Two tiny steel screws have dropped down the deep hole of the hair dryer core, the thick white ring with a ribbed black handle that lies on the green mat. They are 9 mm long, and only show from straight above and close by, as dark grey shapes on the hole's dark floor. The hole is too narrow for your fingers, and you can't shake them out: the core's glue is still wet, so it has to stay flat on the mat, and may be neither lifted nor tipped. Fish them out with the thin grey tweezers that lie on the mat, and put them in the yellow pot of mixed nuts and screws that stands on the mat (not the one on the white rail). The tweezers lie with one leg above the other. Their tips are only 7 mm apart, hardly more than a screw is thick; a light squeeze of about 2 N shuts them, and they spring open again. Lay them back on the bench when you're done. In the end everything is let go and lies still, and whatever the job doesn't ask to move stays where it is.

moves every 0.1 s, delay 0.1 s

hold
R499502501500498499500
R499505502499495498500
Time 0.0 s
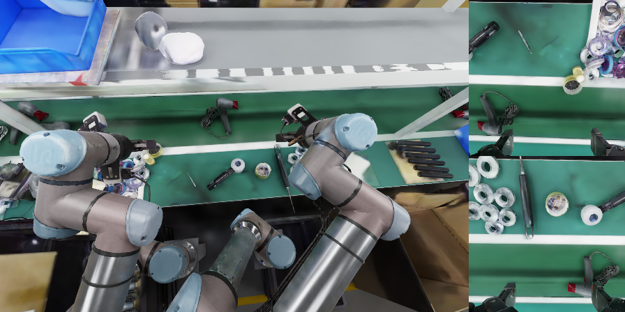C566 R560643332495587548401500490087 L428639318497586551401503490087

R497509503499491496500
R496513504498487494500
R495518505498482492500
R494521506498478491500
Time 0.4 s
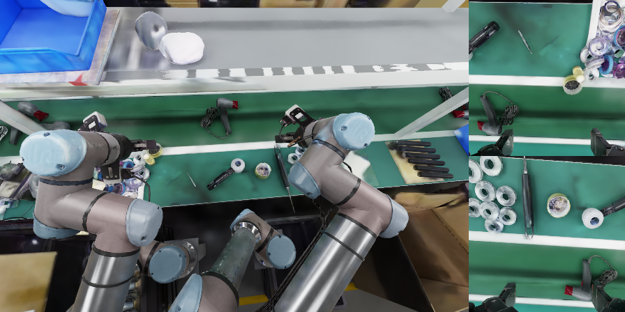C566 R560645333494588547402503482087 L428639318497586551401503490087

R492525507497474489500
R491529508497471488500
R489532508497468487500
R487536508497465486500
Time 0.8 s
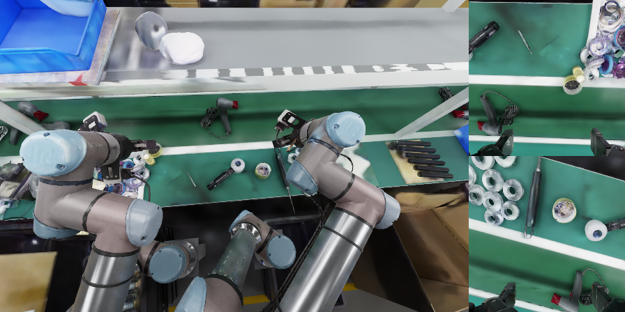C566 R558651334492590543409511461087 L428639318497586551401503490087

R485539508497461486500
R483541508496458485500
R481544507496456484500
R480546506496454484500
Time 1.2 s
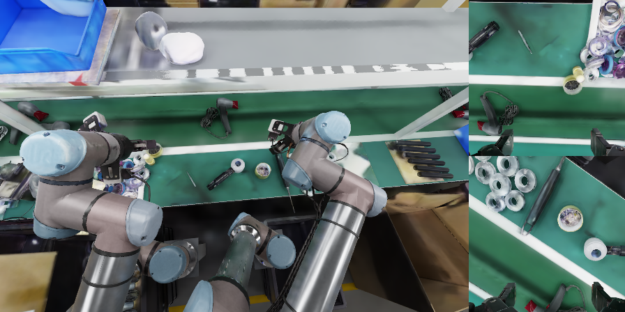C566 R554661336490592538428520433087 L428639318497586551401503490087

R478548505497452484500
R477549503497450484500
R475550501497448484500
R474551500497447484500
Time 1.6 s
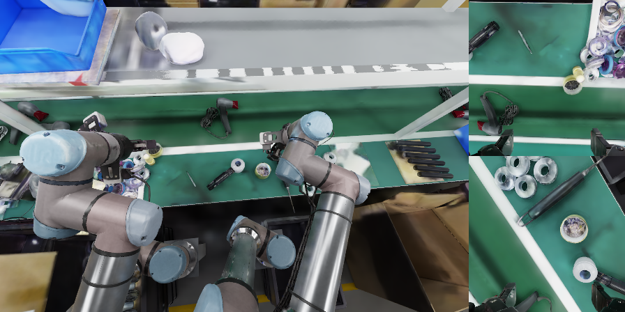C566 R549672337489595531464525410087 L428639318497586551401503490087

R473552498496446485500
R472552496496445485500
R472552494496444486500
R472552492496444487500
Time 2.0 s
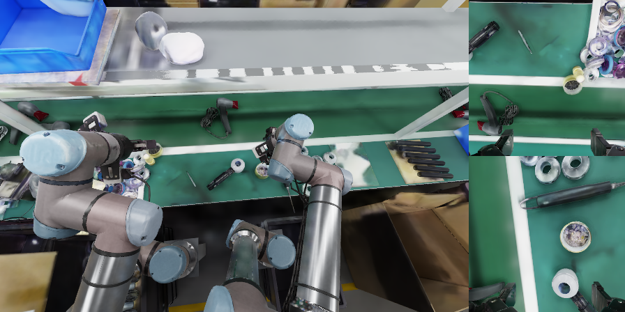C566 R542685337489597522510523403087 L428639318497586551401503490087

R472551490497445488500
R472550488497445488500
R473549486497446489500
R474547485496447490500
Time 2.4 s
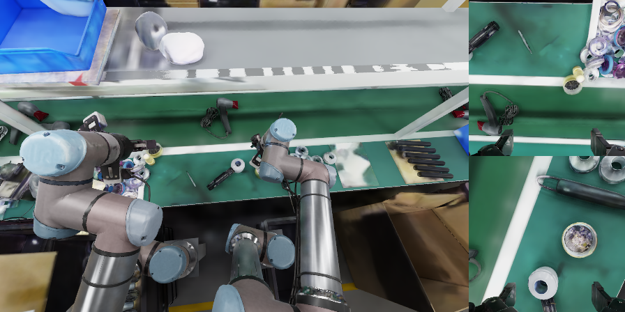C566 R536697334491598515554517418087 L428639318497586551401503490087

R475545484496449491500
R476543483496451491500
R478541483496453492500
R480538483496456493500
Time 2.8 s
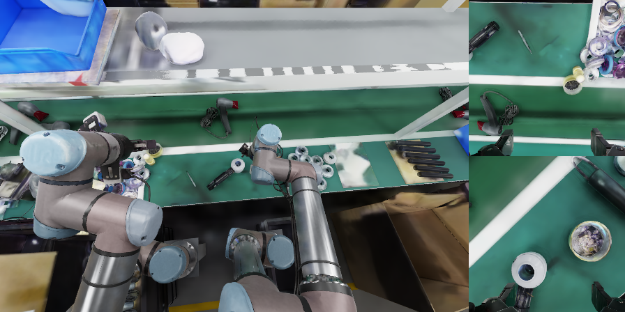C566 R530708331494599508585510447087 L428639318497586551401503490087

R481535483496458494500
R483532483497461495500
R485529484497465495500
R487526485497469496500
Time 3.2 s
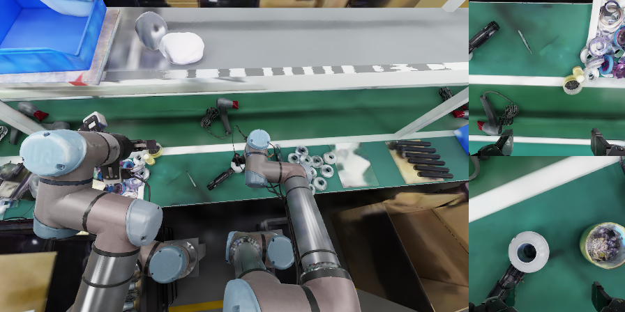C566 R525716326497600503598504479087 L428639318497586551401503490087

R489522487497473496500
R491518489498478497500
R493514491498482498500
R495510494499487499500
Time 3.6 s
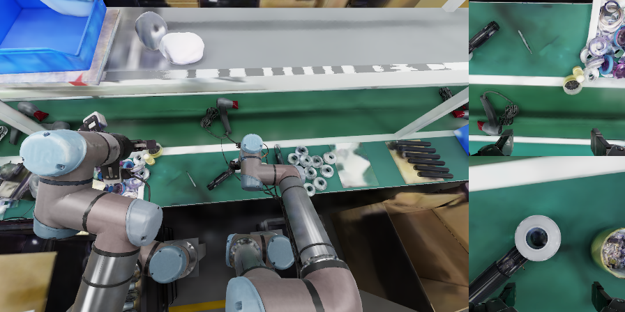C566 R523721323499600501600501500087 L428639318497586551401503490087

R497507496499492499500
R498504498500495499500
R499502499
hold
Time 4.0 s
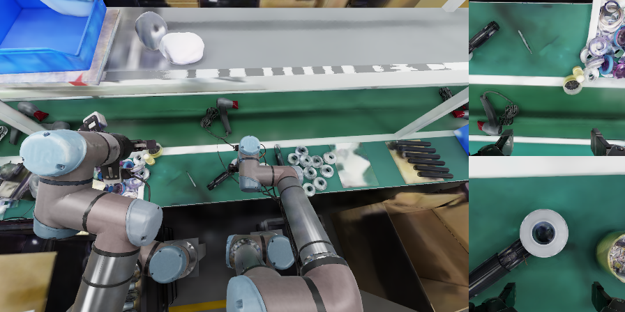C566 R522722322500600500600500507087 L428639318497586551401503490087

hold
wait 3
L504509506498499499500
L513536521494496496500
L526576540487491493500
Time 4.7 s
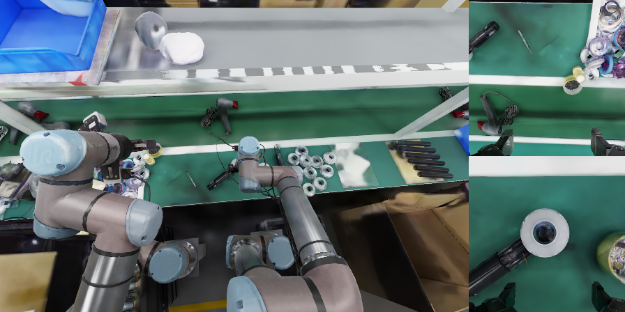C566 R522723322500600500600500508087 L428640319498586550401503490087

L540623554480485490500
L535610545482487492500
L541641541477482491500
L530608526483486494500
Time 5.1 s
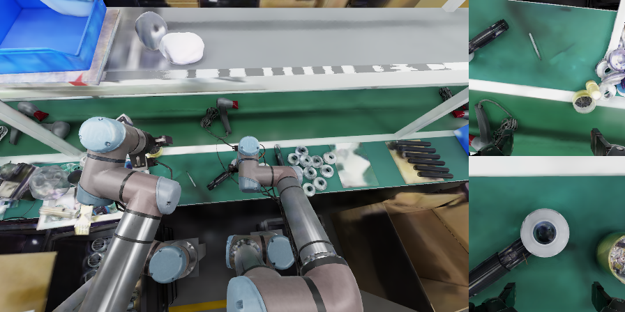C566 R522723322500600500600500508087 L437665331499593537403508478087

L534637517478482493500
L525605509483486495500
L528630498479482496500
L520599494484486497500
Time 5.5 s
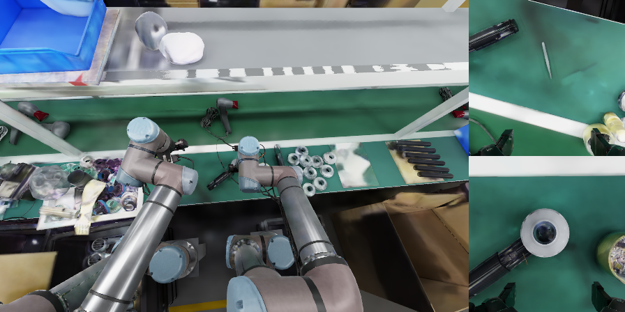C566 R522723322500600500600500508087 L444694335500598522407508464087

L521614484481484498500
L518611476481483499500
L514597474484485499500
L510570479488489500500
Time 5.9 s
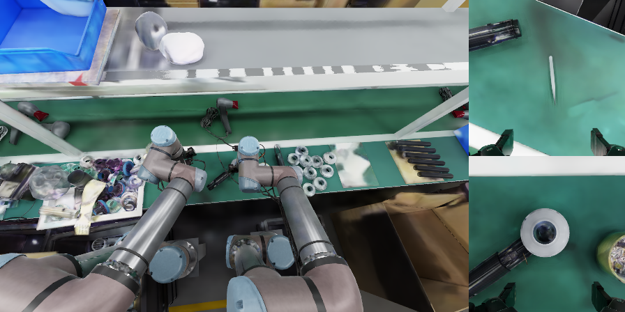C566 R522723322500600500600500508087 L449721331500600506413503451087

L506544485493493500500
L503523491496496500500
L502512495
L501506498
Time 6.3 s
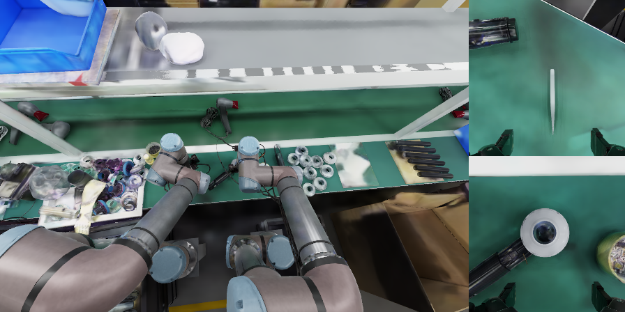C566 R522723322500600500600500508087 L450731328500600500416500446087

L500503499
hold
hold
hold
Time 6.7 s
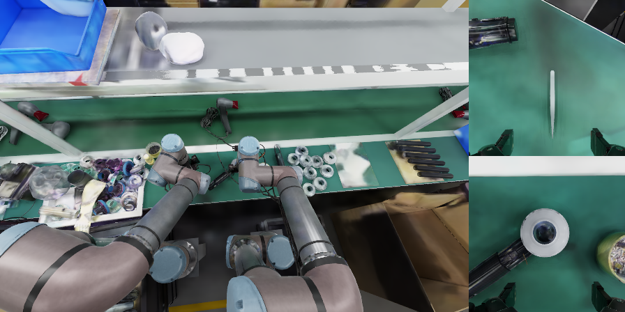C566 R522723322500600500600500508087 L450732328500600500416500446087

hold
hold
L501503498500500500460
L501507496500500500460
L502510495500500500460
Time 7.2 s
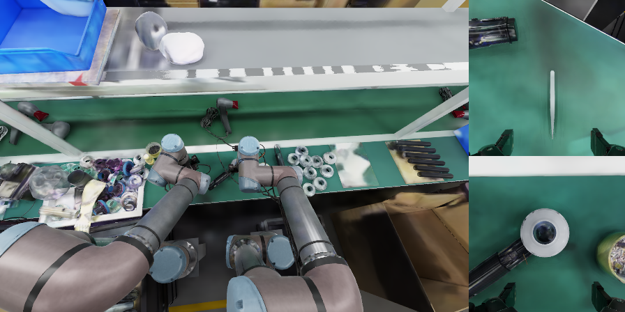C566 R522723322500600500600500508087 L450732327500600500416500446087

L503512494
L503512494500500500460
L503511494500499500463
L502510495500499500477
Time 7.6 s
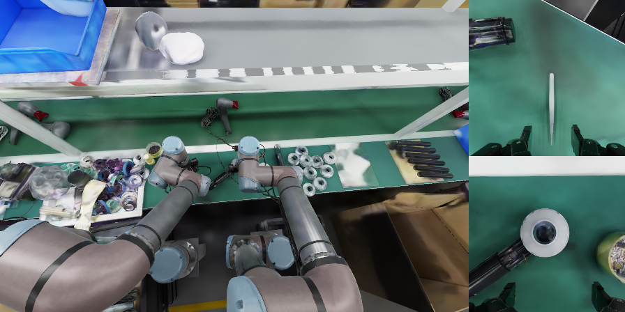C566 R522723322500600500600500508087 L451735326500600500416500445047

L502509496500499500475
L501509497500500500482
L501509498500500500493
L501508499
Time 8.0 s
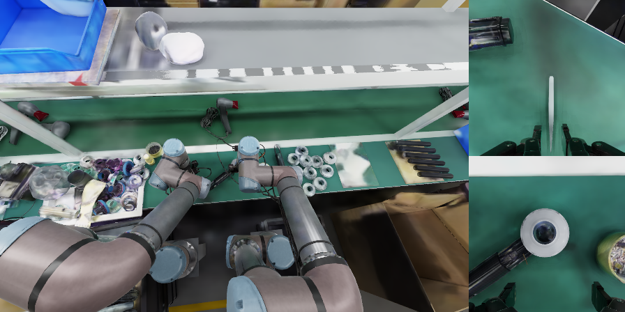C566 R522723322500600500600500508087 L451737325500600500417500445023

L501508499
L501507499
L501506499
L501506499
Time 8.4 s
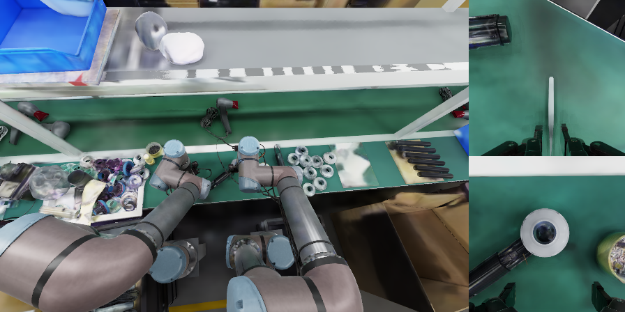C566 R522723322500600500600500508087 L451739325500600500417500445022

L501505500
L501505500
L501505500
L501505500
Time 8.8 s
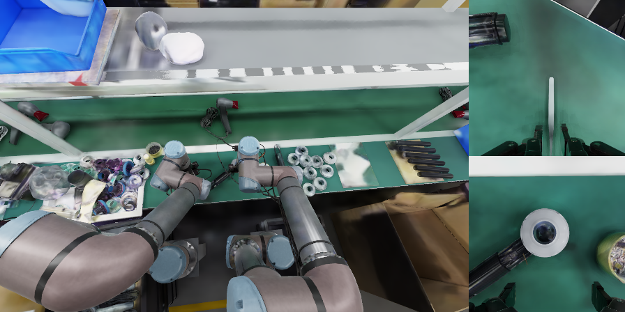C566 R522723322500600500600500508087 L451740325500600500417500445022

L501504499
L501504499
L501504499
L500504499
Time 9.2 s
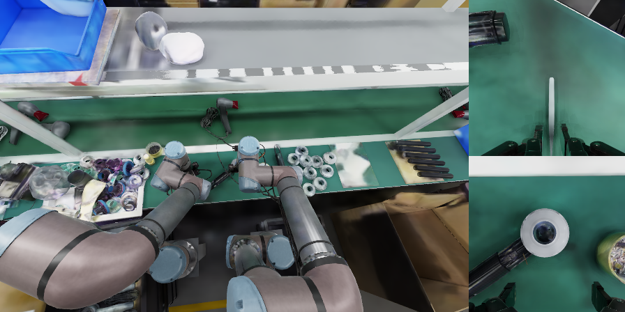C566 R522723322500600500600500508087 L451741325500600500417500445022

L500505500
L500504500
L500503500
L500502500
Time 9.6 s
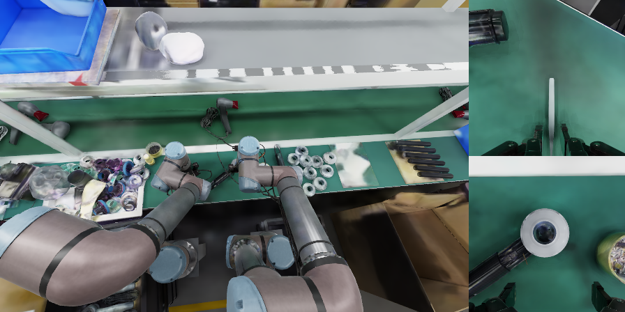C566 R522723322500600500600500508087 L451742325500600500417500445022

hold
hold
hold
L500500500500500500478
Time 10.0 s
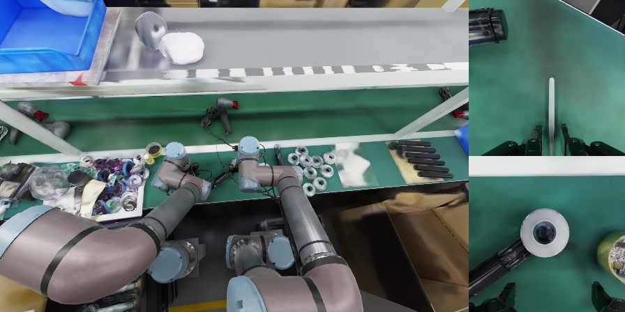C566 R522722322500600500600500508087 L451742325500600500417500445022

L500500500500500500478
L500500500500500500478
hold
L500500500500500500488
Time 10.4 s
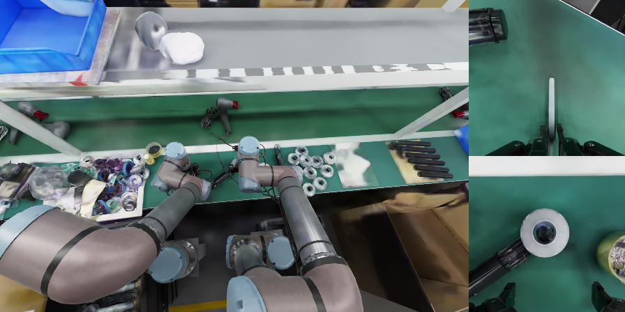C566 R522722322500600500600500508087 L451742325500600500417500445006

L500500500500500500495
L500500500500500500495
L500500500500500500495
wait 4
R492491508499500508460 L503483501499498498495
R485481517498500517460 L506466503498495497495
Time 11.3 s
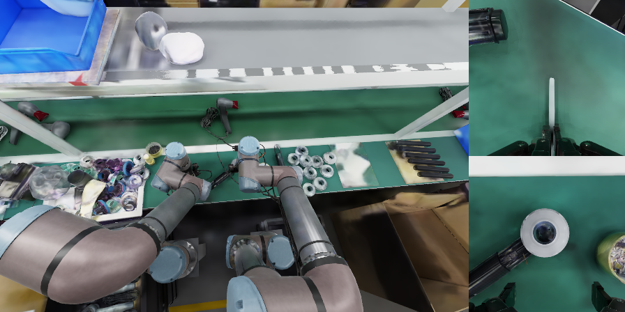C566 R522722323500600500600500508087 L451742325500600500417500445005

R483478520498500520460 L509464505498493495495
R483477520498500520490 L511467507497491494495
R484479518498500518460 L512475508497490493495
R486481516498500516462 L512481508497489492495
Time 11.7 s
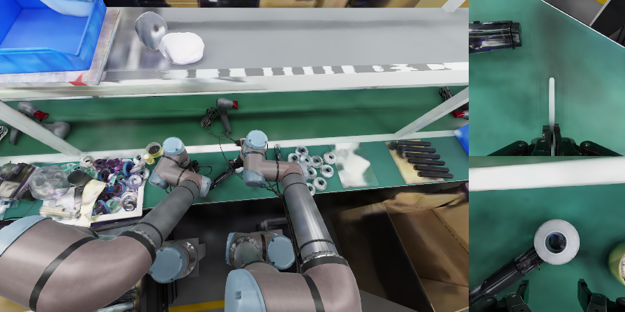C566 R518717327484599499598516508047 L453735326504600497420502440005

R487483515499500514475 L511485508497490493495
R488484514499500514475 L512486508497490493495
R488485514499500513483 L512488508497490493495
R488484514499500514500 L512488508496489492495
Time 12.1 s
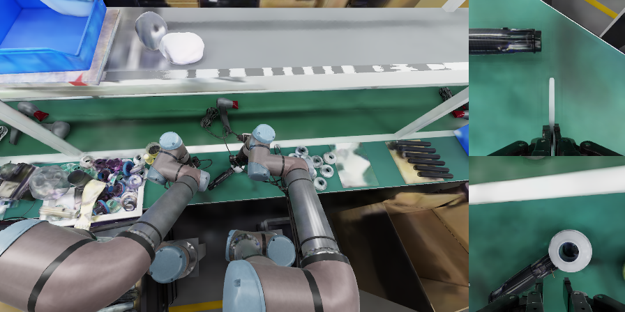C566 R515713331472596498596528508022 L456731327511599496426505433005

R487484515498499514500 L512489508496489492495
R488485514498499513500 L512489508496489492495
R488485514498499513500 L512489508496489492495
R488484514499500513500 L512489508497489493495
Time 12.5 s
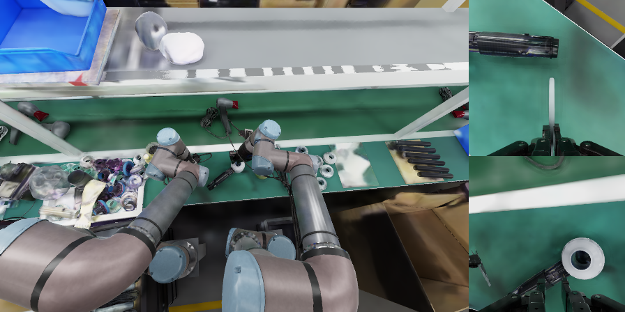C566 R512709334462592496592538508022 L459729329518598494432508427005

R488484514499500514500 L512489508497489492495
R488484514499500514500 L512489508497489492495
R488485514499500513500 L512490508497490493495
R488484514499500513500 L512490508496490493495
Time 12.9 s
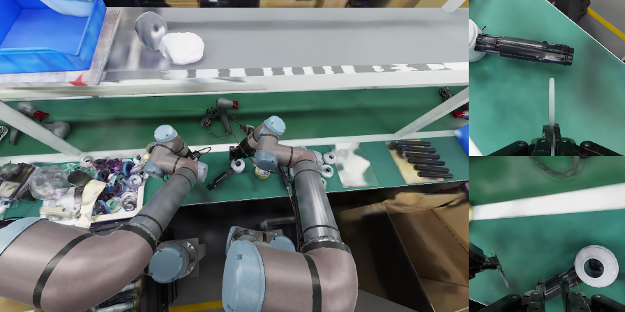C566 R509705337452587496587549508022 L462726331525597493440510421005

R488484514498500513500 L512489508496490493495
R488484514498500514500 L512489508496489492495
R488484514498500514500 L512489508496489492495
R489484514499500514500 L512489508496490492495
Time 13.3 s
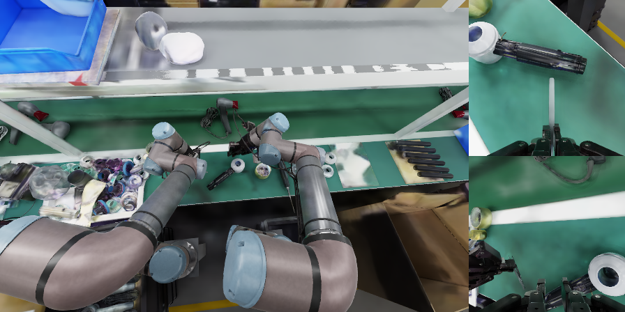C566 R506702341442581495581558507022 L465724333531595492447511416005

R489484514499500514500 L512489508496490493495
R489484514499500514500 L512489508496490493495
R488484515499500514500 L512489508496489492495
R488484515498500514500 L512489509496489492495
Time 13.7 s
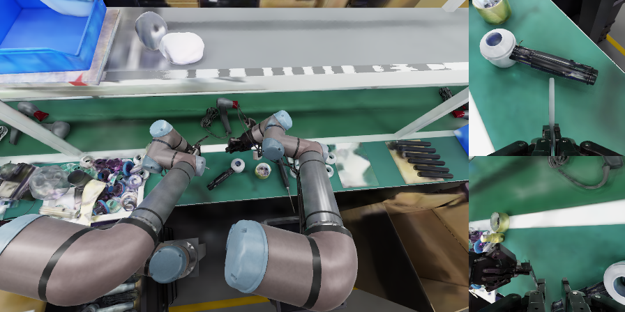C566 R503698344433574494574567507022 L468721335538592492455511411005

R489484514498500513500 L512489508497489492495
R492488510499500510500 L513488510497488492495
R495492507499500506500 L515487510496487491495
R497496504500500504500 L516486511496486490495
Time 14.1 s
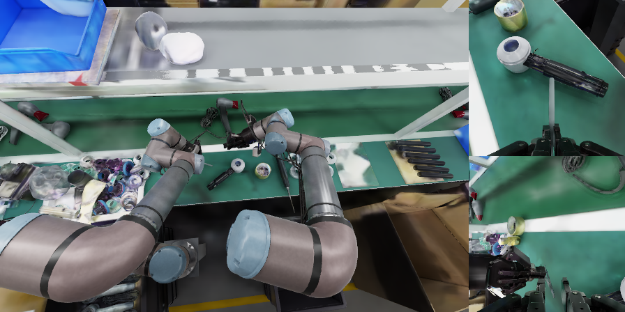C566 R500694347426567493567574506022 L471719336545589493465511407005

R499498502 L514487510496488491495
L515487511496487491495
L515486511495487491495
L515486511495487491495
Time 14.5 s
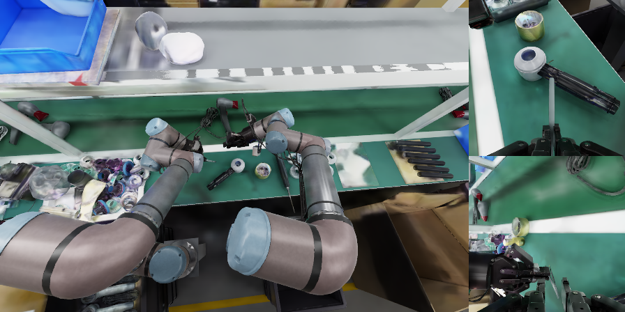C566 R500694347425566493566575506022 L474716339552585495476510403005

L514487510496488491495
L513488510496488491495
L512488509496489492495
L511490508497490493495
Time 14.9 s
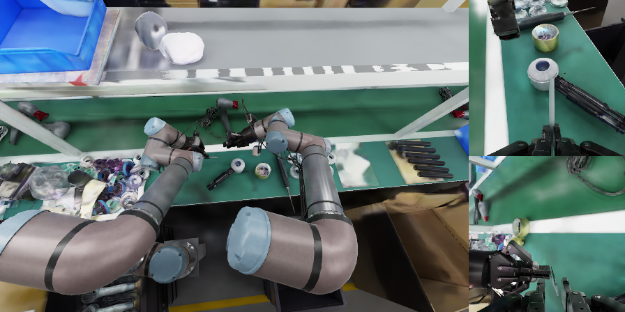C566 R500694347425566493565575506022 L478712341559581498486508401005

L510491507497491493495
L509492506497492494495
L509492506497492494495
L507493505498494495495
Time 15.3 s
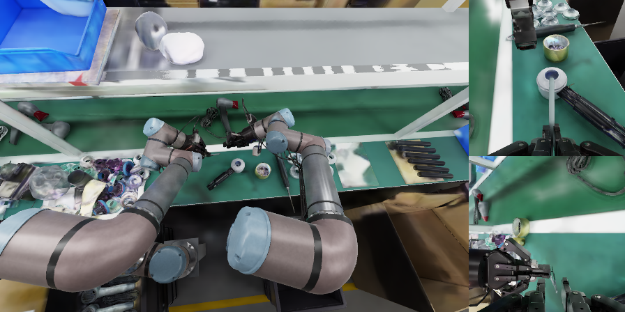C566 R500694347425566493565575506022 L480710343563578501494506400005

L507494504498494496495
L506495504498495496495
L505495504498495497495
L505496503498495497495
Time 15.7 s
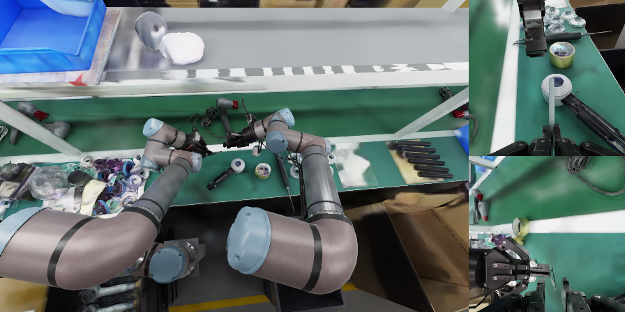C566 R500694347425566493565575506022 L482709344566575502499504400005

L504496503498496497495
L504497503499496497495
L504497503499496497495
L504497502499497498495
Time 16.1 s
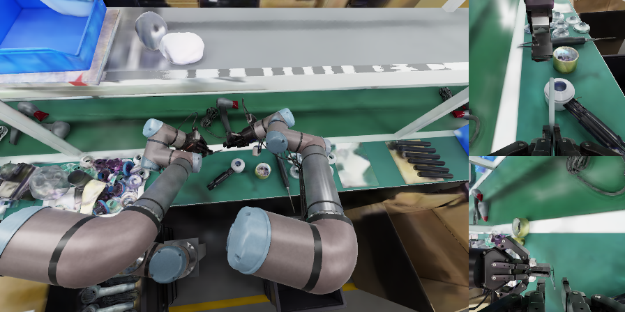C566 R500694347425566493565575506022 L483708345567574504502503400005

L503497502499497498495
L503497502499497498495
L503497502499497498495
L503497502499497498495
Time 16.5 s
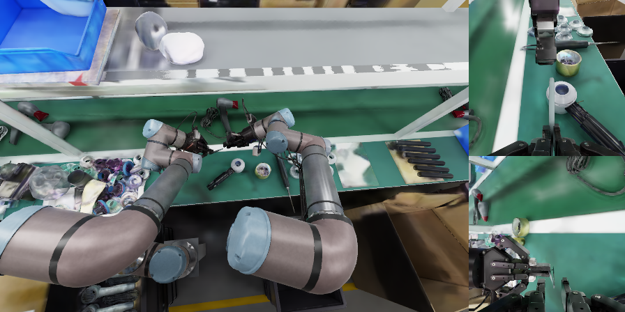C566 R500694347425566493565575506022 L484707345568573505505502400005

L503498502499497498495
L503498502499497498495
L503498502499498498495
L503498502499498498495
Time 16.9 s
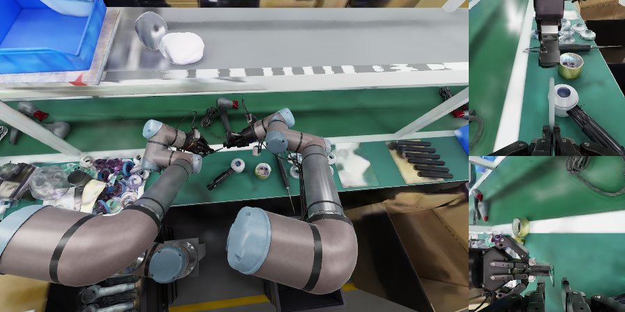C566 R500694347425566493565575506022 L484707346570572506507501400005

L503498502
L502498501
L501499501
hold
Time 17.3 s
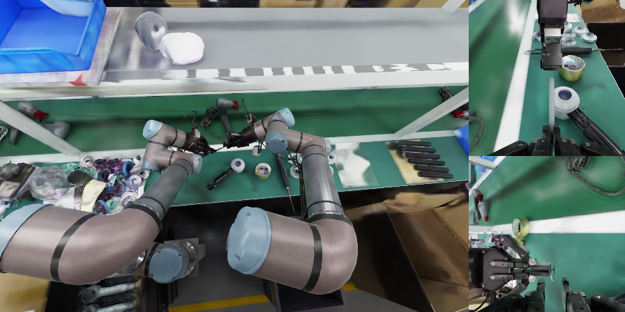C566 R500694347425566493565575506022 L485706346570571506508500400005

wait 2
R494506500
R480519499
R467531497
R464534496
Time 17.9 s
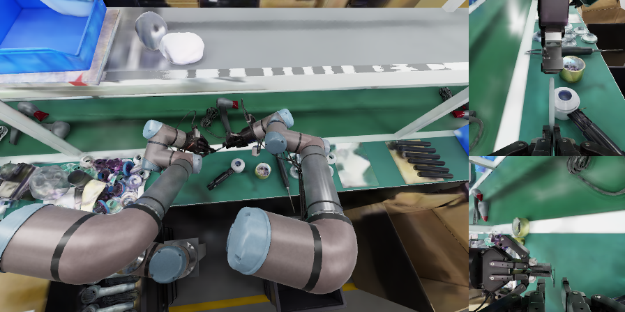C566 R498696347425566493565575506022 L485706346570571506509500400005

R471527496
R481518497
R489511498
R495506499
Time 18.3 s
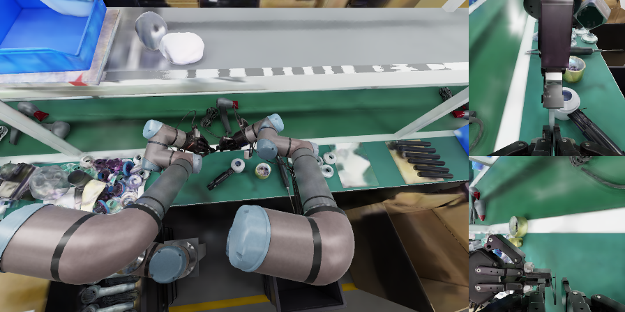C566 R491702346425566493565575506022 L485706346570571506509500400005

R498503500
hold
hold
R502498501
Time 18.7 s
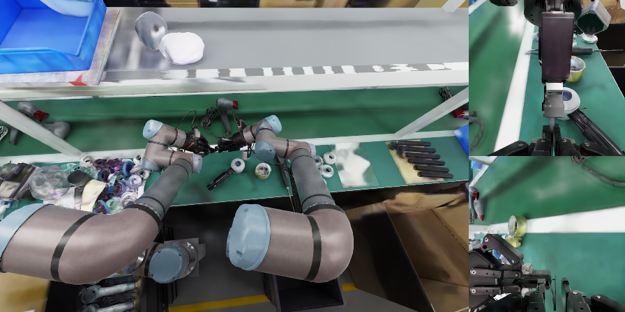C566 R490703346425566493565575506022 L485706346570571506509500400005

R502498500
R502498500
R502498501
R501499501
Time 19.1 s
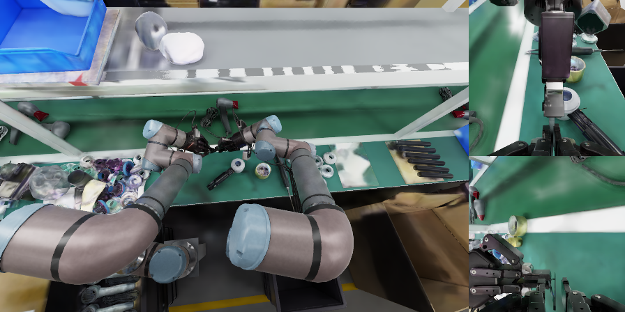C566 R490703346425566493565575506022 L485706346570571506509500400005

R501499501
hold
R500500500500500499484
R499500500500500500484
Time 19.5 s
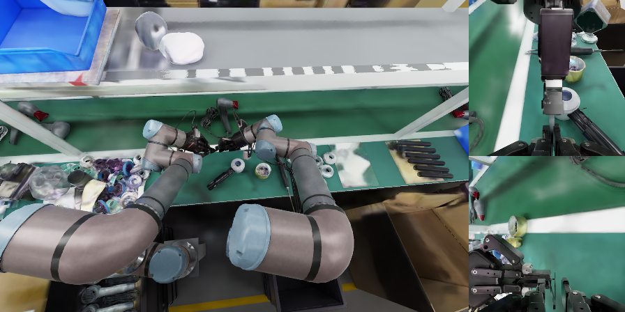C566 R490703347425566493565575506022 L485706346570571506509500400005

R499500499500500500484
hold
R499500499500500500495
hold
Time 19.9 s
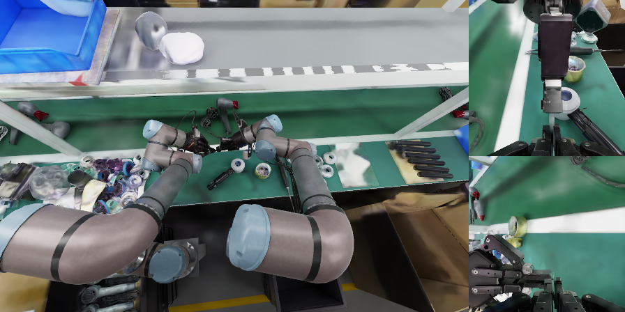C566 R490703347425566493566575506006 L485706346570571506509500400005

hold
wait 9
L501499500500499500525
L501499500500499500525
L501499500500499500525
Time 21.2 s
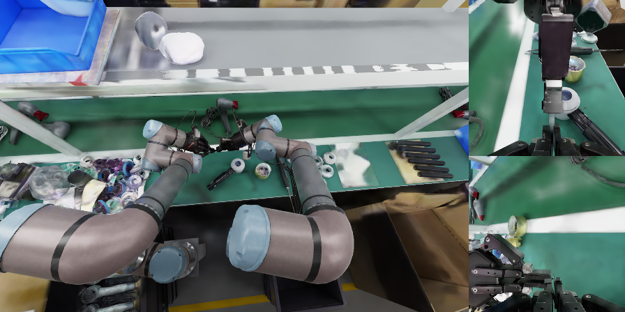C566 R490703346425566493566575506006 L485706346570571506509500400005

L501499500500500500525
L500499500500500500517
hold
hold
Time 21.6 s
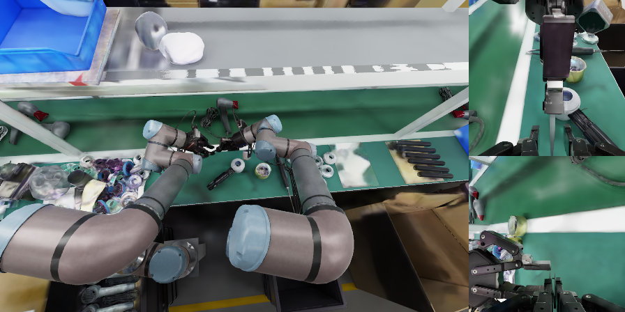C566 R490703346425566493566575506006 L485706346570571507509500400030

hold
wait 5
L486486498
L471471497
L456459495
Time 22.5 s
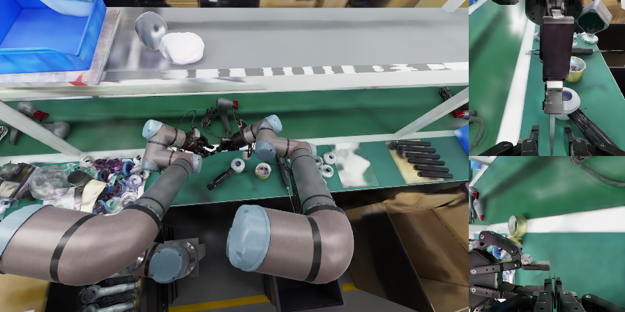C566 R490703346425566493566575506006 L483704346570571507509500400030

L445452494
L439449493
L436447493
L435447493
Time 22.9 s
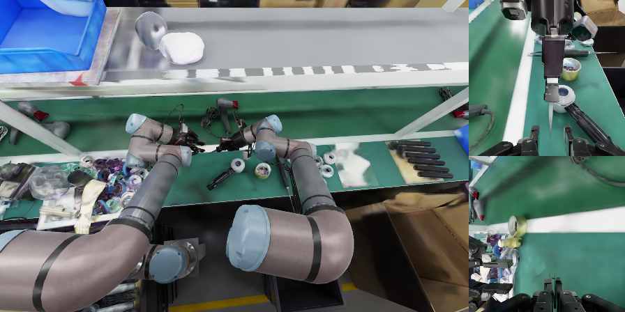C566 R490703346425566493566575506006 L470693345570571507509500400030

L434446492
L450459494
L466472495
L481484497
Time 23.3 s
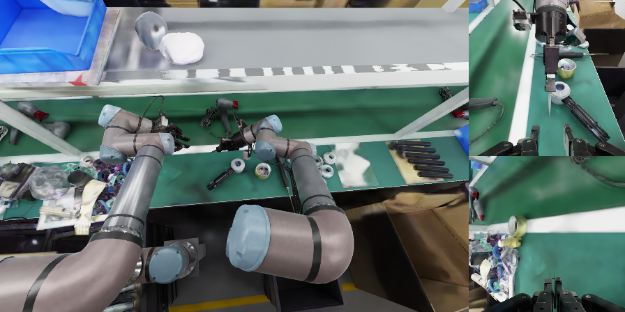C566 R490703346425566493566575506006 L456682344570571507509500400030

L491492498
L496496499
L498498499
hold
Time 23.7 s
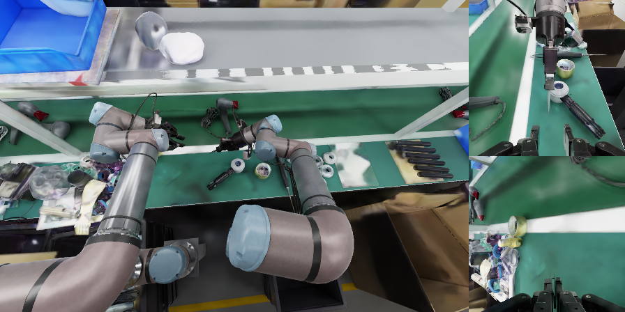C566 R490703346425566493566575506006 L454680343570571507509500400030

hold
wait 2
R502502498500499498500
R508508491502496491500
R517514482504493482500
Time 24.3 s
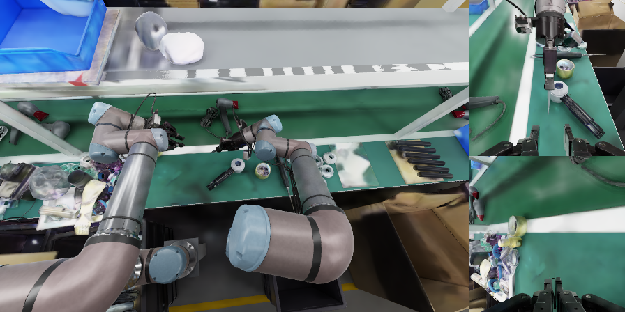C566 R491703346426567493566575506006 L453679343570571507509500400030

R529519474507489472500
R542522469510487464500
R555519469512487457500
R564513473514487455500
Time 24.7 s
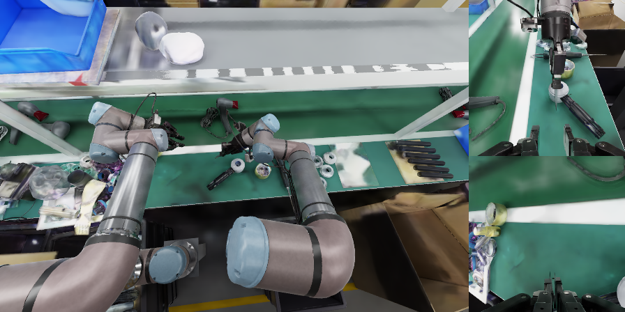C566 R498708340445583491581556517006 L454679343570571507509500400030

R567505478515489455500
R562498485514491460500
R549495490511494469500
R533495494508497480500
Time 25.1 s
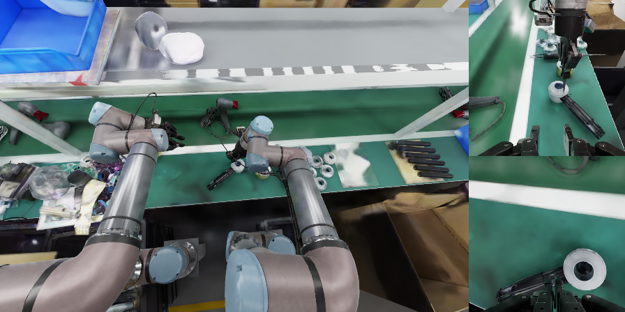C566 R514710335478598498593521530006 L454679343570571507509500400030

R519496497505498488500
R510497498502499494500
R504499499501500497500
R502499499
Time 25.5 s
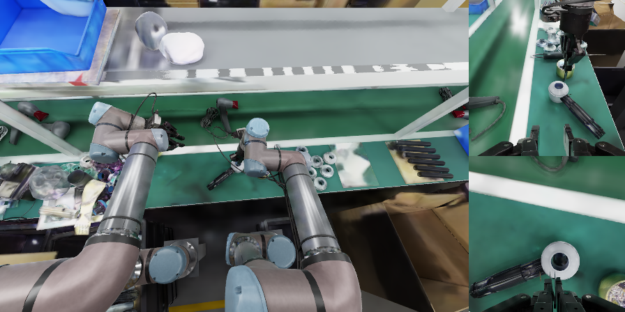C566 R518709334488599502594511532006 L454679343570571507509500400030

hold
hold
hold
hold
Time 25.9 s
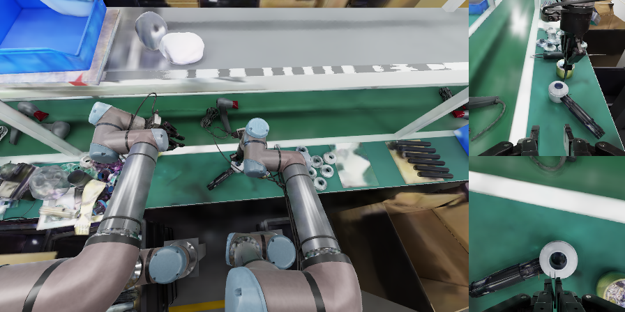C566 R519708334488599502594510532006 L454679343570571507509500400030

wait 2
R500504505500499500500
R501508509500498501500
R501509510
R501512511
R501514511500498500500
R501513509
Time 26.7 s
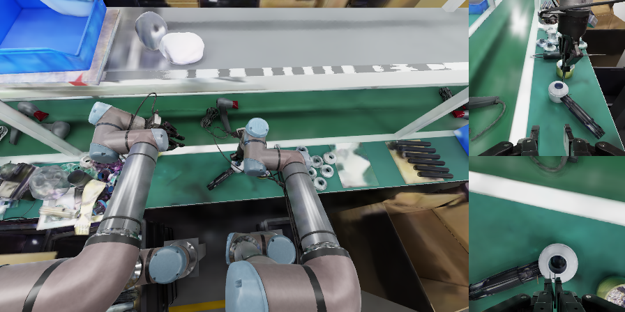C566 R518711336488599502594511533006 L454679343570571507509500400030

R500514507
R500515504
R499515502
R499514501
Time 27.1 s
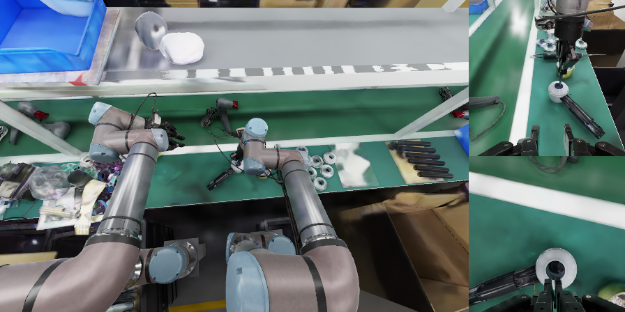C566 R518714338488599502593511534006 L454679343570571507509500400030

R499513501
R499512501
R499511500
R499510500
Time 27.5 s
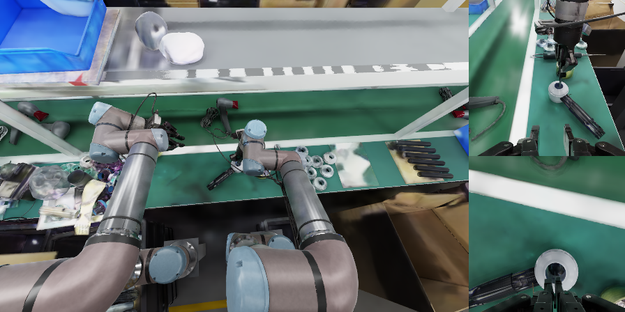C566 R518717338488599502593511534006 L454679343570571507509500400030

R499510500
R499509500
R500508500
R500507500
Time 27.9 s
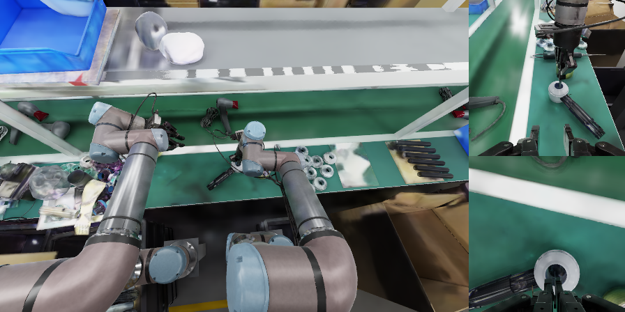C566 R518719338488599502593511534006 L454679343570571507509500400030

R500506500
R500506500
R500505500
R499505500
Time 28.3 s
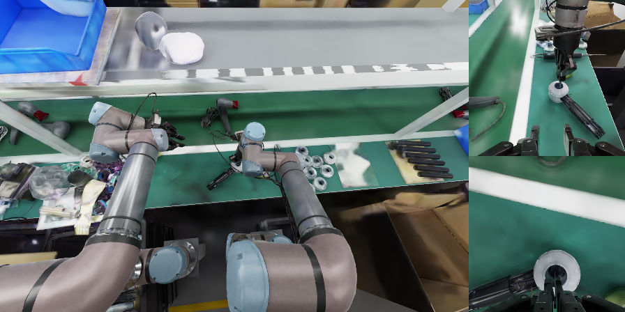C566 R518721338488599502593511534006 L454679343570571507509500400030

R499505500
R499505500
R500505500
R500505500
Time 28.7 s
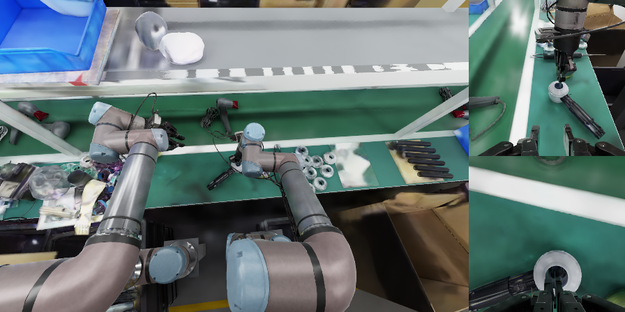C566 R518722338488599502593511534006 L454679343570571507509500400030

R500505500
R500505500
R500505500
R500505500
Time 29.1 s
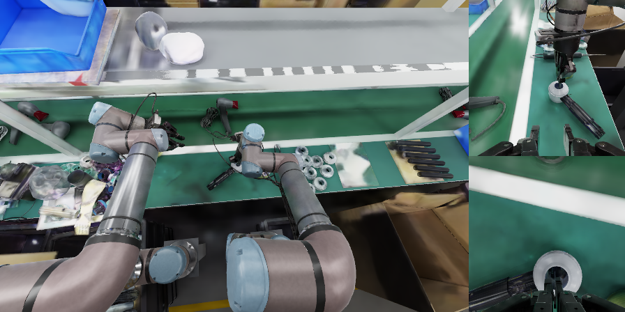C566 R518723338488599502593511534006 L454679343570571507509500400030

R500504500
R500503500
hold
hold
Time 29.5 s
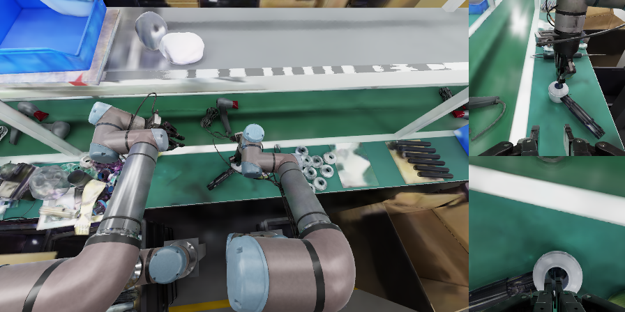C566 R517723338488599502593511534006 L454679343570571507509500400030

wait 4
R500501500
R500502500
R500504500
R499505500
R499505500
R499506500
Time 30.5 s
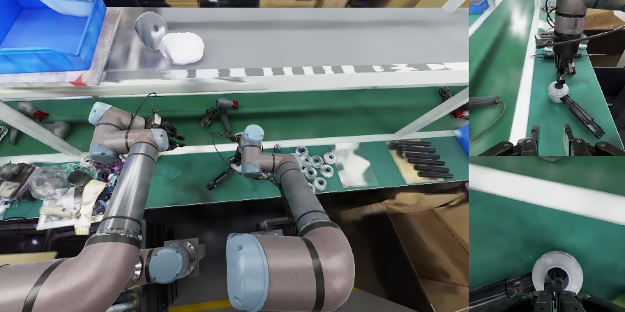C566 R517725338488599502593511534006 L454679343570571507509500400030

R499506500
R499506500
R499506500
R500504500
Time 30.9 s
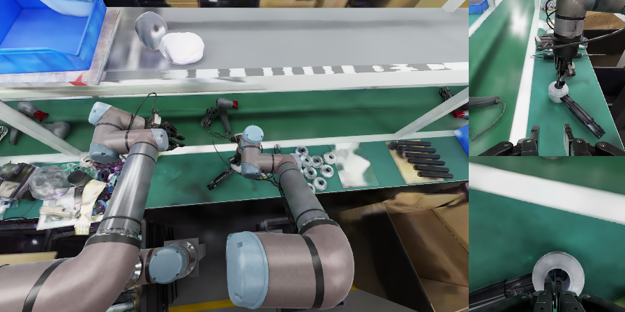C566 R517726338488599502593511534006 L454679343570571507509500400030

R500503500
R500502499500500500494
R500502499500500500494
R500501499500500500494
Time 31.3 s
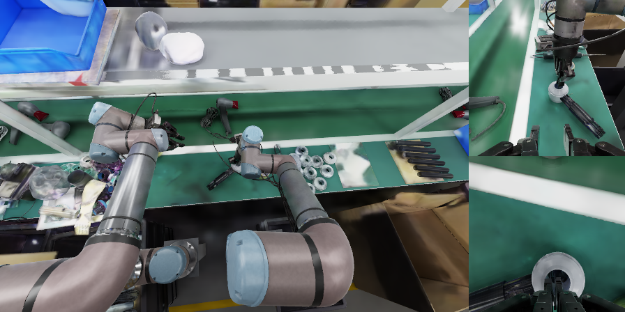C566 R517727338488599502593511534006 L454679343570571507509500400030

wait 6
R500498499
R501495499
R502487499
R503479499
R504468500
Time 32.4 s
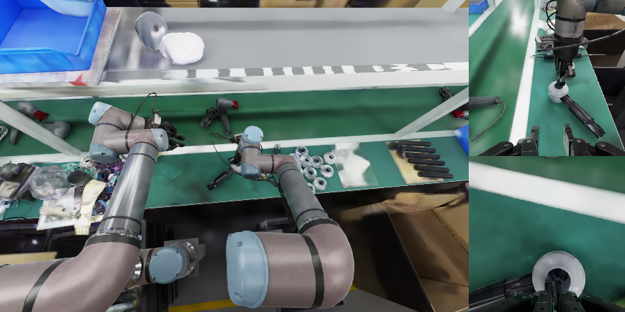C566 R517725338488599502593511534005 L454679343570571507509500400030

R505460500
R506453500
R507450500
R505460500
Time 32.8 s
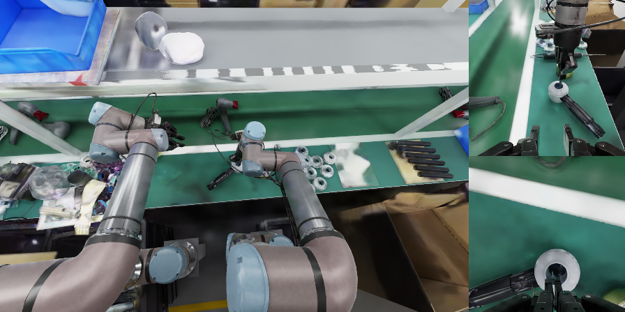C566 R518716338488599502593511534005 L454679343570571507509500400030

R504472500
R503483500
R502491500
R501495500
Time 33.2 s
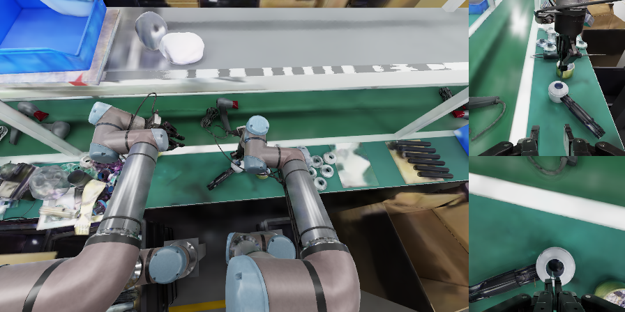C566 R519709337488599502593511534005 L454679343570571507509500400030

R501497500
hold
hold
hold
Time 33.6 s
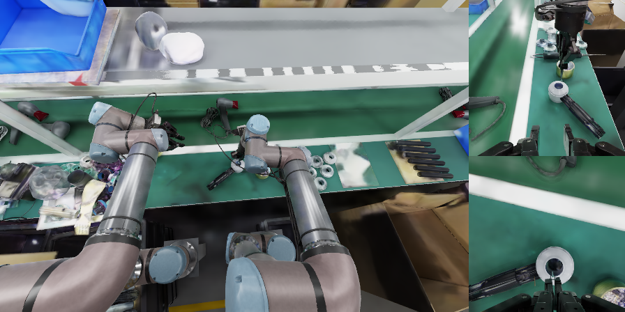C566 R519708337488599502593511534005 L454679343570571507509500400030

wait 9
R504504505497499504495
R514512516491499511495
R526519527486499520495
R530520531486499522495
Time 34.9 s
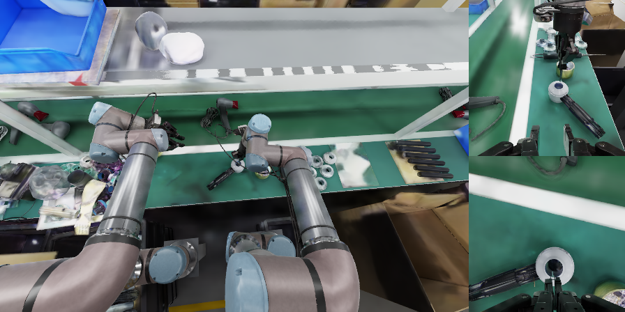C566 R521711339483599497592517534005 L454679343570571507509500400030

R525515525489500518495
R517510517493500512495
R510505510497500507495
R505502505498500503495
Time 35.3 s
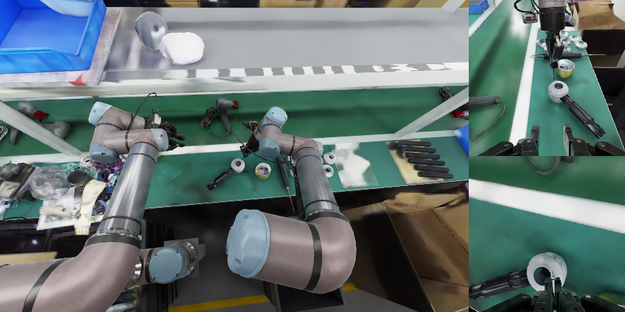C566 R527714345469594489589533532005 L454679343570571507509500400030

R503500503
R502500502
R501499501
hold
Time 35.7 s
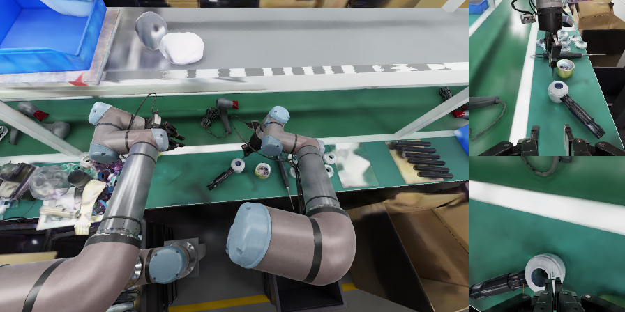C566 R527715346468594488588534532005 L454679343570571507509500400030

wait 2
R495503500
R490507501
R489508501
R487513500
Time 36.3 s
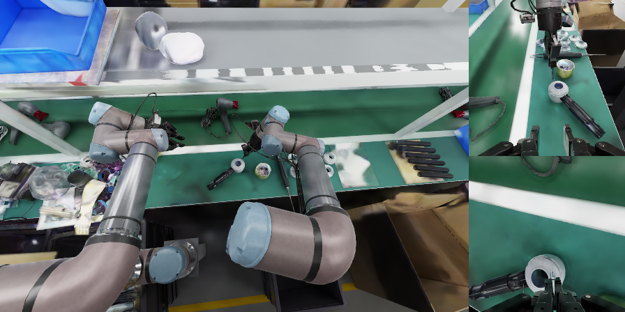C566 R526715346468594488588534532005 L454679343570571507509500400030

R487516499
R490514499
R490517498
R500500500500500500495
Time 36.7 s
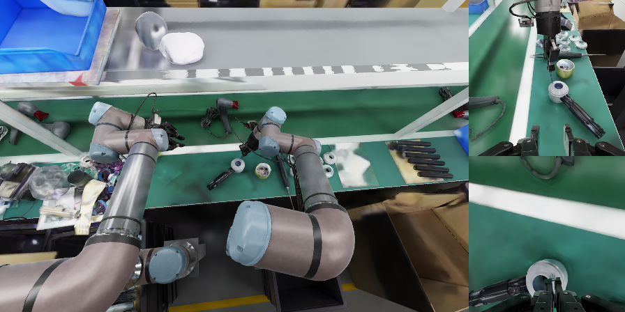C566 R525717347469594489589533532005 L454679343570571507509500400030

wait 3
R500496501
R500492501
R501488501
R501484500
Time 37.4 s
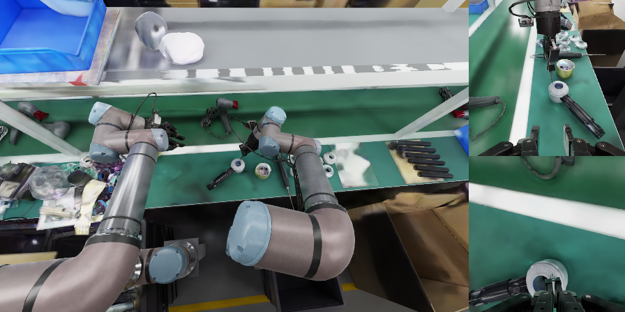C566 R525716347468594489589533532005 L454679343570571507509500400030

R507486499
R513489497
R518492495
R518495495
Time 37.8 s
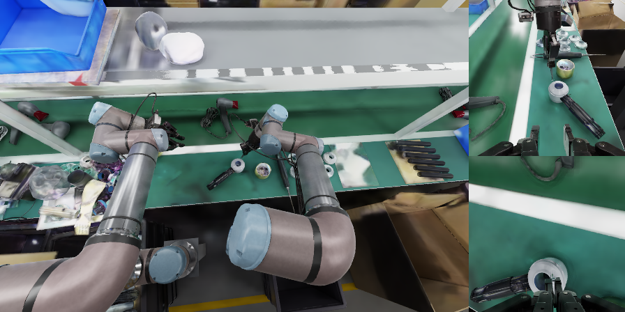C566 R526713347468594489589533532005 L454679343570571507509500400030

R519497495
R520498494
R522499493
R523500493
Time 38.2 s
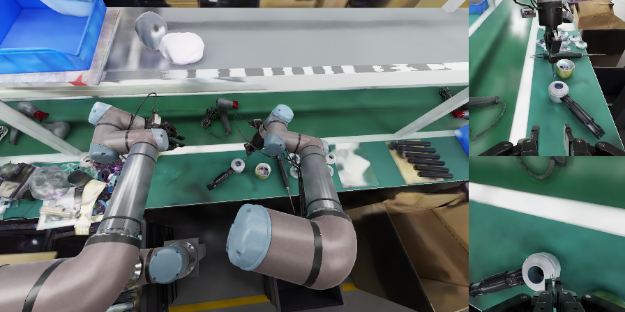C566 R531712346469594489589533532005 L454679343570571507509500400030

R523500493
R518500494
R518500494
R519501494
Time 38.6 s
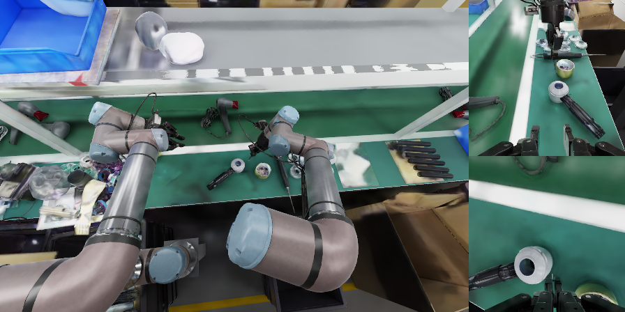C566 R536712344469594489589533532005 L454679343570571507509500400030

R520501493
R522501493
R523501493
R518501494
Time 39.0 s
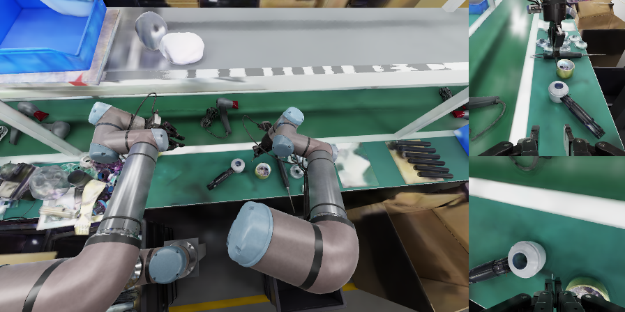C566 R541712343469594489589533532005 L454679343570571507509500400030

R518501494
R518502494
R518502494
R519502494
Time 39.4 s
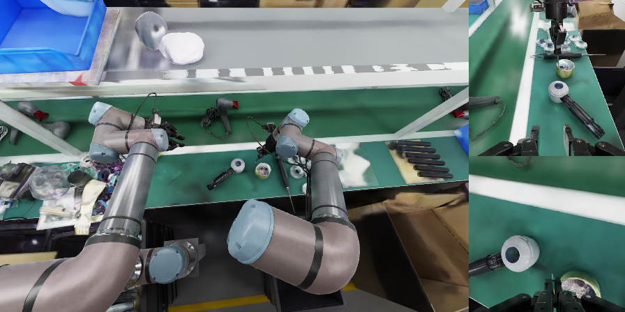C566 R546713342469594489589533532005 L454679343570571507509500400030

R518502494
R517502495
R514502495
R512502496
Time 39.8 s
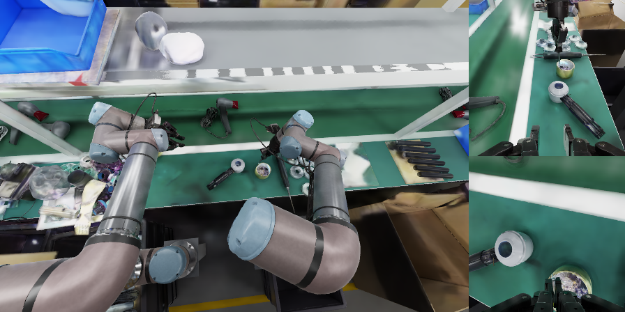C566 R550713341469594489589533532005 L454679343570571507509500400030

R511502496
R510501496
R510501496
R509501496
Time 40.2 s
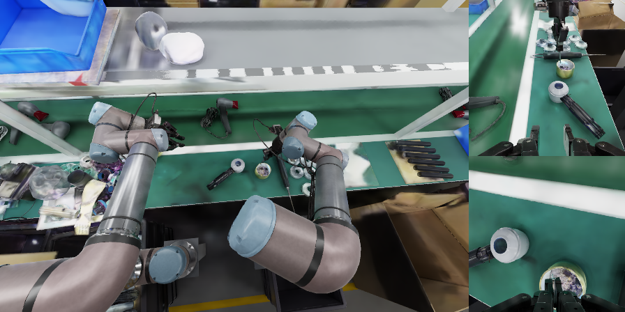C566 R553714340469594489589533532005 L454679343570571507509500400030

R508501497
R508501497
R507501497
R506501497
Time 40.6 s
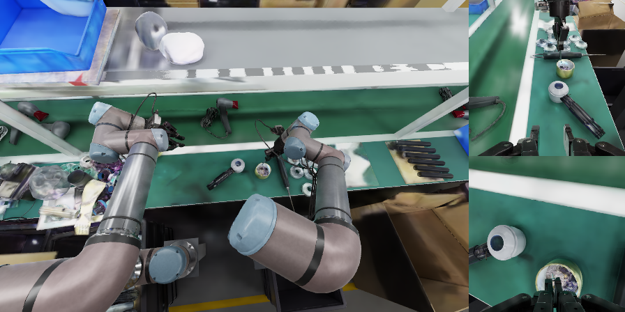C566 R555714340469594489589533532005 L454679343570571507509500400030

R505501497
R505500498
R504500498
R504500498
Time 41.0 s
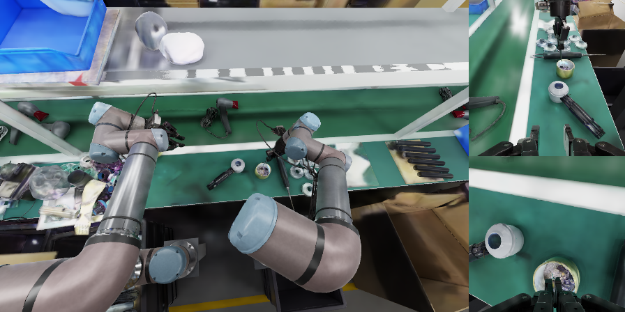C566 R556714339469594489589533532005 L454679343570571507509500400030

R504500498
R504500498
R504500498
R504500498
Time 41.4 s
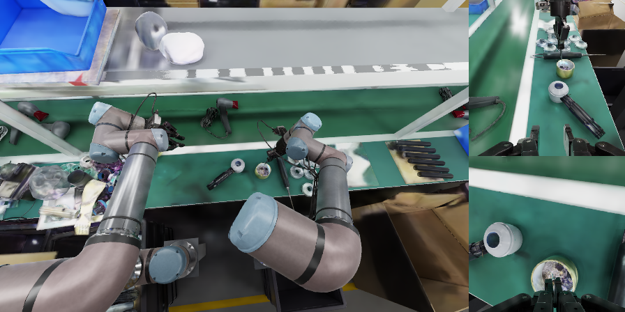C566 R557714339469594489589533532005 L454679343570571507509500400030

R504500498
R504501498
R504501498
R503501498
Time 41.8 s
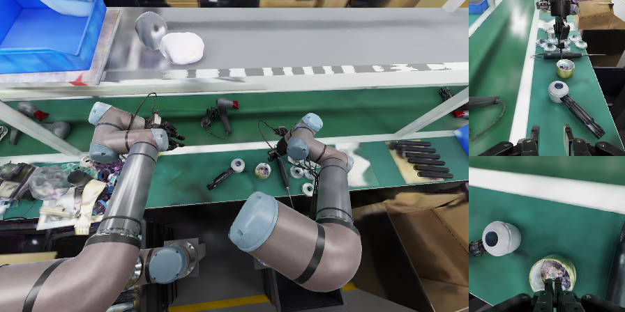C566 R558714339469594489589533532005 L454679343570571507509500400030

R502500498
hold
hold
hold
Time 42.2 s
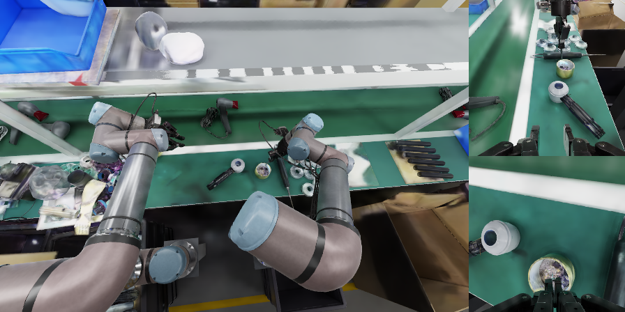C566 R559714338468594489589533532005 L454679343570571507509500400030

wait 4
R498506500
R496512499
R495515499
R494519499
R493521498
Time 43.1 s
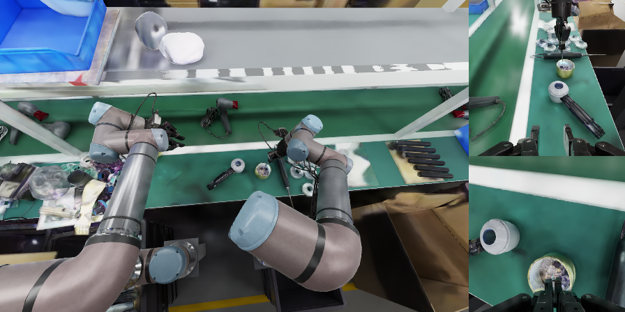C566 R558717338469594489589533532005 L454679343570571507509500400030

R493520498
R493521498
R492522498
R493521498
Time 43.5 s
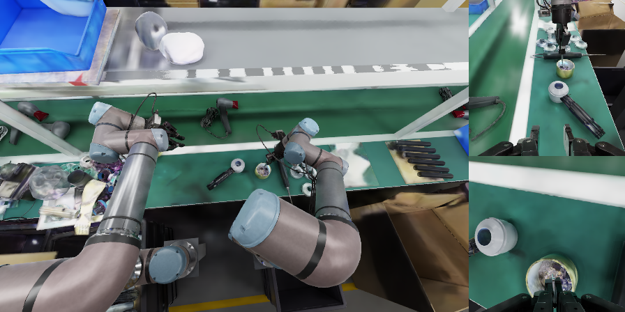C566 R557722337469594489589533532005 L454679343570571507509500400030

R494518499
R495515499
R496511500
R496509500
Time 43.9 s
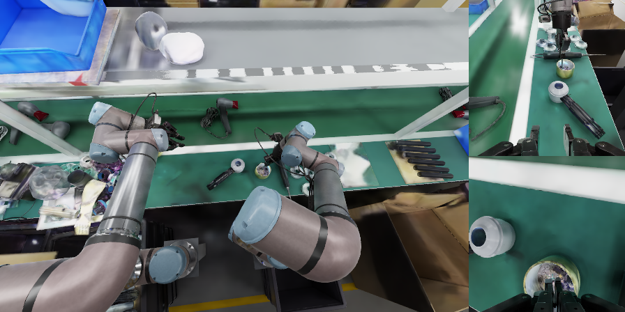C566 R555726337469594489589533532005 L454679343570571507509500400030

R497506500
R498504500
R498503500500500501514
R499502501
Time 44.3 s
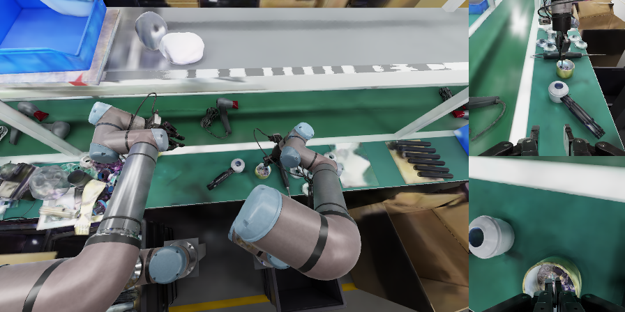C566 R555727336468594489589533532005 L454679343570571507509500400030

hold
hold
R500500501500500500494
R501499500500500500488
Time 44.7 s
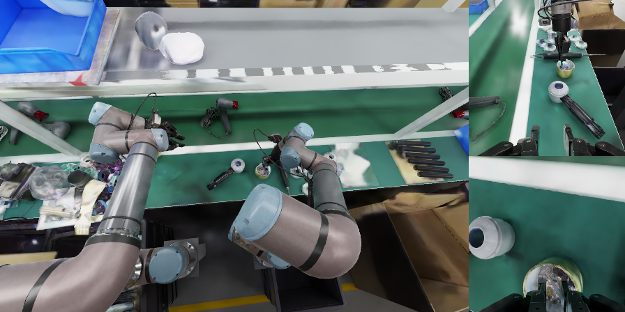C566 R554728337468594489588534532019 L454679343570571507509500400030

R501499500500500500488
R501499500500500500488
hold
hold
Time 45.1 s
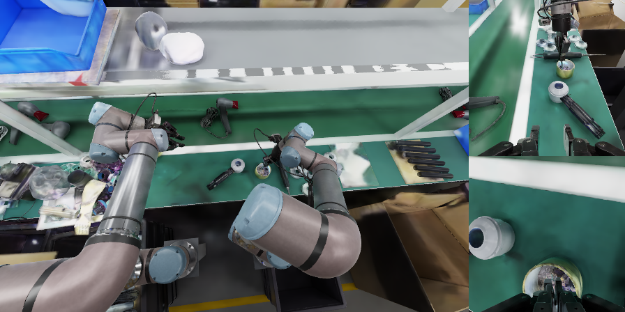C566 R555727337468594489588534532006 L454679343570571507509500400030

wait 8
R500497501
R501494501
R503486502
R505478502
R506467502
R507457502
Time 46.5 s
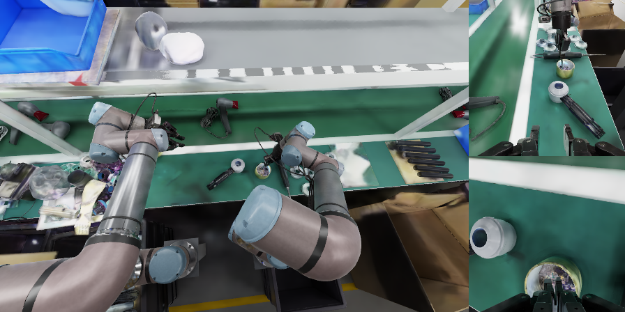C566 R555724337468594489588534532006 L454679343570571507509500400030

R505452502
R504450501
R502461501
R501474500
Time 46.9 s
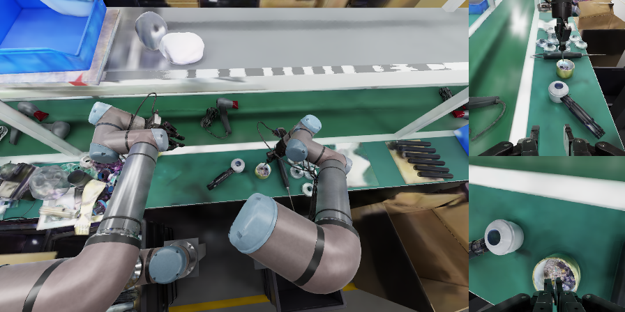C566 R557712337468594489588534532006 L454679343570571507509500400030

R501485500
R501492500
R501496500
hold
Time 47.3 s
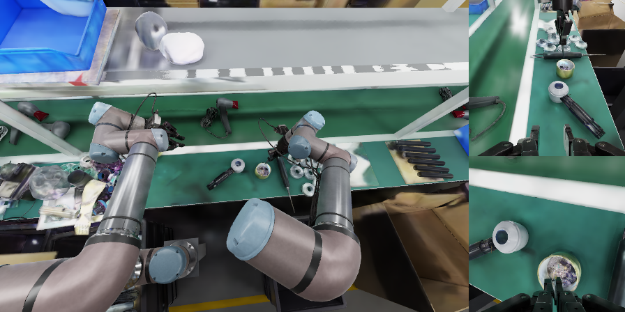C566 R557709337468594489588534532006 L454679343570571507509500400030

hold
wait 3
R495502501500500498500
R482503501500499494500
R463505502500498488500
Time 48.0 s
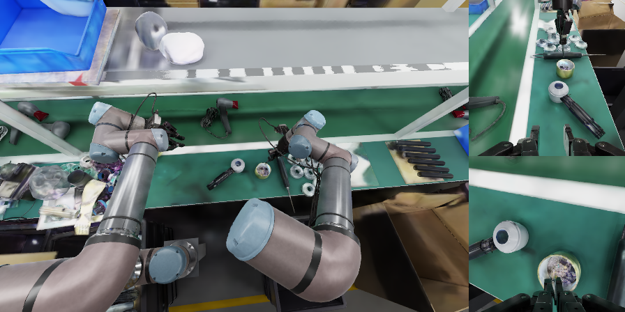C566 R557709338468594489589533532006 L454679343570571507509500400030

R442506501502497482500
R425506500505497478500
R414504498509497476500
R411501495512498478500
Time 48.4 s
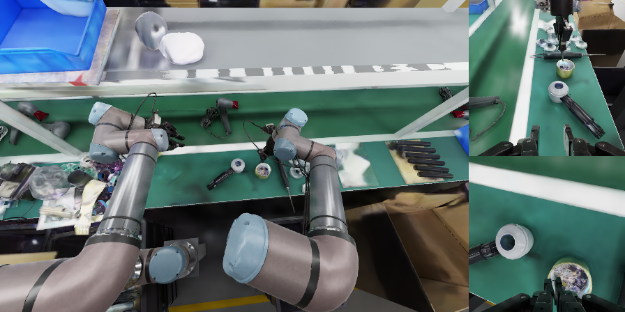C566 R543710338484598490592519535006 L454679343570571507509500400030

R417499493514499481500
R434497492512499486500
R455498493509500491500
R473498495506500495500
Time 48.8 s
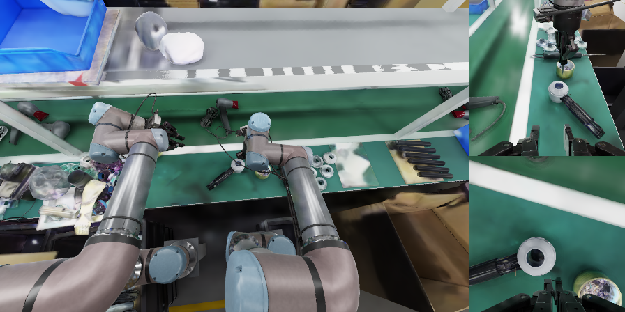C566 R524710337499600500593501537006 L454679343570571507509500400030

R485499497503500498500
R493500498
R496501499
R498501499
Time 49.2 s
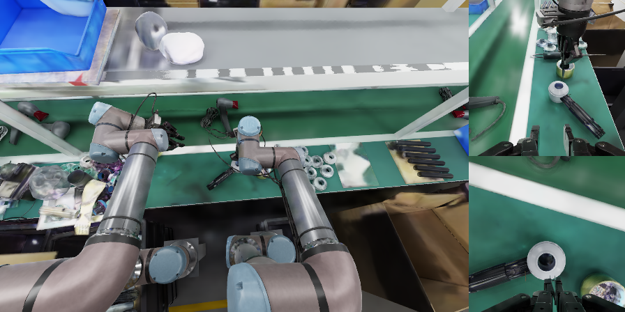C566 R521709336501600502593499537006 L454679343570571507509500400030

hold
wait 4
R499504505
R497507509499498500500
R497508510
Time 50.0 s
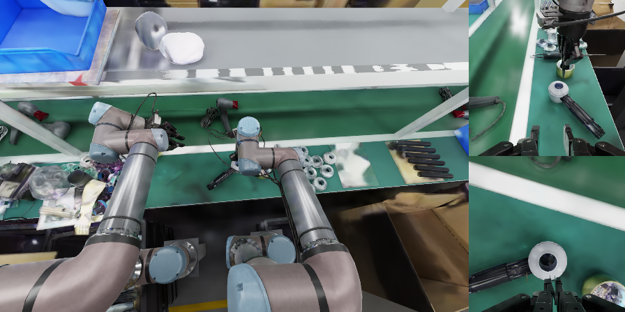C566 R521710336501600502593499537006 L454679343570571507509500400030

R496511511
R497513511500498501500
R497513510
R498514507
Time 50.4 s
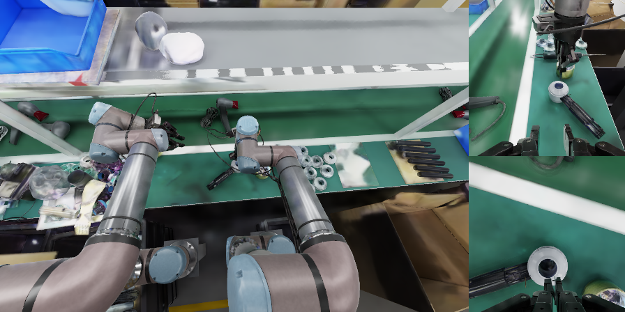C566 R520713339500600502592499539006 L454679343570571507509500400030

R499514505
R499515503
R500514502
R500513501
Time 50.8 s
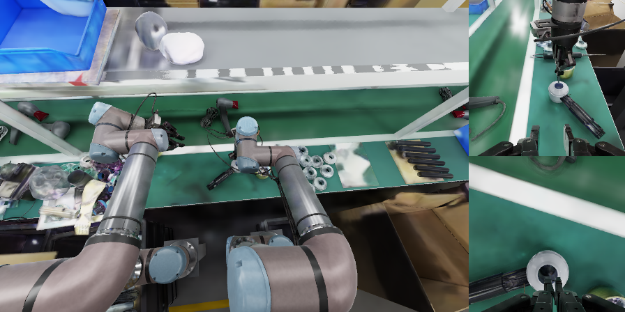C566 R519716340500600502592499539006 L454679343570571507509500400030

R500512500
R500511500
R500510500
R500510500
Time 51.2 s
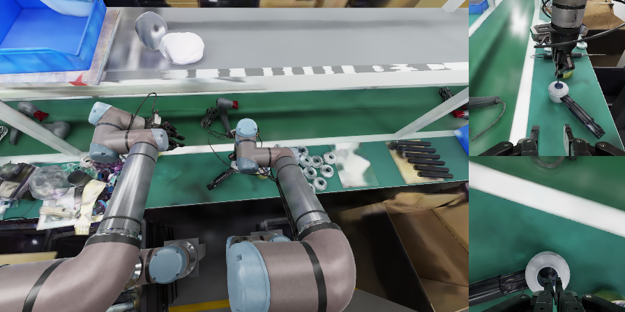C566 R519719340500600502592499539006 L454679343570571507509500400030

R500509500
R500508500
R500507500
R500506500
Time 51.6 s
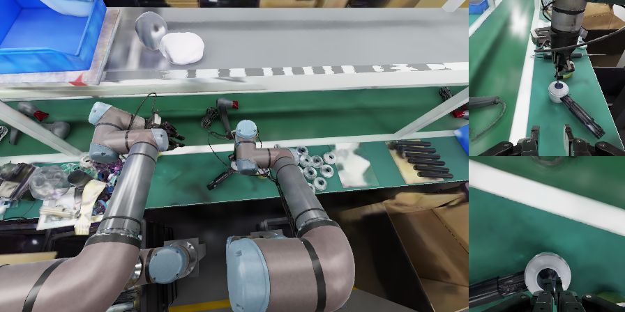C566 R519720340500600502592499539006 L454679343570571507509500400030

R500506500
R500505500
R500505500
R500505500
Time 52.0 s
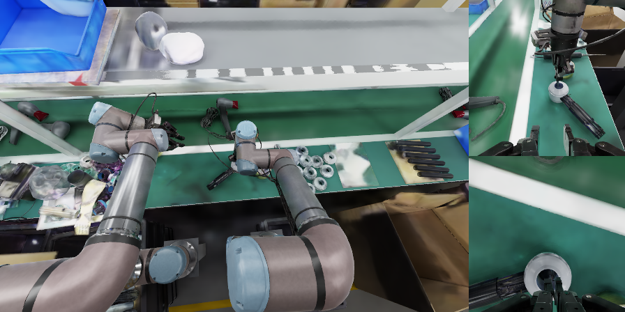C566 R519722340500600502592499539006 L454679343570571507509500400030

R500505501
R500505501
R500505500
R500505500
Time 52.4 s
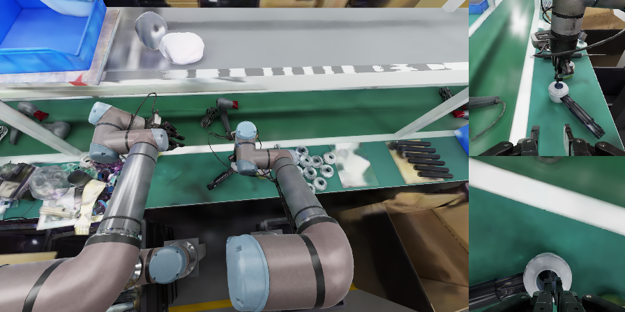C566 R519723340500600502592499539006 L454679343570571507509500400030

R500505500
R500505500
R500505500
R500504500
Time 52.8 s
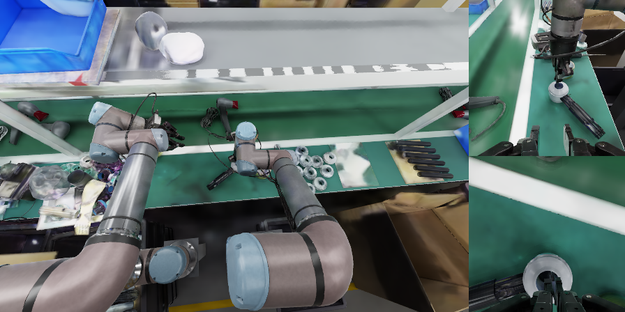C566 R519724340500600502592499539006 L454679343570571507509500400030

R500503500
hold
hold
hold
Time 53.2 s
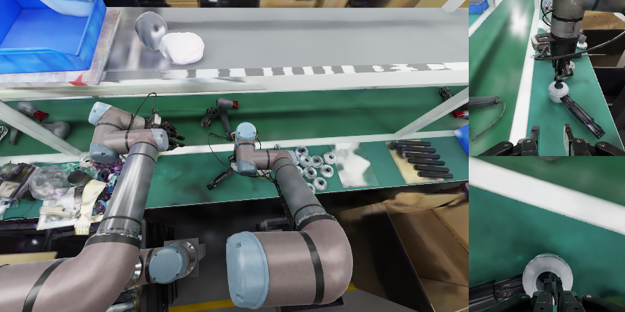C566 R519725340500600502592499539006 L454679343570571507509500400030

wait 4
R500501500
R500502500
R500504500
R500505500
R500506500
R500505500
R500505500
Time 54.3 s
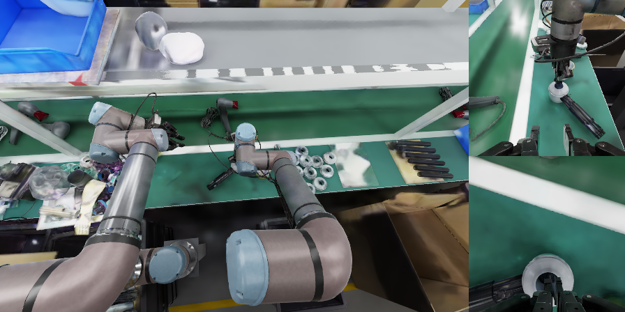C566 R519726340500600502592499539006 L454679343570571507509500400030

R500503500
R500502500
R500501500499499500493
R500501500499499500493
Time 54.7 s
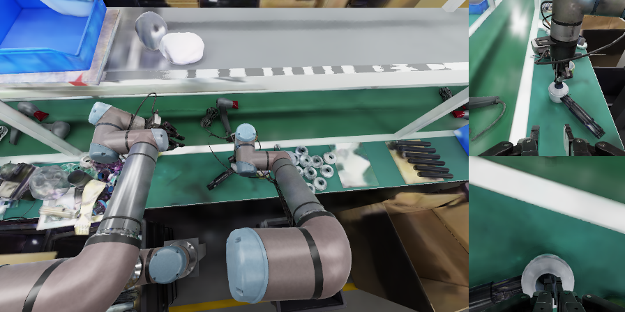C566 R519727340500600502592499539006 L454679343570571507509500400030

R500501500499500500493
hold
R501500500500500500494
R501500500500500500495
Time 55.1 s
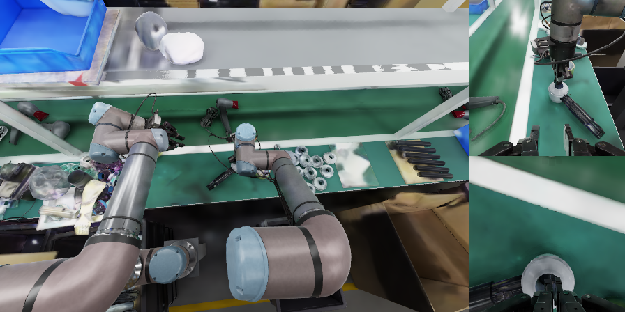C566 R519727340500600501592500540005 L454679343570571507509500400030

R501500500500500500495
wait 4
R500497499
R500494499
R500486499
R500478500
R500467500
R501459500
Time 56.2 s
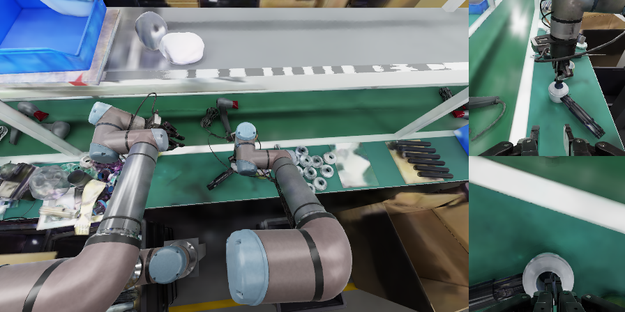C566 R519723340500600501592500540005 L454679343570571507509500400030

R501453500
R500450499
R500461499
R500472499
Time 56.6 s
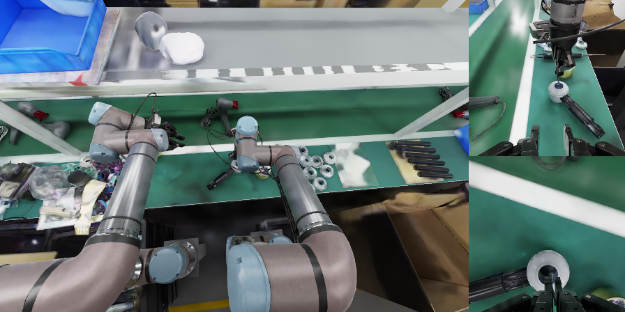C566 R519713340500600501592500540005 L454679343570571507509500400030

R500483500
R500491500
R500495500
R500497500
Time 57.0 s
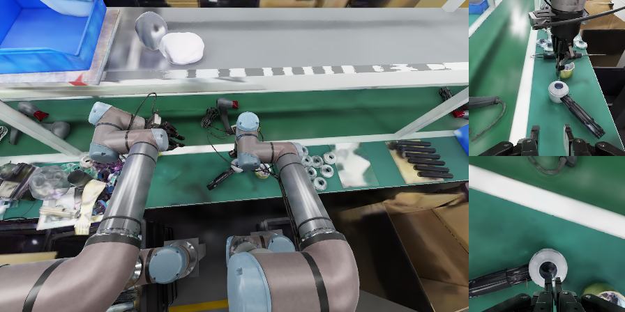C566 R519709340500600501592500540005 L454679343570571507509500400030

R500498500
hold
hold
hold
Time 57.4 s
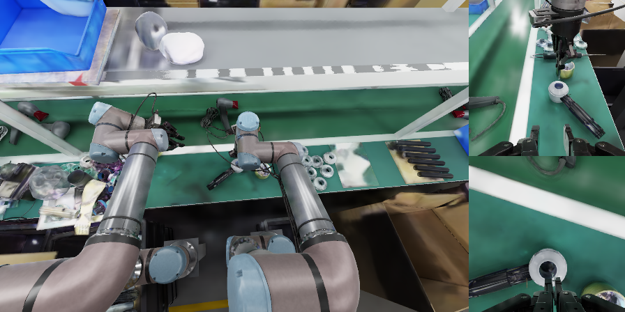C566 R519709340500600501592500540005 L454679343570571507509500400030

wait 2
R506502500
R520505501497500502495
R540509500493499505495
R561512498489499509495
R579515494487499514495
R589515490487500518495
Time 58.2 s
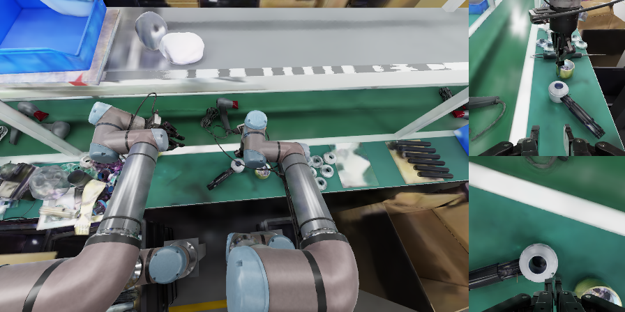C566 R530711340495600495591506540005 L454679343570571507509500400030

R592513486489500521495
R588511483492501522495
R576508482496502521495
R558505485498502517495
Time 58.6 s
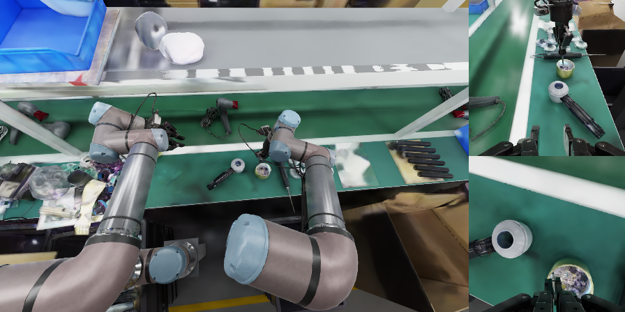C566 R551714336479597486589525539005 L454679343570571507509500400030

R538503489499502512495
R522502493500501507495
R511501496500500504495
R505500498
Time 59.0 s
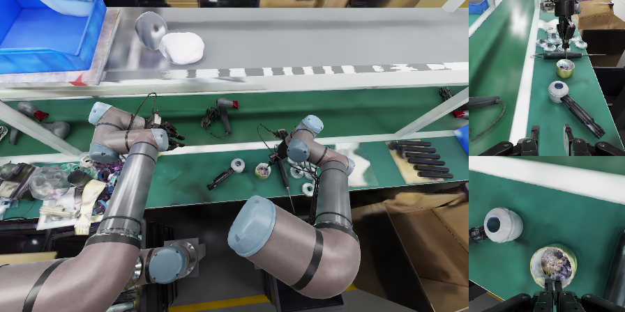C566 R560714334470594486587533537005 L454679343570571507509500400030

R503500499
hold
hold
hold
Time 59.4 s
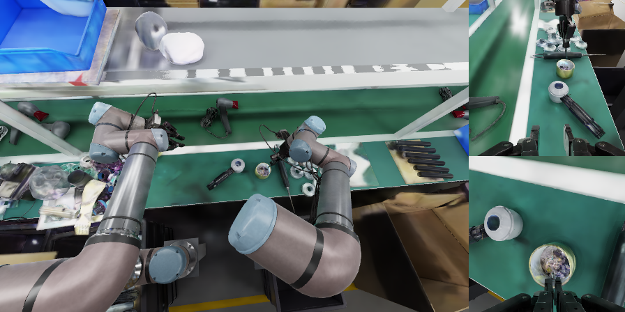C566 R561714334469594486586534538005 L454679343570571507509500400030

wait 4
R498506500
R496512499
R495515498
R494519497
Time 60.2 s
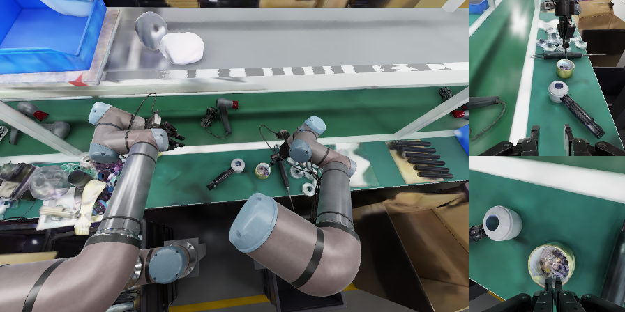C566 R561716334469594486586534537005 L454679343570571507509500400030

R493521497
R494520497
R493521497
R493522497
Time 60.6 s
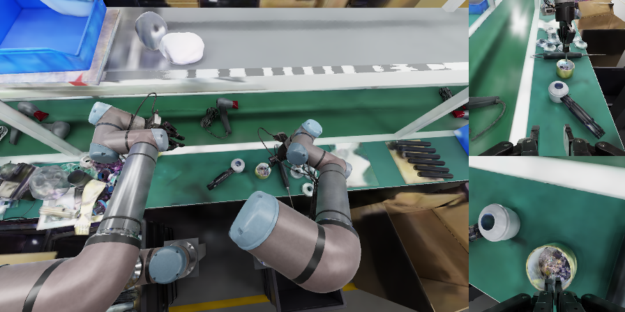C566 R559720333469594486586534537005 L454679343570571507509500400030

R493520497
R494518497
R495514497
R496511498
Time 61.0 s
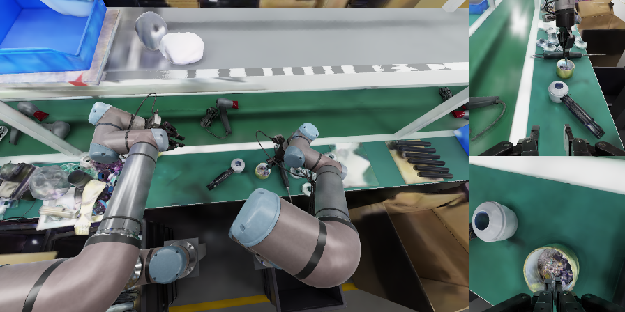C566 R558725332469594486586534537005 L454679343570571507509500400030

R497509498
R497506499
R498504499
R498502499500500500514
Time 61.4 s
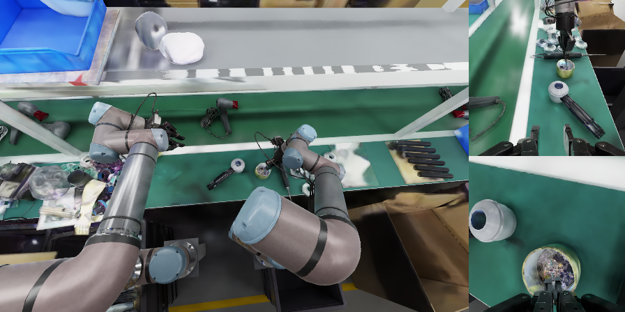C566 R557727332469594486586534537005 L454679343570571507509500400030

R499501500
hold
hold
R499501500500500500494
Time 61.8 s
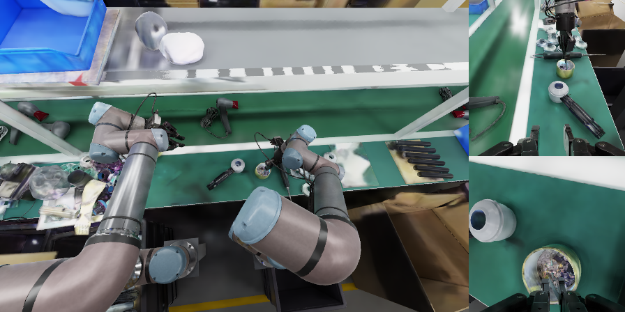C566 R557727332469594486586534537019 L454679343570571507509500400030

R500501500500500500488
R500500500500500500488
R500500500500500500488
hold
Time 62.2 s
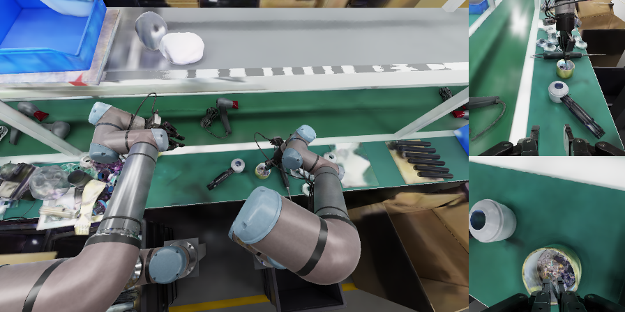C566 R557727332469594486586534537006 L454679343570571507509500400030

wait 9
R501497500
R502494501
R504486502
R506478503
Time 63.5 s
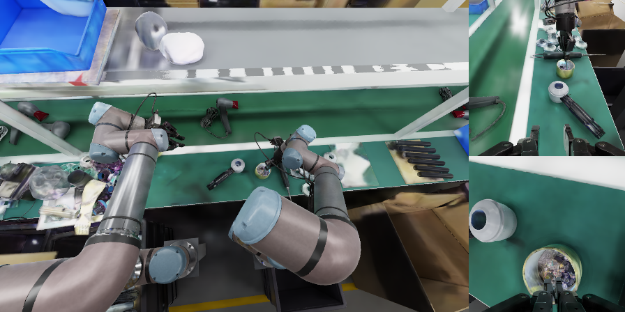C566 R557726332468594486586534537007 L454679343570571507509500400030

R507466503
R507457503
R506452502
R505450501
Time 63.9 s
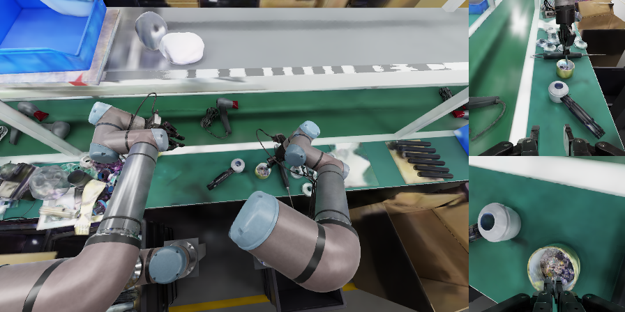C566 R558718333468594486586534537007 L454679343570571507509500400030

R503461500
R502474500
R502485500
R501492500
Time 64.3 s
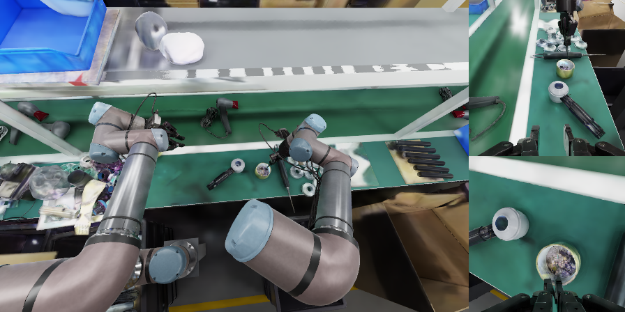C566 R559710333468594486586534537007 L454679343570571507509500400030

R501496500
R501498500
hold
hold
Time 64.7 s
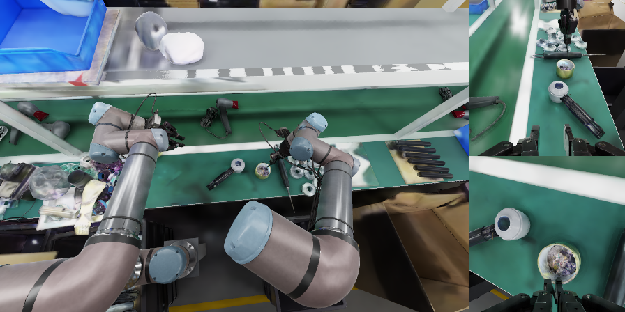C566 R559709333469594486586534537007 L454679343570571507509500400030

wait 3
R496503497500495497500
R491505494500490494500
R487506492500487492500
R484507489499484490500
R483508488499482489500
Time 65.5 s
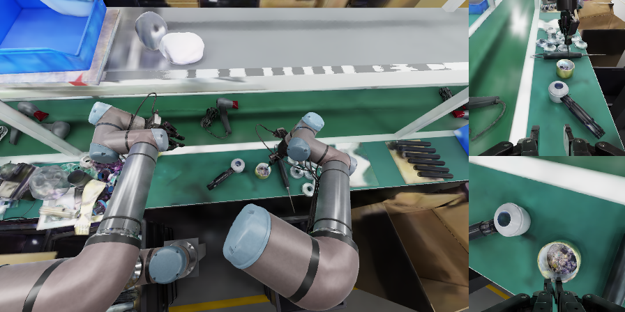C566 R557710331474595484585530544007 L454679343570571507509500400030

R483507488499482489500
R482508488499481489500
R482508488500480488500
R482508488500481489500
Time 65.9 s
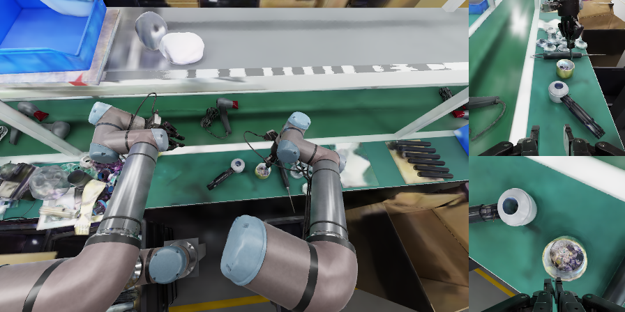C566 R553711329486597480579523556007 L454679343570571507509500400030

R482508488500480488500
R482508487500480488500
R483507488499481489500
R483509488499481489500
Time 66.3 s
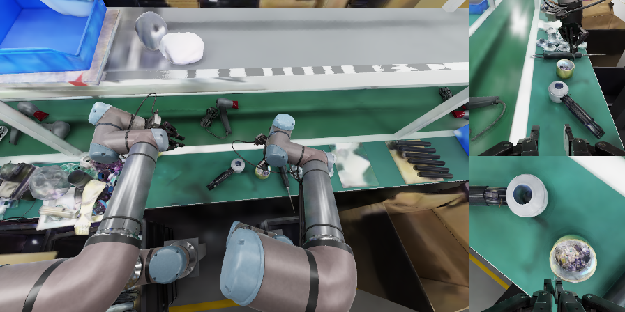C566 R549713326499598479571515569007 L454679343570571507509500400030

R484511488499482489500
R484513488500482489500
R487511490500485491500
R488513490500486492500
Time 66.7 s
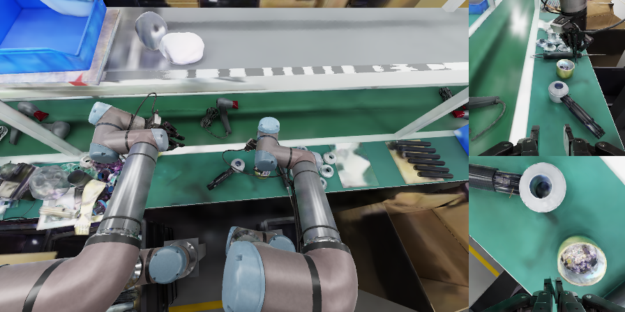C566 R546716323511597479561510579007 L454679343570571507509500400030

R488514490500486492500
R488516489499485491500
R489515490499486492500
R489516490499486492500
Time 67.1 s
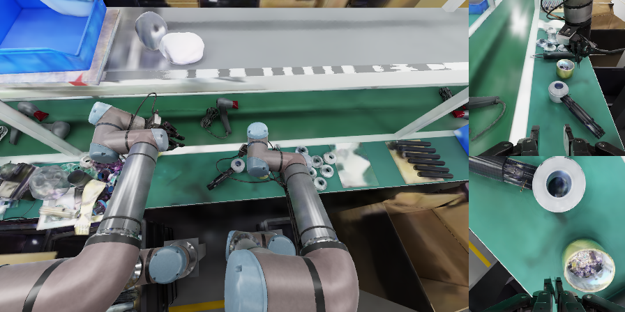C566 R543719321520596481552506585007 L454679343570571507509500400030

R488516490499486491500
R488517489499485491500
R488516490500486492500
R489517489500486492500
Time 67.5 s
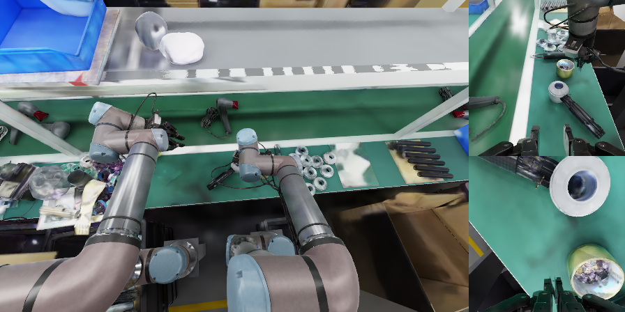C566 R540722318529594483542503591007 L454679343570571507509500400030

R489517489500486492500
R488518489499485491500
R490516491499487492500
R492517493499490494500
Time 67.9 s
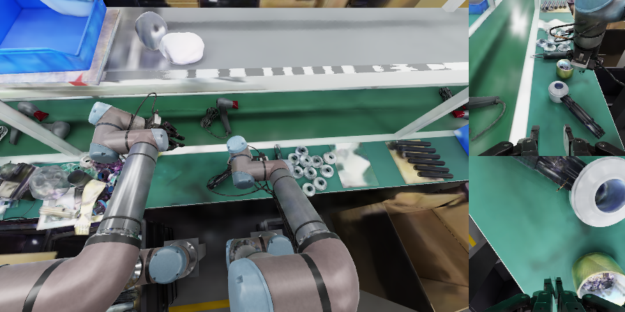C566 R538726316537592487531501595007 L454679343570571507509500400030

R494517495500493496500
R496515496500496498500
R497513497
R498511498
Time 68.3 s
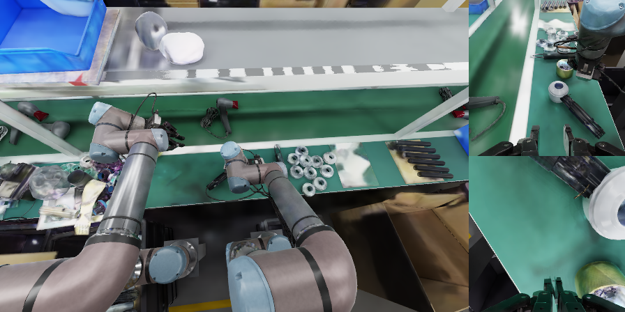C566 R537730315541591489526500597007 L454679343570571507509500400030

R496510499501499503500
R494510500501499506500
R494508501501499506500
R494509501502500508500
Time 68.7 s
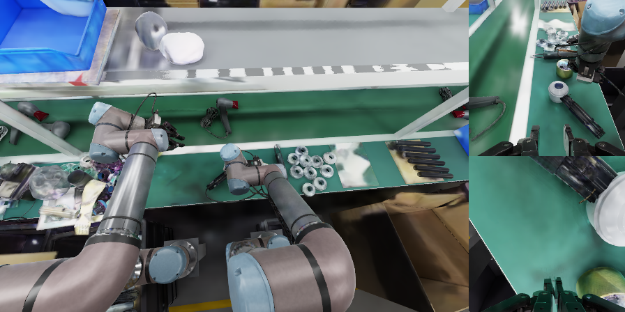C566 R536732315539592490525500597007 L454679343570571507509500400030

R493508501502500508500
R494508501502500508500
R494508501502500508500
R495508501502500508500
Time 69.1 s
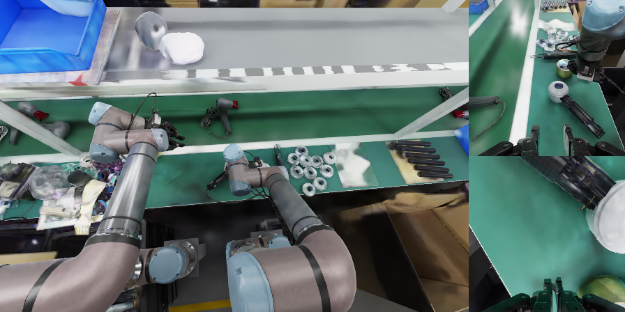C566 R534734315533594492525500597007 L454679343570571507509500400030

R495508501502500508500
R496508500502500507500
R496507500502500507500
R497507500501500506500
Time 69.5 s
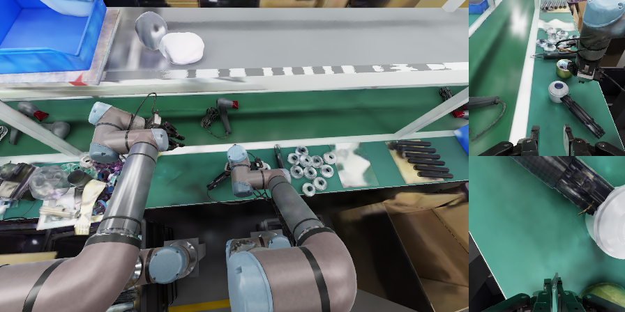C566 R533736316527596493525500597007 L454679343570571507509500400030

R497506500501500506500
R497506500501500505500
R498506500501500505500
R498505500501500504500
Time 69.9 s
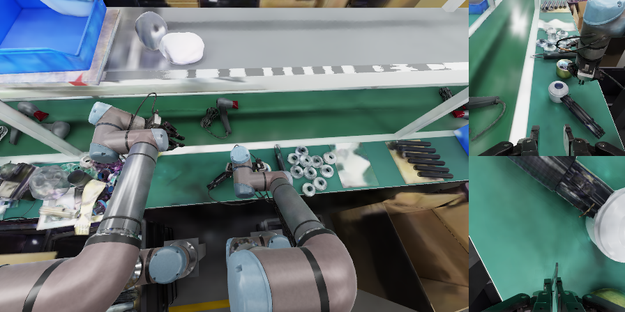C566 R533737316522597494525500597007 L454679343570571507509500400030

R498504500501500503500
R499504500501500503500
R499504500501500503500
R499504500501500504500
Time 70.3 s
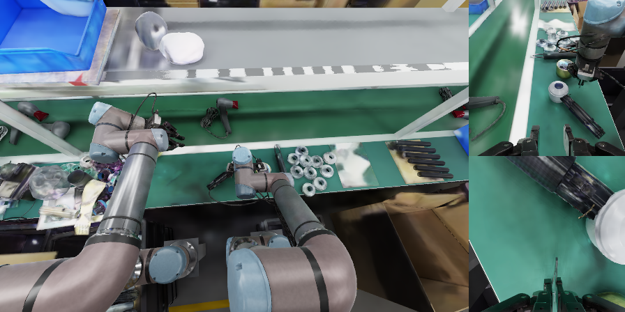C566 R532738316520598495525500597007 L454679343570571507509500400030

R499504499501500504500
R499505499501500504500
R499505499501500504500
R498505500501500504500
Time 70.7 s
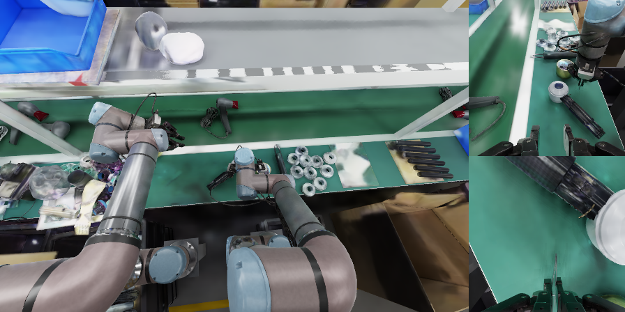C566 R532739316516599496525500597007 L454679343570571507509500400030

R498504500501500503500
R499503500
R499502500
hold
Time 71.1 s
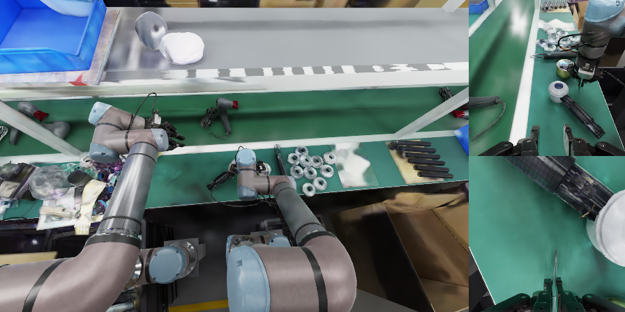C566 R532740316514599497525500597007 L454679343570571507509500400030

hold
R500501499500500501517
R500501499500500500517
R500500499500500500517
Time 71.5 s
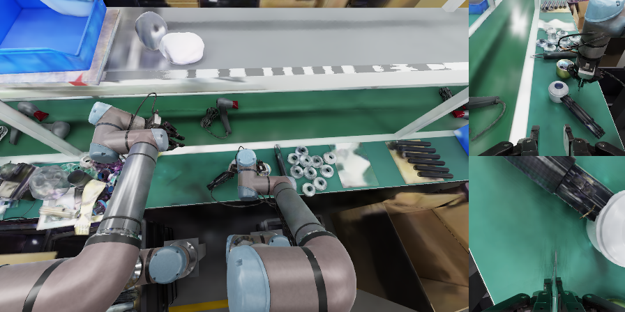C566 R532740316513599497525500597007 L454679343570571507509500400030

R500500500500500500517
R500500500500500500505
hold
hold
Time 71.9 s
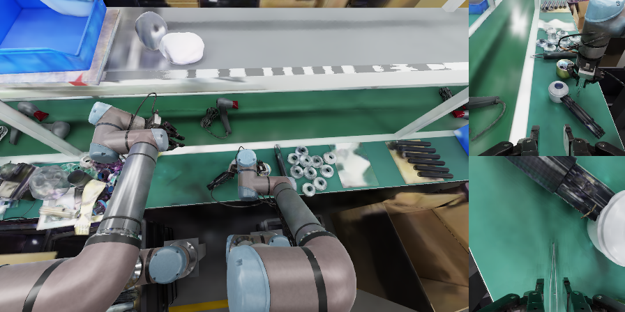C566 R532740316513599497525500597024 L454679343570571507509500400030

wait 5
R500494500
R500488500
R500473500
R500460500
R500443500500500500529
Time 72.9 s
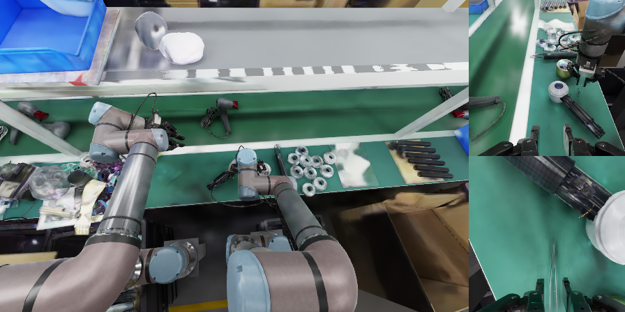C566 R532736316513599497525500597024 L454679343570571507509500400030

R500430500500500500529
R500424500500500500540
R500423499500500500540
R500441499500500500540
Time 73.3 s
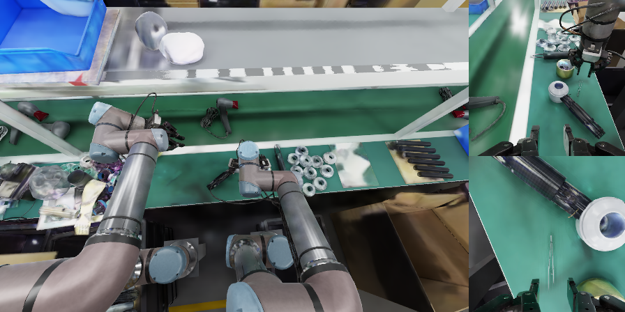C566 R532720316513599497525500597050 L454679343570571507509500400030

R500460499500500500537
R500477499500500500527
R500488499500500500524
R500494500500500500515
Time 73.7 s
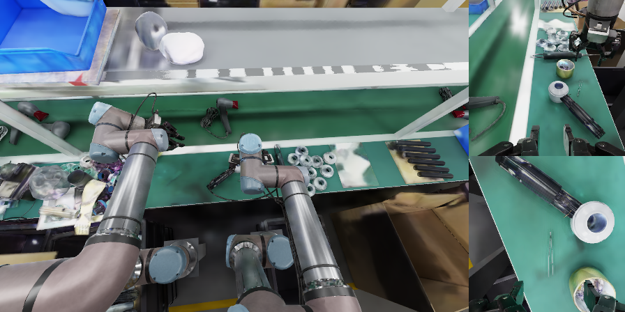C566 R532711316513599497525500597084 L454679343570571507509500400030

R500498500
hold
hold
R500502500
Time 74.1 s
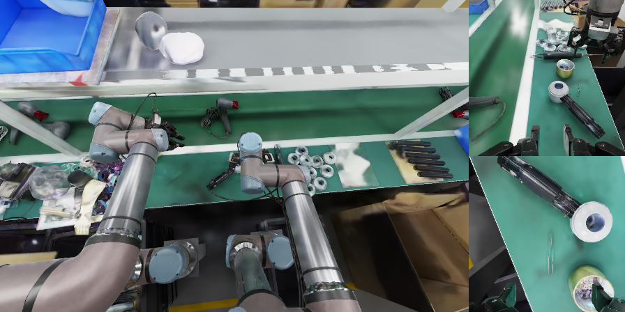C566 R532710316513599497525500597087 L454679343570571507509500400030

R500502500
R500502500
R500502500
hold
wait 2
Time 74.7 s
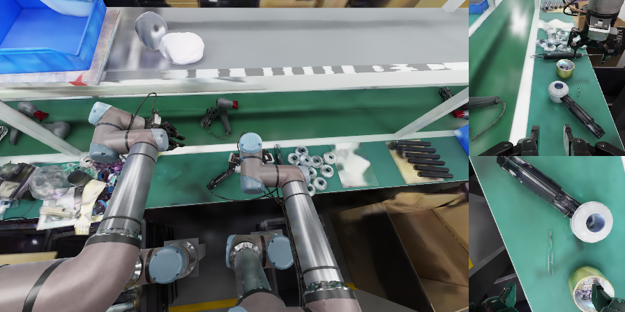C566 R532710316513599497525500597087 L454679343570571507509500400030

hold
hold
hold
hold
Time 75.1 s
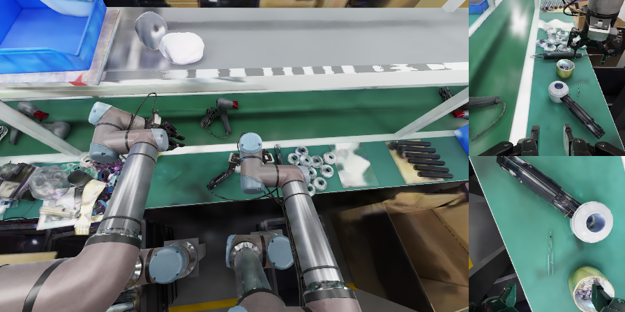C566 R532710316513599497525500597087 L454679343570571507509500400030

hold
hold
hold
hold
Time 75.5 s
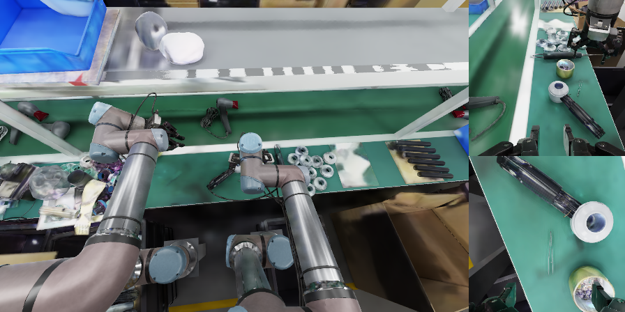C566 R532710316513599497525500597087 L454679343570571507509500400030

hold
hold
hold
hold
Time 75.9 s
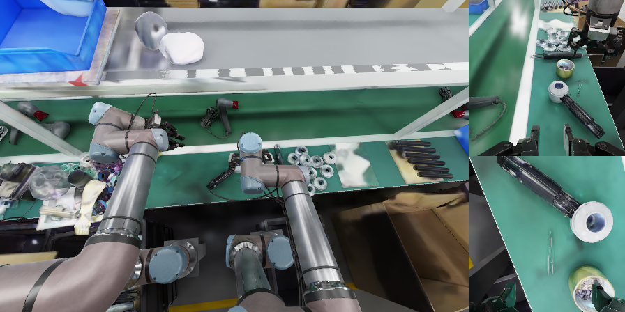C566 R532710316513599497525500597087 L454679343570571507509500400030

done
